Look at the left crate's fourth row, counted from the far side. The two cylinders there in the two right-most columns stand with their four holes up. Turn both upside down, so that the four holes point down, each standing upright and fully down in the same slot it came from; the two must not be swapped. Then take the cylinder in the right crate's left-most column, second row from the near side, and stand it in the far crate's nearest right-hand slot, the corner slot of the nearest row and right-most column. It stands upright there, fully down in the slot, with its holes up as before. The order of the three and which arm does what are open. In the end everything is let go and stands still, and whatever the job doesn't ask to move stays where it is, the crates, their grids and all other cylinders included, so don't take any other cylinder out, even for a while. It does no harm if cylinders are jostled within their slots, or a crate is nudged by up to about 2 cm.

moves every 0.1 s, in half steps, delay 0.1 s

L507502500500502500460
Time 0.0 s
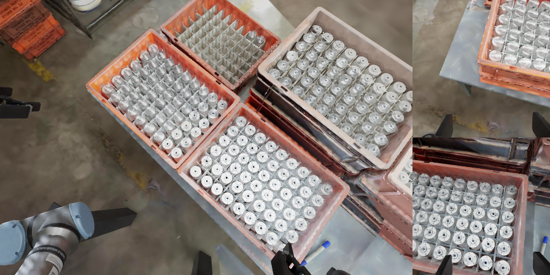C574 R551623226522587545588502452087 L390628312523589540589498454088

L514504499500504500460
L549512495502514499460
L581522494502524496490
L627534489505540494470
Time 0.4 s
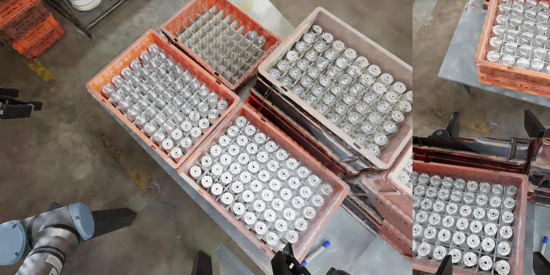C574 R551623226522587545588502452087 L392628312524588540588498452067

L666544484507552492484
L695550482508560491500
L713554479508566491500
L721556477507568490500
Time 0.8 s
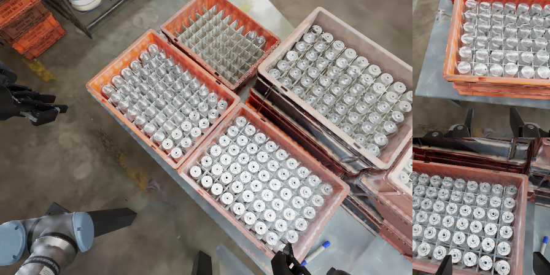C574 R551623226522587545588502452087 L409633311534587536577497436044

L727558475507568490500
L729560474507570490500
L729560474507570490500
L729564471507570490500
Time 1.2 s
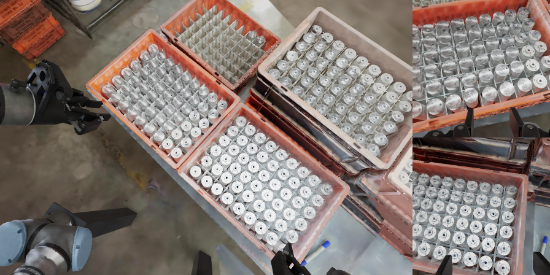C574 R551623226522587545588502452087 L436639308547584528555496417044

L729566471507570490500
L723574473510568490500
L716582474510566490500
L681584477508556491500
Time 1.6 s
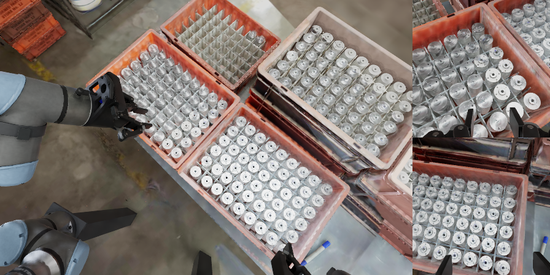C574 R551623226522587545588502452087 L463647306556581515529497404044

L649584482505546494500
L602566485504530495500
L564548492502520496500
L536528495502510499500
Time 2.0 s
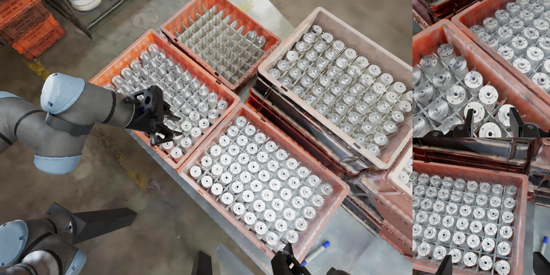C574 R551623226522587545588502452087 L482657303561579505510499400044

L519516498
L509508498
L506502501
L503500500
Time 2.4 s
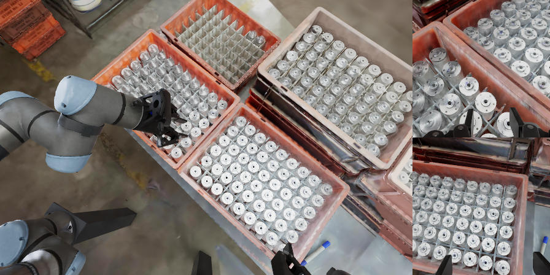C574 R551623226522587545588502452087 L485660303561579504507500400044

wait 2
L506504501
L510508503
L524524505500496503500
L536538508499492506500
L546550510500490507500
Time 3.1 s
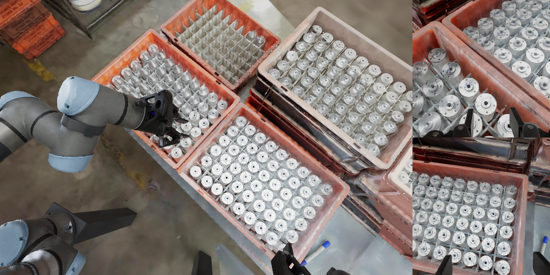C574 R551623226522587545588502452087 L486661303561579504507500400044

L552558513499488508500
L546554510500490507500
L534550509499492506500
L522544506500494503500
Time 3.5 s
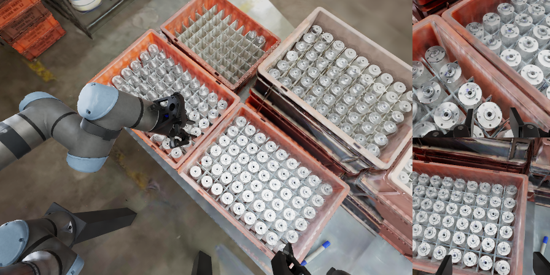C574 R551623226522587545588502452087 L491667304558581506511500401044

L512538503
L507530502
L503524500
L502516499
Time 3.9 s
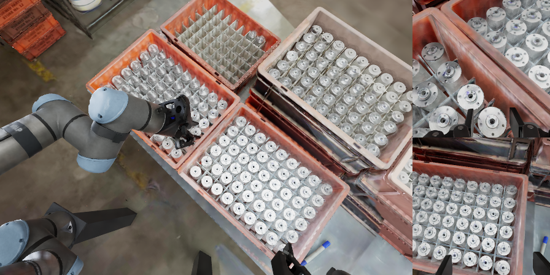C574 R551623226522587545588502452087 L494672305557582508513500401044

L502510499
L500506497
L500504497
L500502497
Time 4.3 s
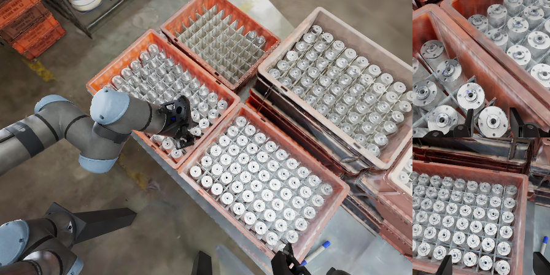C574 R551623226522587545588502452087 L494673305557582508513500401044

L500502497
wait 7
L502502499500502500460
L502502499500502500460
L502502499500502500460
hold
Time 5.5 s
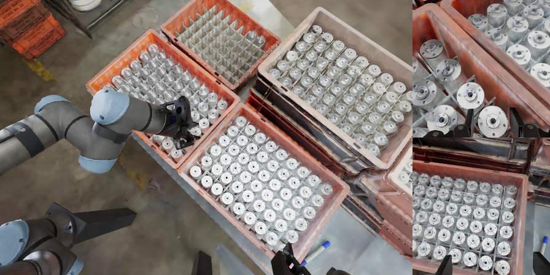C574 R551623226522587545588502452087 L494673305557582508513500401039

L500502500500500500466
L500502500500500500466
R500500500500500500464 L500496500500500500466
R500500500500500500464 L500490500
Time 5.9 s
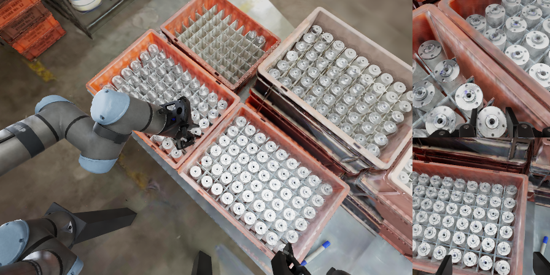C574 R551623226522587545588502452087 L494673305557582507513500401035

R500500500500500500464 L500460500
L500432500
R500500500500500500474 L500392503
R500500500500500500489 L500364503
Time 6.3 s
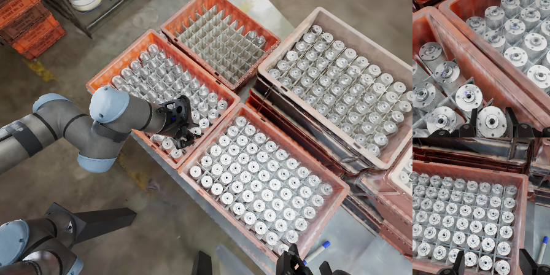C574 R551623226522587545588502452057 L494670305557582507512499401035

R497500502 L498346501
R494500505503498500500 L498338501
R477500523511494502500 L498350501497498500490
R461500537521490504500 L497368500496496501490
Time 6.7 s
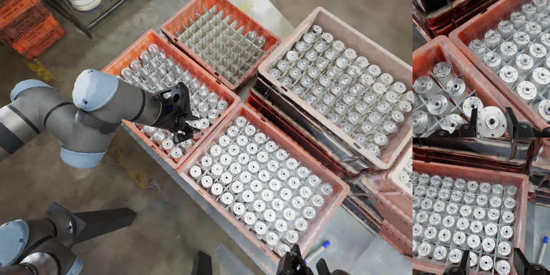C574 R550623226522587545588503452052 L494654305557582507512499401035

R434498562535484506500 L494396502478488504490
R413498584547478509500 L490420503462480506490
R395498600556472510500 L486436505438468512490
R384496608561470511500 L483448508418460515490
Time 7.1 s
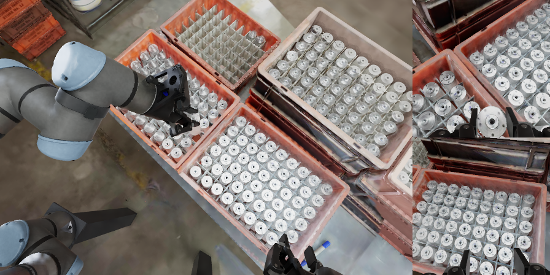C574 R544623233517581557590510458052 L493641305556583502516492402035

R378496613564468512500 L482454509405454517490
R376496615564468512500 L479454509396450519490
R373494614567468512500 L479454509392448520490
R373494614567468512500 L479452509390448521490
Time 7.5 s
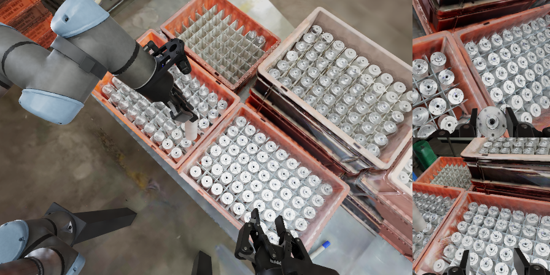C574 R530622247505563577594523475052 L491636305551584480534459415035

R372496613567468512500 L480452510390448521490
R372496613567466512500 L478450511390448521490
R372496610565466513500 L480450513389446519490
R372496610565466513500 L481450515389446519490
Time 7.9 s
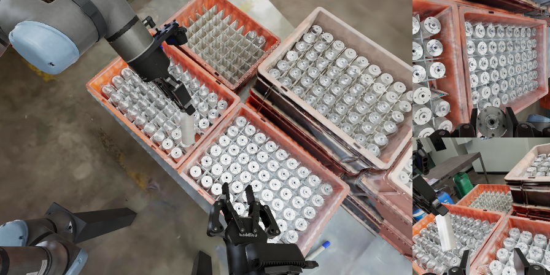C574 R515621261491539592595532495052 L489631306551573454554431451035

R379498602561468511500 L483452513395448520490
R386498597560470510500 L484454515399452519490
R409500575549476508500 L487462512419462516490
R428500557538482507500 L488470511437470513490
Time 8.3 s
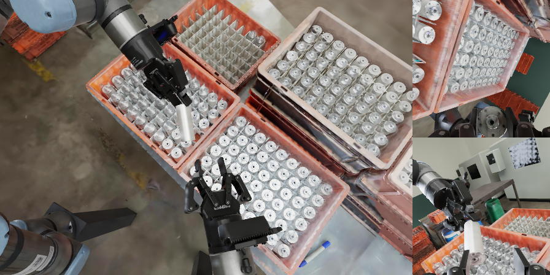C574 R500620275477514596592535517052 L487625307558553438565424497035

R454502535524488505500 L493480510460480508490
R473500521514494502500 L495488506475488504490
R486500511508496501500 L496492505488494501490
R492500506 L498496504494496502490
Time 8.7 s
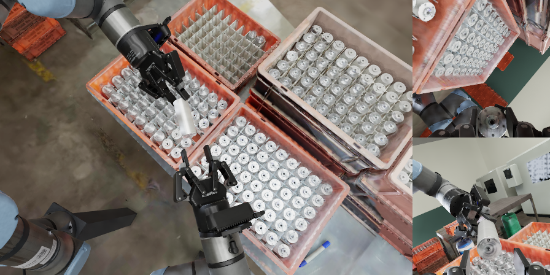C574 R493621280471502596590535526052 L486623308562542434568429518035

R495500504 L498496504
L500498503
hold
hold
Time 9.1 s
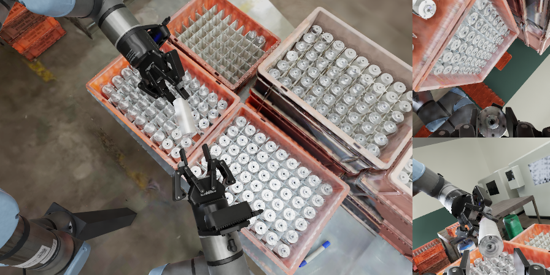C574 R493621280471500596590534527052 L486622308562541433568429520035

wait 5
R501500502
R501500504
R497500515
R495502526501502502500
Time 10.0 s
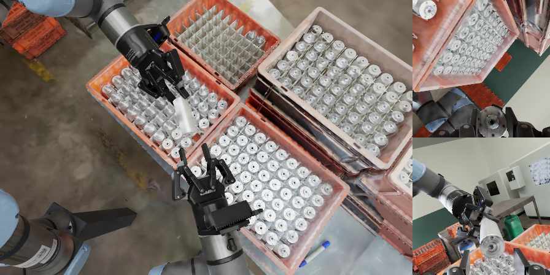C574 R492621281470500596590534528052 L486622308563541434568430521035

R492504539
R490504546504504502500
R491506544
R490504540
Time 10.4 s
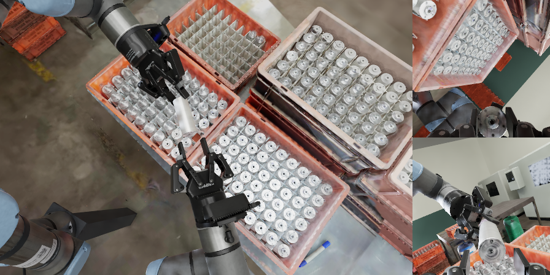C574 R492621285471499596590534527052 L486622308563541434568430521035

R493504528
R496502518
R498502511
R499500506
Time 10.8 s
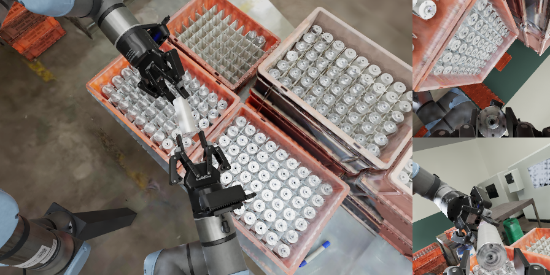C574 R491621289472498596590534527052 L486622308563541434568429521035

hold
hold
hold
hold
R500502500500500500460
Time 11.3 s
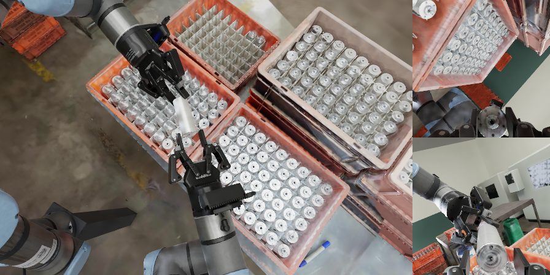C574 R490621289472498596590534527052 L486622308563541434568429521035

R500502500500500500460
R500502500500500500460
hold
R500500500500500500460
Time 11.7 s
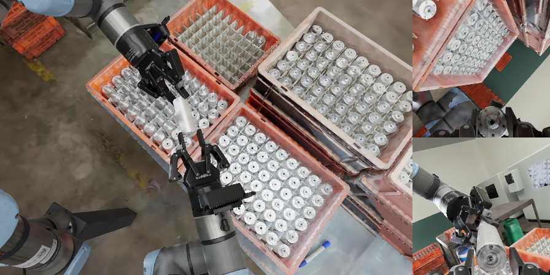C574 R490621289472498596590534527039 L486622308563541434568429521035

R502500499500500500465
R502500499500500500465
R502500499500500500465
L500500500500500500522
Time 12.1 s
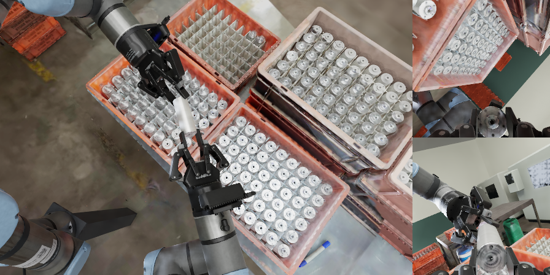C574 R490621289472498596590534527035 L486622308563541434568429521035

L500500500500500500522
L498500504500500500522
L498500507500500500522
L485498527497500500517
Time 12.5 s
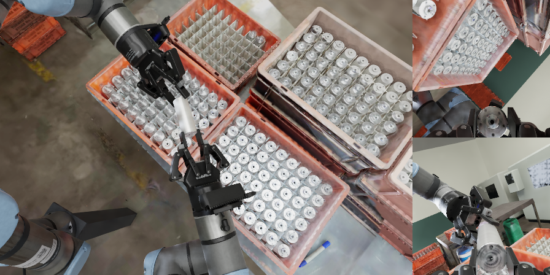C574 R491621289472498596590534527035 L486622308563541434568429521047

R500500500 L472498546494502499500
R500502503492498496490 L434496555477504500500
R499504506486496491490 L400492561463508501500
R499510516465492481490 L356486549441512502500
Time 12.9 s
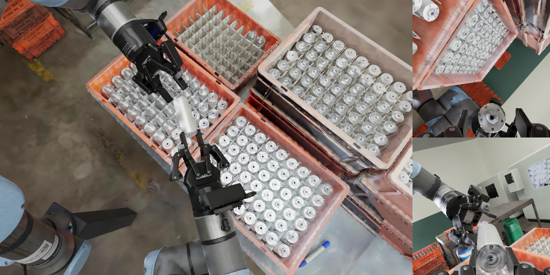C574 R491622289472499596590534527035 L483621312562539432568430522057

R499512521451488472490 L322480537425516504500
R501516527435486464490 L315476525421518502500
R502518529424482460490 L318474518421518502500
R503520528419482456490 L355476515437514500500
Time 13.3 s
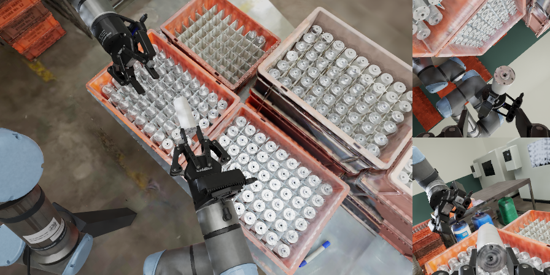C574 R490624292469519593592529525035 L464620317557520420571439536057

R504520525415480454490 L393482511453510501500
R504520525412480454490 L433488508470506500500
R504518522411478452490 L461494505483504501500
R504518522411478452490 L478498504490502500500
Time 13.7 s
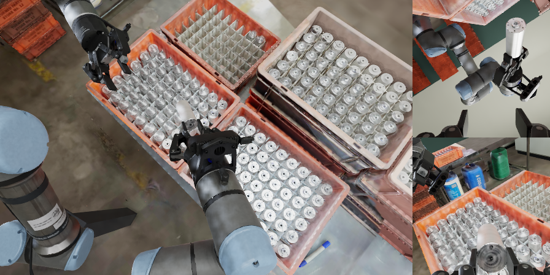C574 R491627296470555578595520523035 L449617318553502415573448545057

R504520522410478451490 L490500503
R504524522410478451490 L494502502
R504528522411478452490 L497502502
R505548524412478454490 L497504502
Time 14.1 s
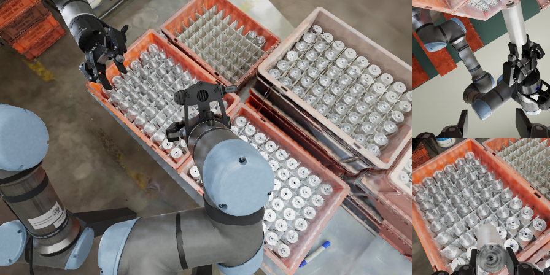C574 R491629300478585549596510526035 L448617318553500415573450545057

R507566522415480454490 L498504504
R505584519427482460490 L498504504
R504598515440484468490 L498504504
R503594510457490477490 L500504503
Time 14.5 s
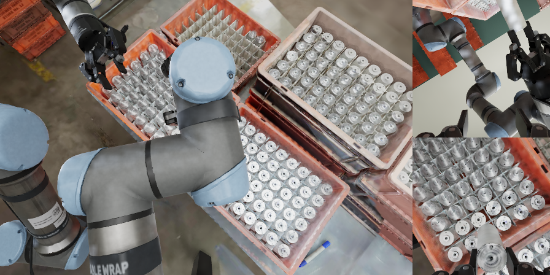C574 R492637303493599515595502531035 L448617318553500415573450546057

R500588507472492486490 L498502501
R501564504484496492490
R500544503492498496490
R498528501
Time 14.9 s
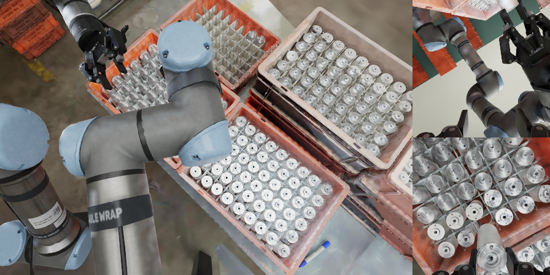C574 R492647304500600501594500534035 L448617318553500415573450546057

R498518501
R498510501
R498506501
R498504501
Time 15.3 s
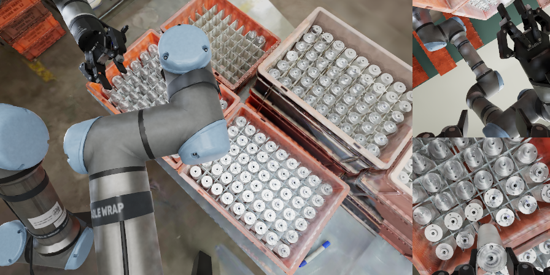C574 R492649304500600500594500534035 L447617318553500415573450546057

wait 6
R500502500
R500504500
R500514497
R500524497
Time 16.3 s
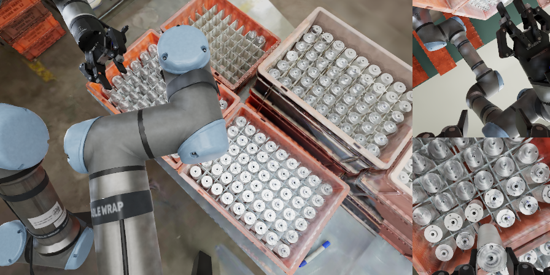C574 R492650304500600500594500535035 L447617318553499415573450546057

R500530497
R500532497
R500534497
R500534497
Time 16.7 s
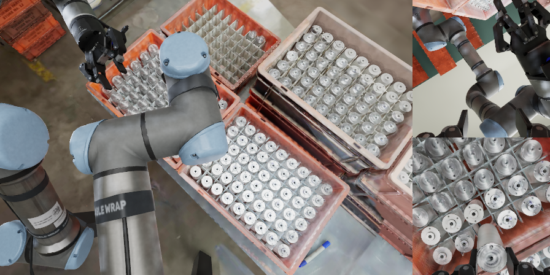C574 R492653304500600500594500535035 L447617318553499415573450546057

R500532497
R500528497
R502518499
R500510500
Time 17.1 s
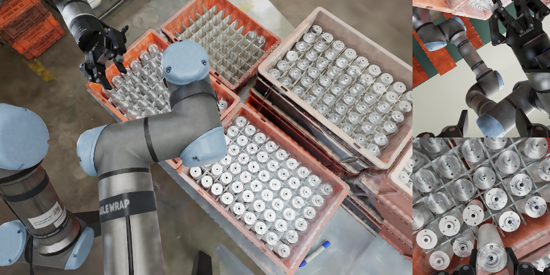C574 R492658303500600500594500535035 L447617318553499415573450546057

R500504500
hold
hold
hold
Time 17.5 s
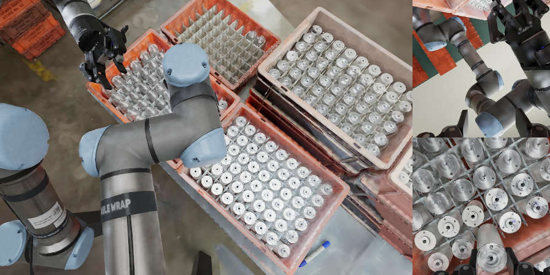C574 R492659303500600500594500535035 L447617318553499415573450546057

R500504500
R500508500
R500528500
R500548500
R500564500
R500576500
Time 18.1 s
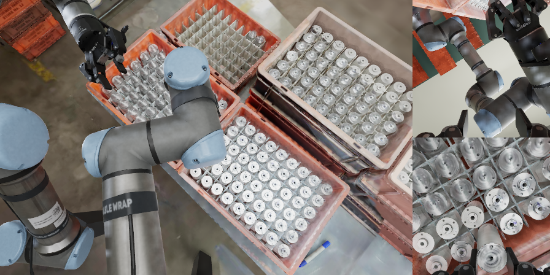C574 R492661303500600500594500535035 L447617318553499415573450546057

R500570500
R502560499
R502542499
R500528500
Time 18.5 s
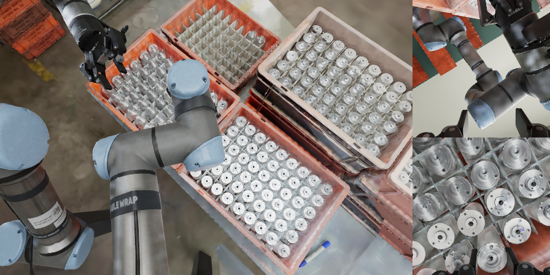C574 R492669303500600500594500535035 L447617318553499415573450546057

R500518500
R500510500
R500506500500500500514
R500504500500500500508
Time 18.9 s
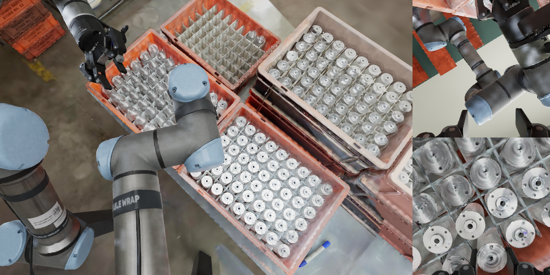C574 R492672303500600500594500535035 L447617318553499415573450546057

R500504500500500500508
R500502500500500500508
R500502500500500500508
hold
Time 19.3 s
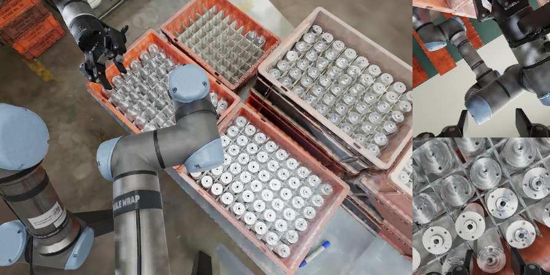C574 R492672303500600500594500535044 L447617318553499415573450546057

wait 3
R500494500
R500490500
R497470500506502501500
R494452499512506503500
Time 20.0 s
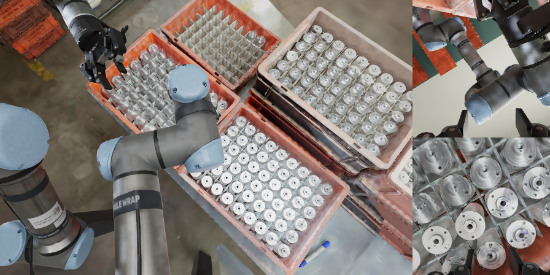C574 R492672303500600500594500535042 L447617318553499415573450546057

R486442501530514507500
R477438503548524511500
R468444501567532515500
R461448502581540517500
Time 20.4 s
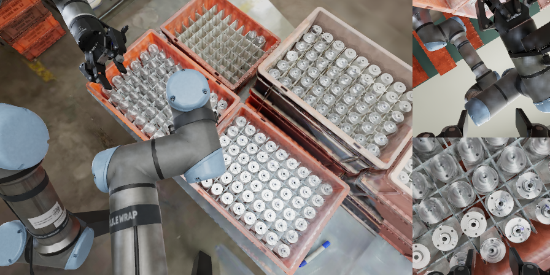C574 R491666304498599511595498530042 L447617318553499415573450546057

R462456499579540518500
R463462498575538519500
R475472497557528515500
R482480496538520511500
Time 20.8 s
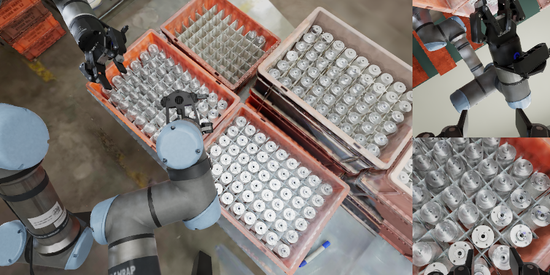C574 R486661304496591542599498513042 L447617318553499415573450546057

R490486497523512507500
R496492498512506503500
R497496500507502502500
hold
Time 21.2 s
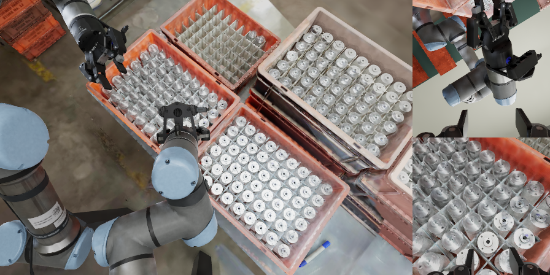C574 R485659304496585553600500507042 L447617318553499415573450546057

hold
hold
hold
hold
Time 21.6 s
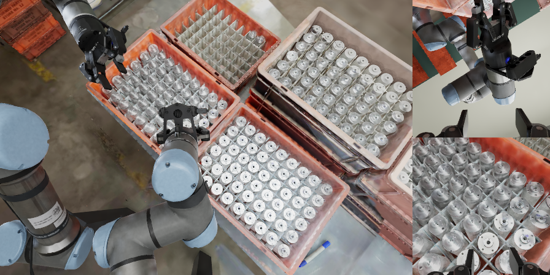C574 R484659304496584554600500507042 L447617318553499415573450546057

hold
R500502503
R499506506
R500524520496500498500
R497542532493500498500
R498554544492500499500
R496562551490500497500
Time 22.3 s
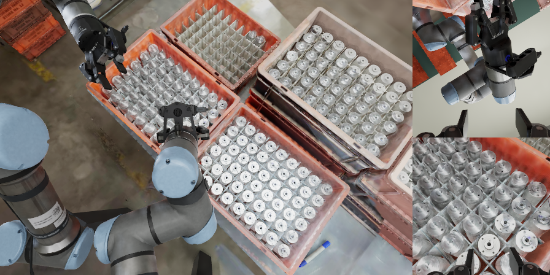C574 R484661305496584553600500507042 L447617318553499415573450546057

R497560542492500499500
R498554534494500499500
R499546521
R500540513
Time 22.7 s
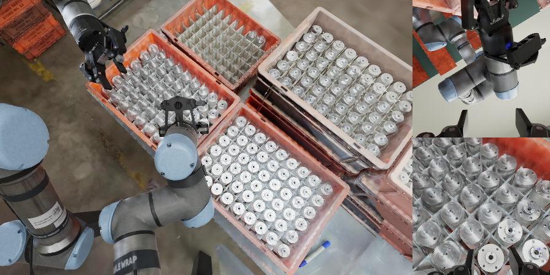C574 R484668310497586551600500507042 L447617318553499415573450546057

R500530507
R501524504
R501518502
R501512502
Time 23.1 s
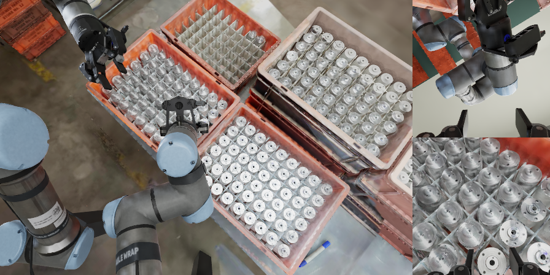C574 R484672311496586550600500507042 L447617318553499415573450546057

R501508502
R500506500
R500504500
hold
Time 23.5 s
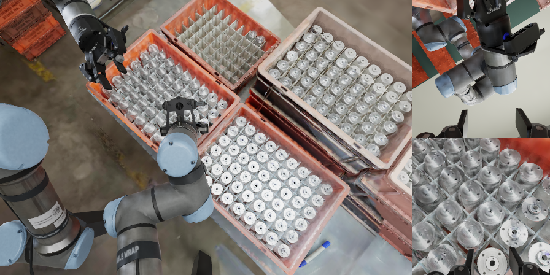C574 R484673312496586550600500507042 L447617318553499415573450546057

hold
R500502500499502498460
R500502500499502498460
R500502500499502498460
hold
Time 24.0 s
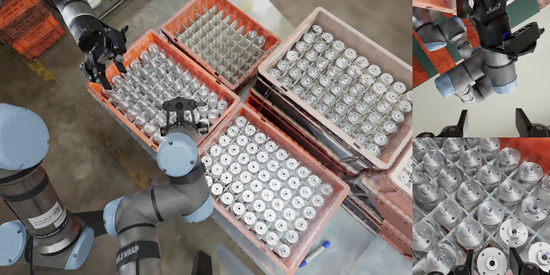C574 R484673312497587550600500507038 L447617318553499415573450546057

R501500502500500500466
R501500502500500500466
R501500502500500500466
hold
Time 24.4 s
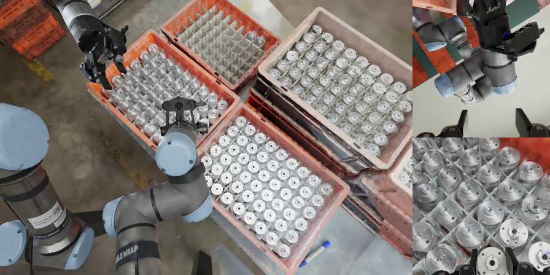C574 R484673312497587550600499506034 L447617318553499415573450546057

R500494500
R500488500
R500458500
R500430500
R500392500
R500366500
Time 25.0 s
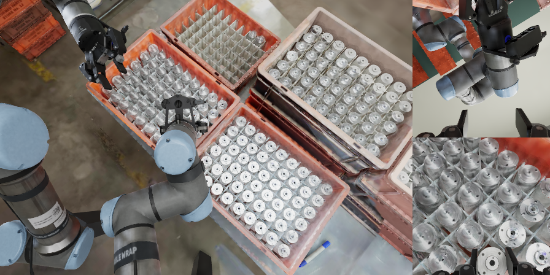C574 R484670312498587549600499506034 L447617318553499415573450546057

R500350500
R500340500
R500354497504500505490
R501370494503502508490
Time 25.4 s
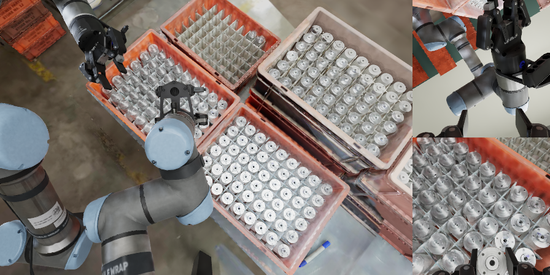C574 R484654312498587549600499506034 L447617318553499415573450546057

R502398483513512523490
R506422475518520537490
R508436461530532555490
R511446452537542572490
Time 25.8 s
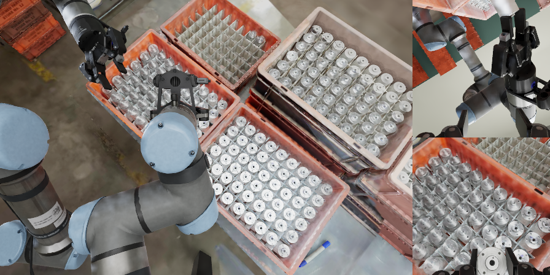C574 R484641310493585553600507502034 L447617318553499415573450546057

R512450443544548584490
R513450438548552592490
R515450433551554597490
R515450431552556598490
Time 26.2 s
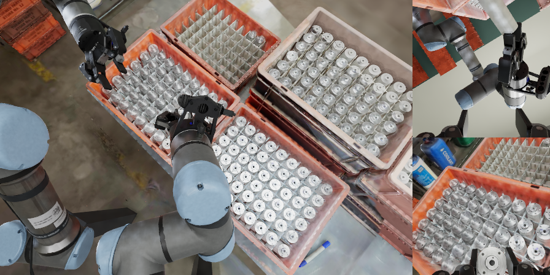C574 R485635305480570569591539487034 L447617318553499415573450546057

R517450429552556598490 L506502498
R518450428552556598490 L514502495
R519450425552556598490 L548508481498500504500
R519450425554554600490 L582512465496500508500
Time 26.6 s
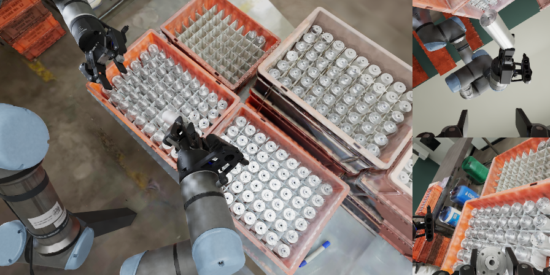C574 R487630297476543587564574480034 L448617318553499415573450546057

R520452427551554597490 L618516450494500509500
R521452429550552595490 L646518437494500512500
R520460440542542581490 L637518439494500512500
R518468448535534566490 L623516444494500509500
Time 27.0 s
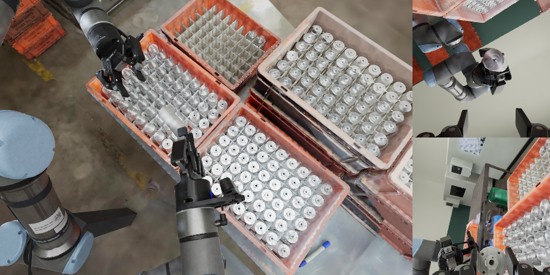C574 R488624289486516598526596488034 L460619313553500415575454547057

R513480465524524545490 L587510459496500508500
R509488476515514529490 L558506474
R506492485508508517490 L533504485
R504496492504504509490 L517502492
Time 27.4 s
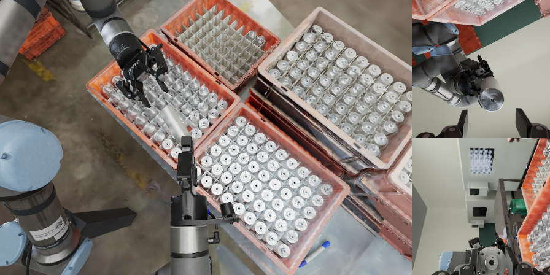C574 R490621285496502600503600498034 L472620308553500415577457548057

R502498496 L509502496
R500498497 L504502499
hold
hold
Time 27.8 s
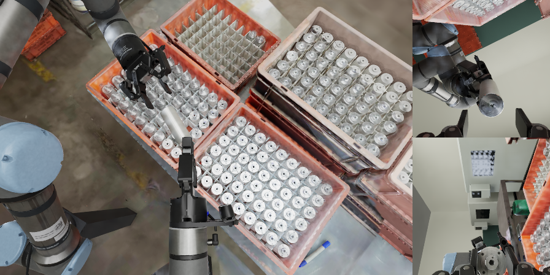C574 R490621284497501600500600499034 L473620307553500415577458548057

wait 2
L503502498
L504502495
L509500486
L515500476
L522498466
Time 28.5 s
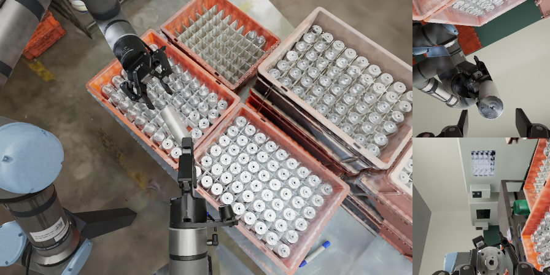C574 R490621284497501600500600499034 L474621307553500415577458548057

L524496456
L524496459503498500500
L521496461
L517496472
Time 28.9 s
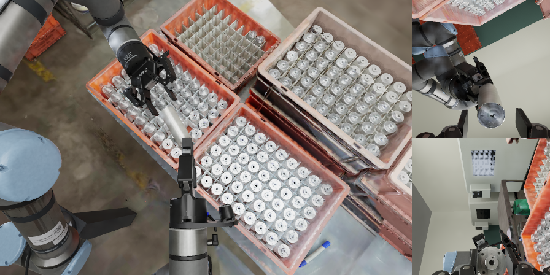C574 R490620284497501600500600500034 L477621302553500415577458548057

L510496480
L506496488
L502496493
L499496496
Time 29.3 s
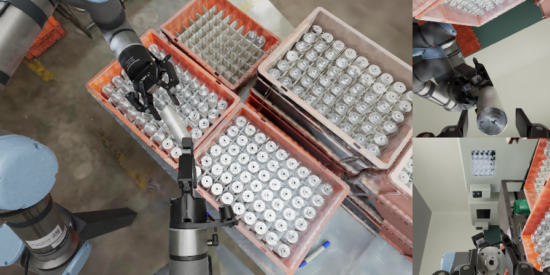C574 R490620284497500600500600500034 L478621300553501415577458548057

L500496497
L499496498
L499496498
L499496498
L499496498
L499496498
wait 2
L499500498500500500460
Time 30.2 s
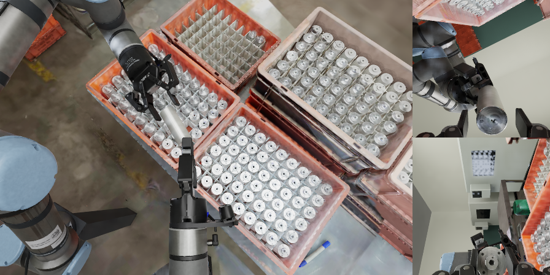C574 R490621284497501600500600499034 L478621300553501415577458548057

L500500500500500500460
L500502500500500500460
hold
L500502500500500500460
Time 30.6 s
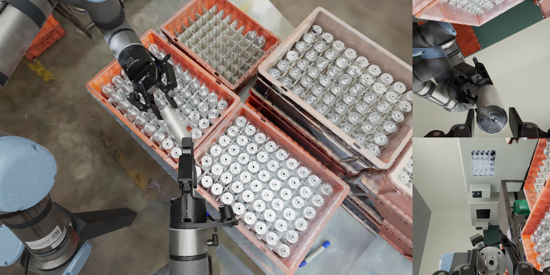C574 R490621284497501600500600499034 L478620299553501415577457548038

L500502500500500500466
L500502500500500500466
L500502500500500500466
R500500500500500500522
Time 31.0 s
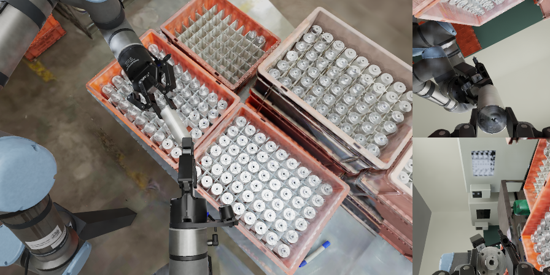C574 R490621284497501600500600499034 L478620299553501415577457548035

R500500500500500500522
R502500496500500500522
R504500495500500500522
R518500474498498497522
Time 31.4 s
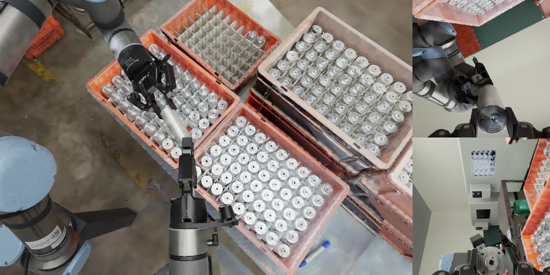C574 R490620284497501600500600499041 L478620299553501416577457548035

R532502453495498494507
R554504426483494481500 L502504503506502505490
R571504405471490469500 L504506505514502509490
R588504391456484453500 L506512508533502520490
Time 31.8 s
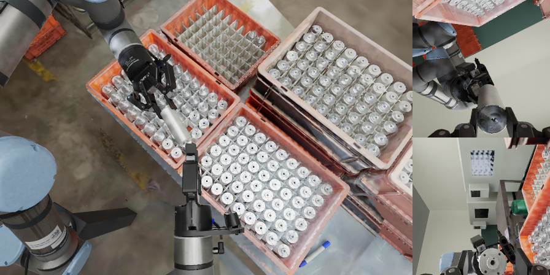C574 R494620279496503600503600497056 L478621300553502415577457548035

R599506379442478441500 L510516513550502530490
R607508370432474431500 L512520516566502537490
R613504364427472425500 L514522522577502545490
R616504359423472423500 L515522526584502547490
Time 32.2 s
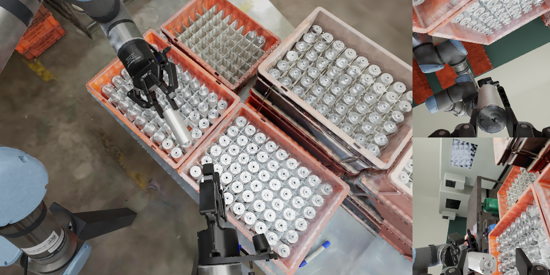C574 R505620267492525596527594478056 L479623301551523417582458539035

R620502353421470419500 L516524528586500550490
R620500351420470418500 L516524531589500551490
R622500349418470419500 L516522531589500551490
R618498352419470421500 L514522532592500551490
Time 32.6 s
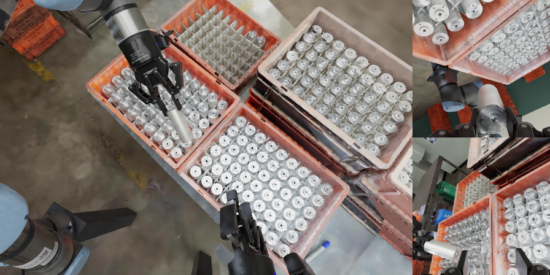C574 R519621251496556582558569456056 L481626303541559431591465523035

R618496355419470421500 L515522533592500551490
R611496368427472427500 L515532533592500551490
R602496380433474433500 L515542533590500549490
R578498408448480449500 L514564532585500546490
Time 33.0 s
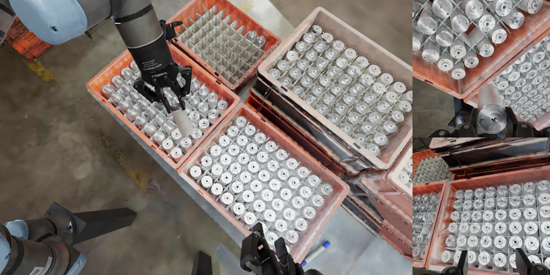C574 R533620235510579560580530448056 L482630307523588458597480512035

R556498432461484462500 L515584529577500542490
R536498458476490475500 L511594522560500532490
R519500475485494487500 L508598517545500523490
R510500487492496493500 L506582511529500515490
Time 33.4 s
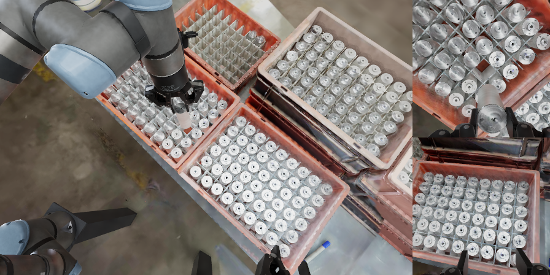C574 R541620226521586547587505451056 L484639310506599489600495507035

R505502494 L504566505517500509490
L502544503508500504490
L501528502
L500514500
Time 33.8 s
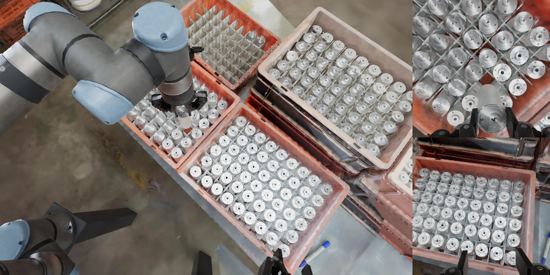C574 R541620225522586545588503452056 L484648311501600498600499507035

L500506500
hold
hold
hold
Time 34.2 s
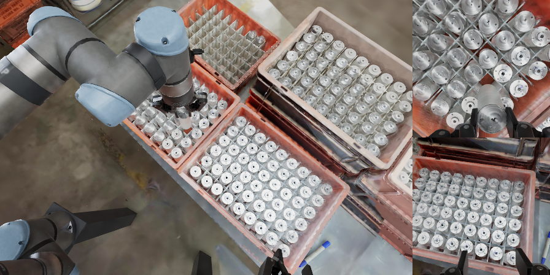C574 R541620224522587545588502452056 L484649311501600498600499507035

L501504502
L501506502
L501516502
L502526503503500500490
L502532503
L502536503
L501536502
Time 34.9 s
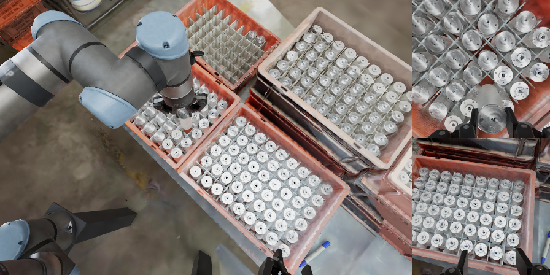C574 R542620224522587545588502452056 L484652311501600499600499507035

L500538500
L500534500
L500532500
L500522500
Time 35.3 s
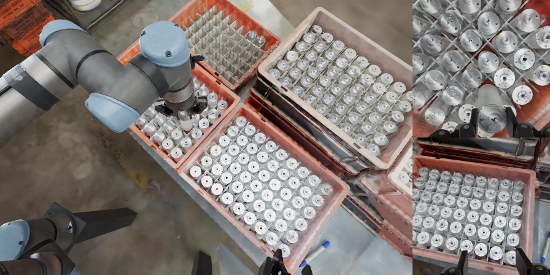C574 R542620224522587545588502452056 L484656311501600499600499507035

L500516500
L502510499
L502506499
hold
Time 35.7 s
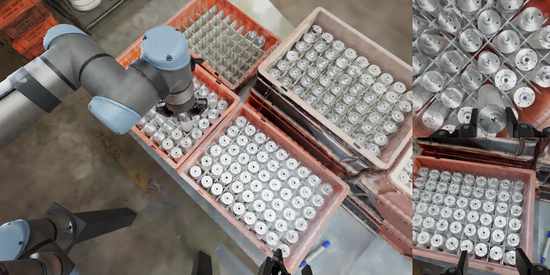C574 R541620224522587545588502452056 L484658311501600500600499507035

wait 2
L500506500
L501512502
L501532502
L501552502
L500568500
L498578501
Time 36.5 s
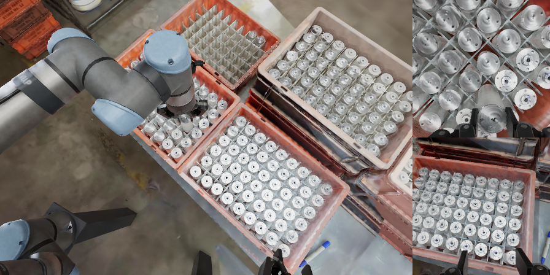C574 R541620224522587545588502452056 L484661311501600500600499507035

L498570501
L498560501
L500544500
L500530500
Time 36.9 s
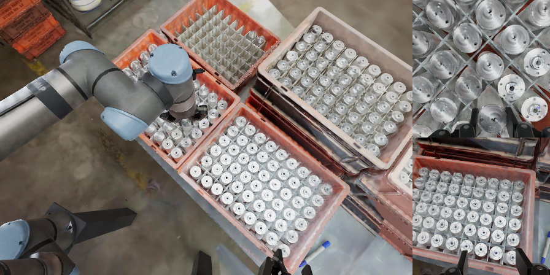C574 R541620224522587545588502452056 L484669311501600500600499507035

L500518500
L500512500
L498506501498500501514
L498504501498500501509
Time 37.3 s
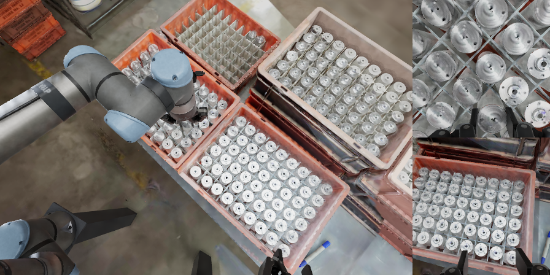C574 R541620224522587545588502452056 L484672311501600500600499507035

L498504501498500501509
L498502501500500500509
L501500502500500500506
hold
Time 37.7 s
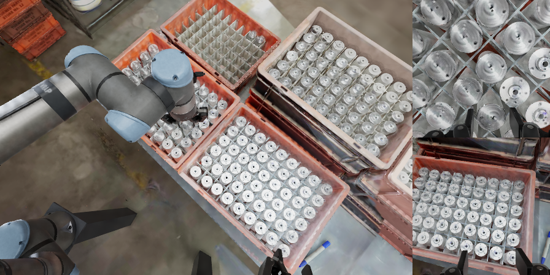C574 R541620224522587545588502452056 L484672311501600499600499507044

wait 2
L501492502
L500482500
L500448500
L499416498
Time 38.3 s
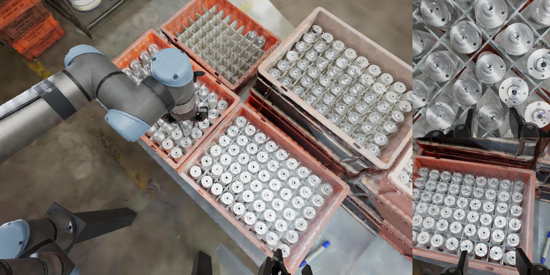C574 R541620224522587545588502452056 L485672311501600499600499507043

L508402481508500501500
L515398463516500501500
L535424421532500503500
L553452384545500503500
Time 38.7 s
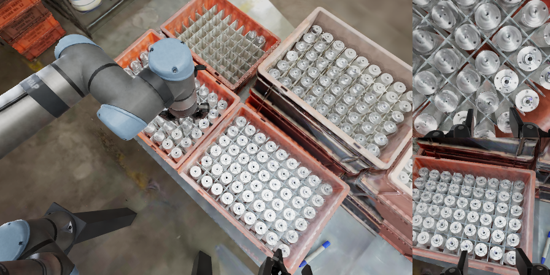C574 R541620224522587545588502452056 L485662310500600502600500507043

L569478349561500504500
L579496327568500503500
L577502331568500503500
L570504341562500503500
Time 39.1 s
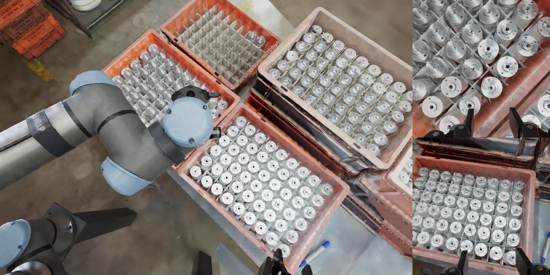C574 R541620224522587545588502452056 L493658294498597524600501506043

L552502380548500501500
L537500414533500500500
L521502449520500500500
L511502472510500500500
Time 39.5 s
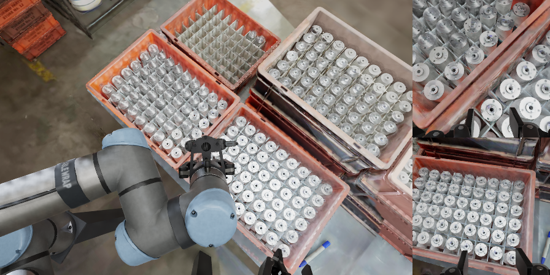C574 R541620224522587545588502452056 L500658278497590544600500507043

L506502485
L501502492
L499502496
hold
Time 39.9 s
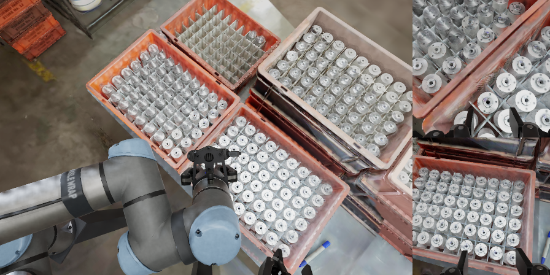C574 R541620224522587545588502452056 L501658276497588547600500507043

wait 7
L501502502
L501508504
L501526517497500500500
L499544528494500499500
L496560538492500499500
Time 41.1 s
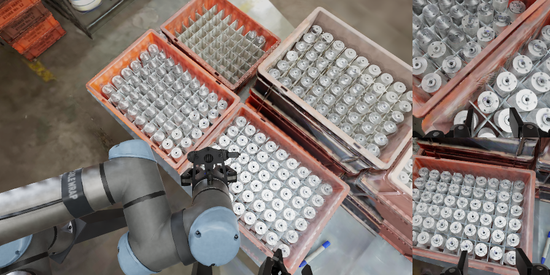C574 R541620224522587545588502452056 L501660276497588547600500506043

L497572542490500500500
L497568535491500502500
L498562527493502500500
L498554517
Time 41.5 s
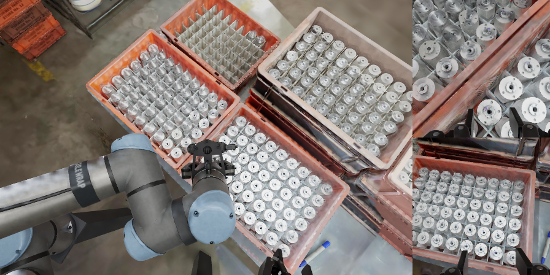C574 R541620224522587545588502452056 L501666280498590544600499506043

L498546511
L499536506
L499526506
L500518503
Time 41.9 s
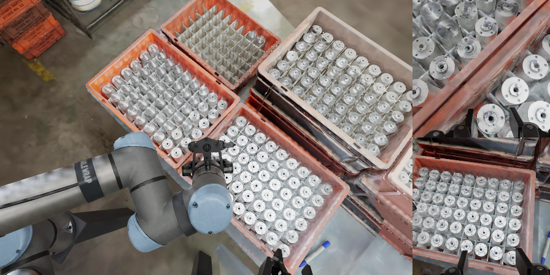C574 R541620224522587545588502452056 L501672282498590543600499506043

L500512503
L500510503
L500508503
L500508503
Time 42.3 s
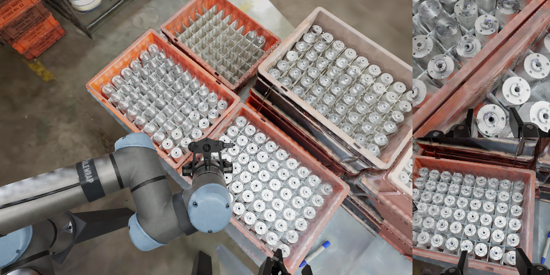C574 R541620224522587545588502452056 L501673282498590543600499505043

L500506503
L501506502
L500506500
L500504500
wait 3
L500502500498498501460
L500502500500498500460
L498502501500498500460
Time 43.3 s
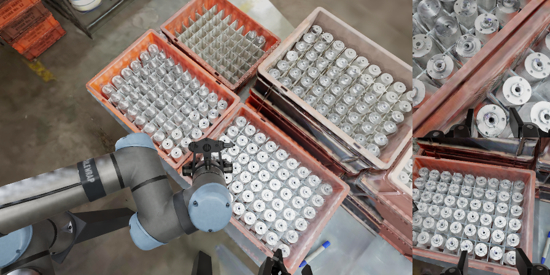C574 R541620224522587545588502452056 L501674282498591542600500506043

hold
L501500502500500500466
L501500502500500500466
L501492502500500500466
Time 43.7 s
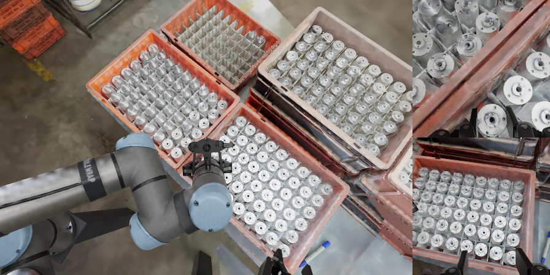C574 R541620224522587545588502452056 L501674282498591542600500506035

L501486502
L501454502
L501422502
L501382502
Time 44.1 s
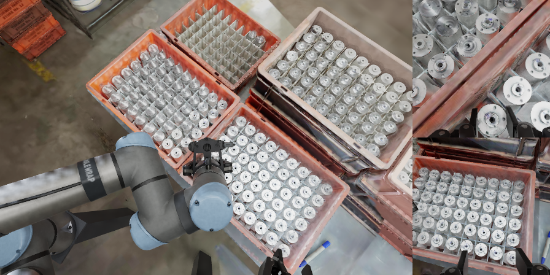C574 R541620224522587545588502452056 L501672282497591542600500506035

L500350500
L500336500
L500328500
L501350512502508499490
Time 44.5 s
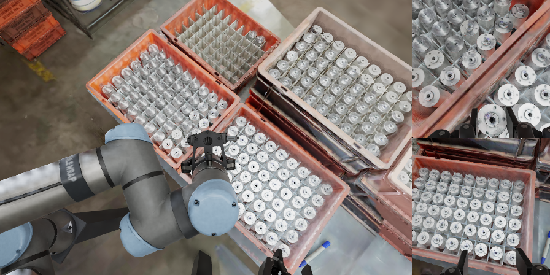C574 R541620224522587545588502452056 L501657282497591542600500506035

L501376522502514499490
L507414562502536499490
L511444597500558500490
L518468639500582500490
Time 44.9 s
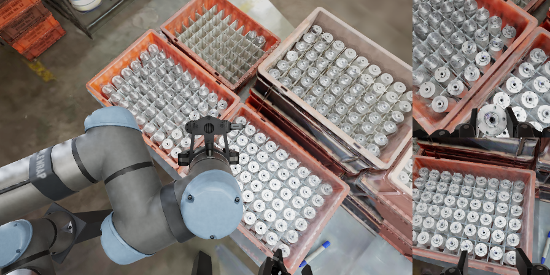C574 R541620224522587545588502452056 L501643285500591542600500500035

L524480670502600499490
L527490691502612499490
L528492702503618498490
L528498708503622498490
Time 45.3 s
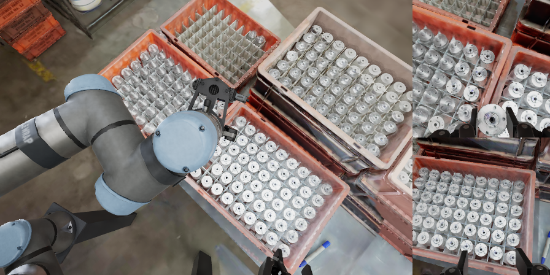C574 R541620224522587545588502452056 L504640303515591538593500462035

L530496711503624498490
L528496712503624498490
L528496712503624498490
L526498702502618499490
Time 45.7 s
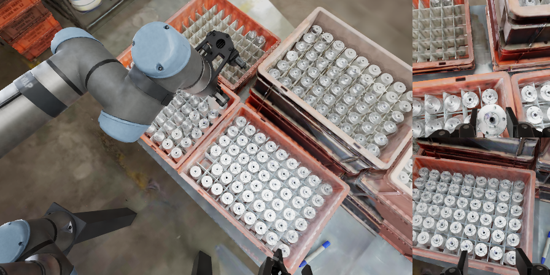C574 R541620224522587545588502452056 L508641328532591525562500422035

L523498691502612499490
L518498652502590499490
L511498617500570497490
L507498575500546497490
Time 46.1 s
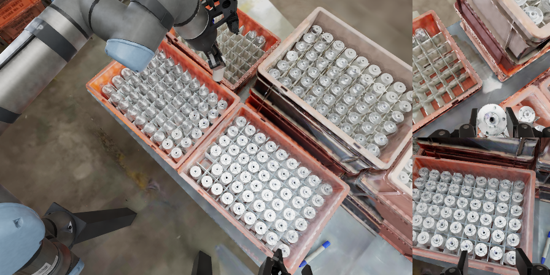C574 R541620224522587545588502452056 L511641351540591509521500402035

L504498545500526497490
L503498523502514499490
L501498512502506499490
L499498506
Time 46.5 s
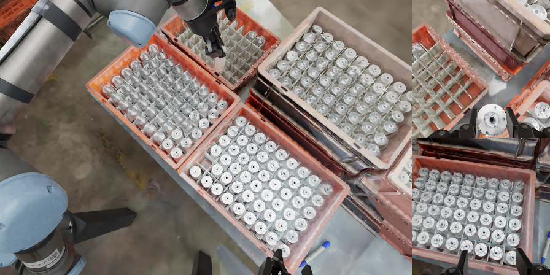C574 R541620224522587545588502452056 L512641357542591503506500400035

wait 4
L504502502
L506504505
L522522513500504500490
L540538522500508500490
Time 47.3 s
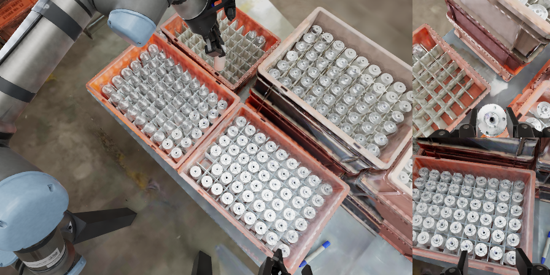C574 R541620224522587545588502452056 L512641358542591503505500400035

L562562536500512500490
L581580544498516501490
L591596547498518501490
L596604550498520501490
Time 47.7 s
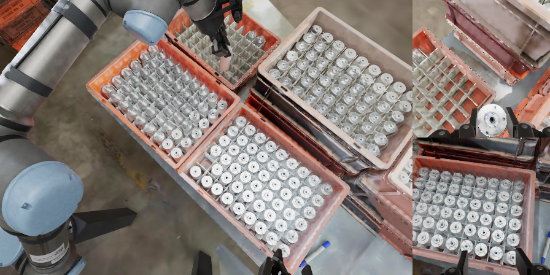C574 R541620224522587545588502452056 L518647362542591501501500400035

L583610543498518501490
L569612535500514500490
L547612522500510500490
L531612511
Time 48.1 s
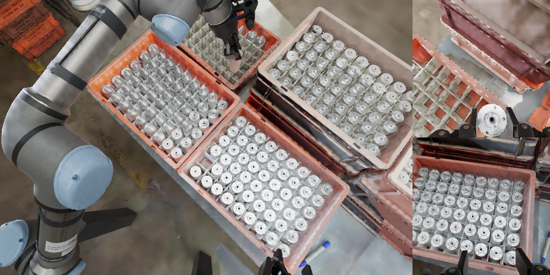C574 R541620224522587545588502452056 L528660368542591497494500400035

L519608505
L510608500
L506598498
L503586498
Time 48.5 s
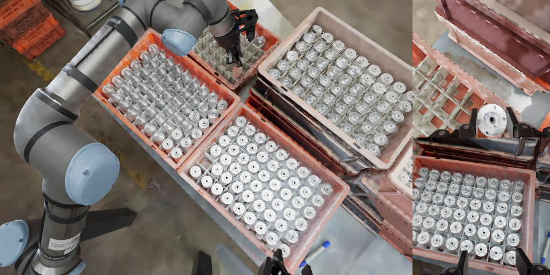C574 R541620224522587545588502452056 L530672370542591497492500400035

L503574498
L503564498
L503552498
L503542498
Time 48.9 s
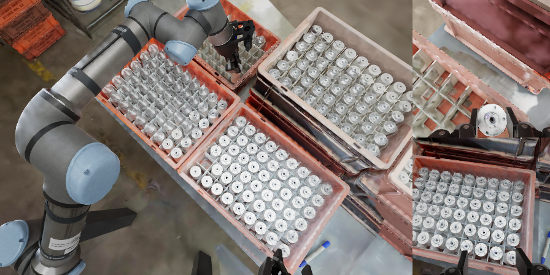C574 R541620224522587545588502452056 L531681370542591497492500400035

L502532496
L500500500500500500490
hold
L499498498
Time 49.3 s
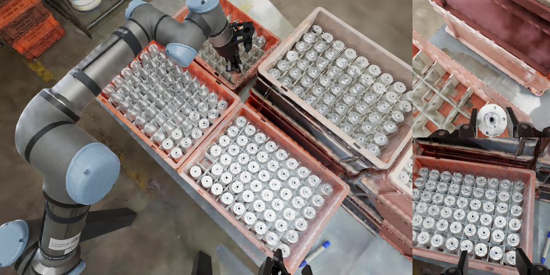C574 R541620224522587545588502452056 L531682370543590498492501400035

L499488498
L498488497
L496488495
L494490495497500502490
L491490492
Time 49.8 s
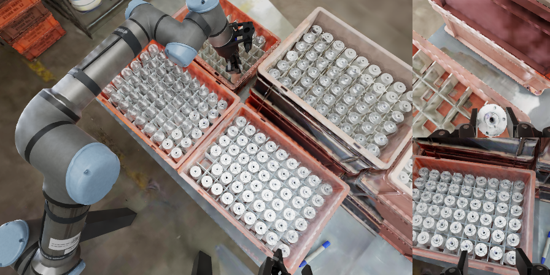C574 R541620224522587545588502452056 L531682370543590497492501400035

L492492493
L494494495
L496500495
L498506497
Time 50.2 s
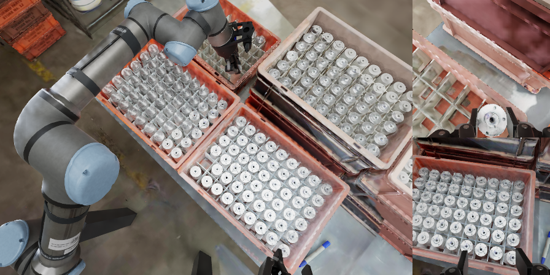C574 R541620224522587545588502452056 L530682369542591496492500400035

L499512498
L499516498
L500516500
L500516500
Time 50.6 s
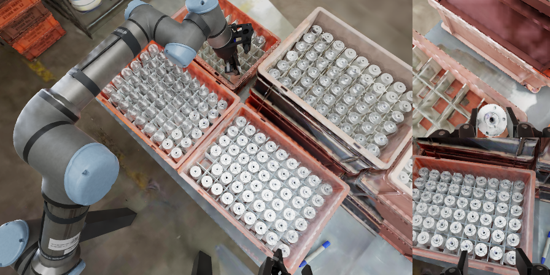C574 R541620224522587545588502452056 L530683369542591496492499400035

L500510500
L500506500
hold
hold
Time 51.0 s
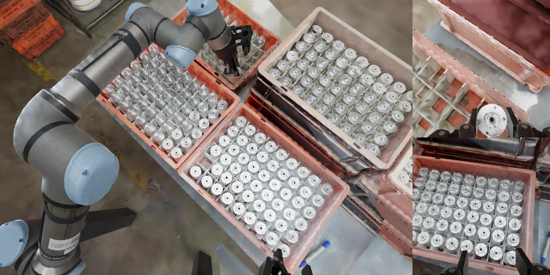C574 R541620224522587545588502452056 L530685369542591496492499400035

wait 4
L500500500
L498504501
L498506501
L500508503
L500508503
L500506503
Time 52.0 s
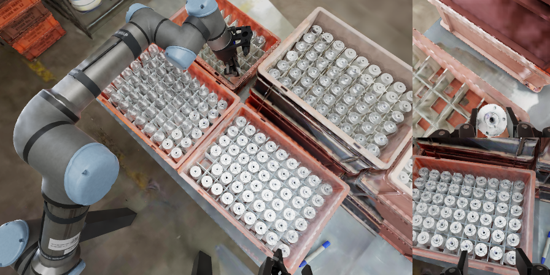C574 R541620224522587545588502452056 L530685369542591496492500400035

L498506501
L498506501
L498506501
L500506500
L500506500
L500506500
L500506500
L500504500
L500504500
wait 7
L500504500
L500510500
L501526502
L501544504
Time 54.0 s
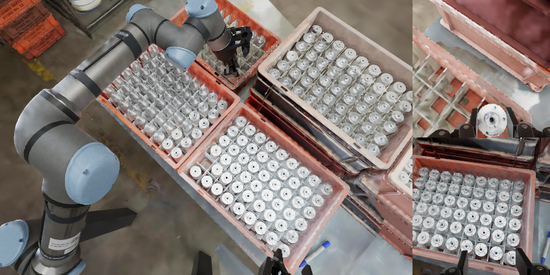C574 R541620224522587545588502452056 L530687369542591496492499400035

L501550504
L500550503
L500542503
L498536501
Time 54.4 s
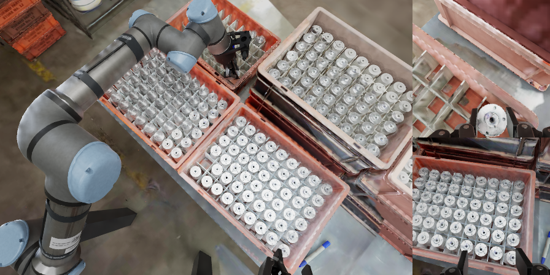C574 R541620224522587545588502452056 L530692369542591496492499400035

L500526500
L500522500
L502512499
L502508499
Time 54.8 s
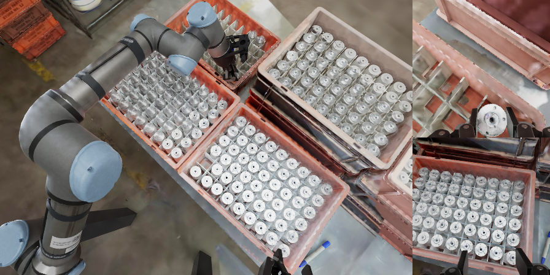C574 R541620224522587545588502452056 L530695370542591496492499400035

L502504499
hold
hold
hold
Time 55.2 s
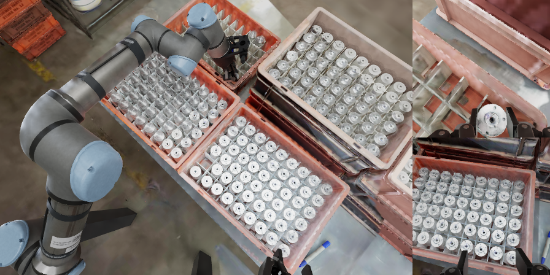C574 R541620224522587545588502452056 L530696370542591496492500400035

hold
L500500500500500500514
L500500500500500500507
L500500500500500500506
L500500500500500500507
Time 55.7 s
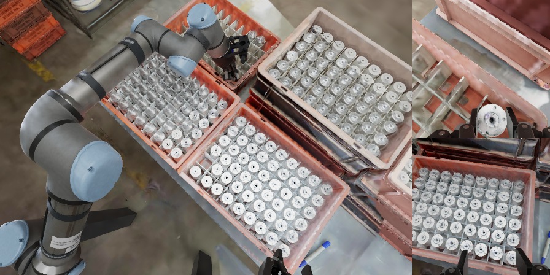C574 R541620224522587545588502452056 L530696370542591496492500400036

hold
hold
hold
hold
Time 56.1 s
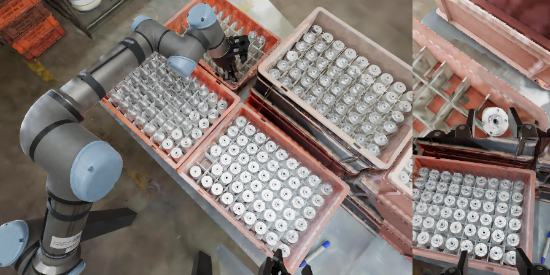C574 R541620224522587545588502452056 L530696370542591496492500400041

L499492498
L497486500
L488454501
L480420503
L464376502
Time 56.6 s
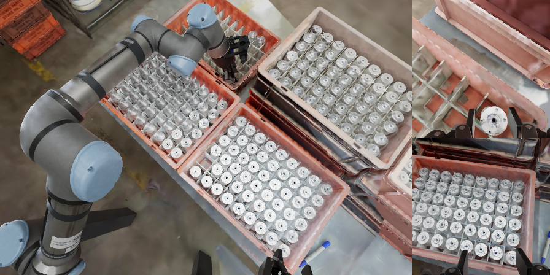C574 R541620224522587545588502452056 L529696369542591496492499400041

L450342503
L436322501
L426308499
L426318499
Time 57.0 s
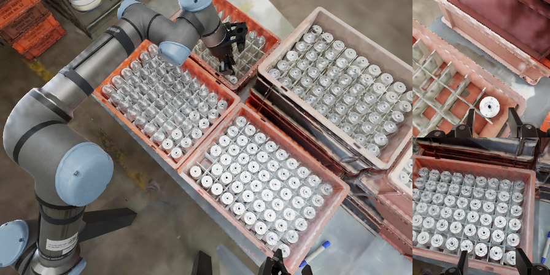C574 R541620224522587545588502452056 L524680369542591496492499400041

L428330497
L443370498
L459404499
L474438499
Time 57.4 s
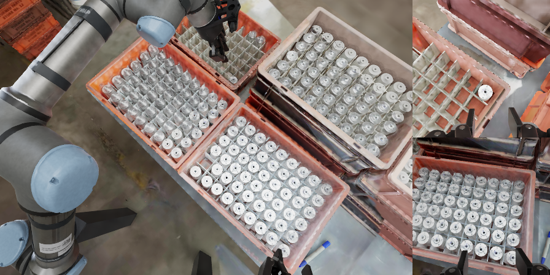C574 R541620224522587545588502452056 L516661369542591496492499400041

L486462501
L491476502
L494482502
L497488502
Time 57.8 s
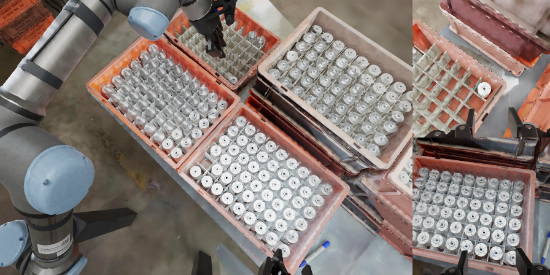C574 R541620224522587545588502452056 L514656368542591496492499400041

L497490502
L498494501
L500494503
L500496503
L500496503
hold
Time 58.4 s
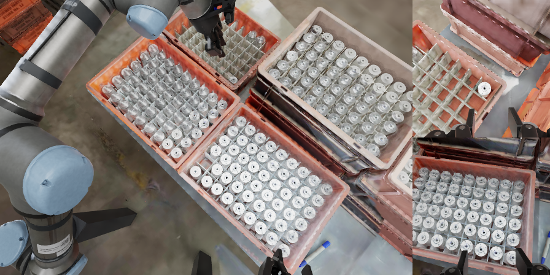C574 R541620224522587545588502452056 L514655369542591496492499400041

hold
hold
hold
hold
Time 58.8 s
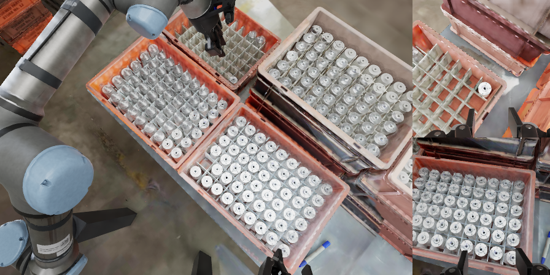C574 R541620224522587545588502452056 L514655369542591496492499400041

hold
hold
hold
hold
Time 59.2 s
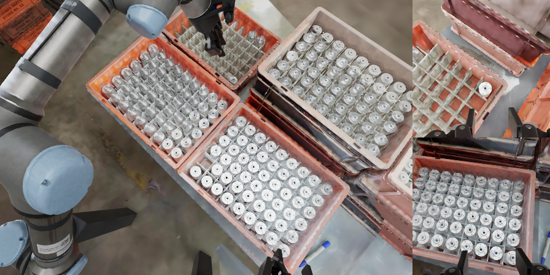C574 R541620224522587545588502452056 L514655369542591496492500400041

hold
hold
hold
hold
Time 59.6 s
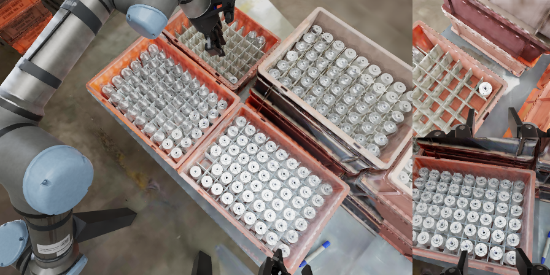C574 R541620224522587545588502452056 L514655369542591496492500400041

done
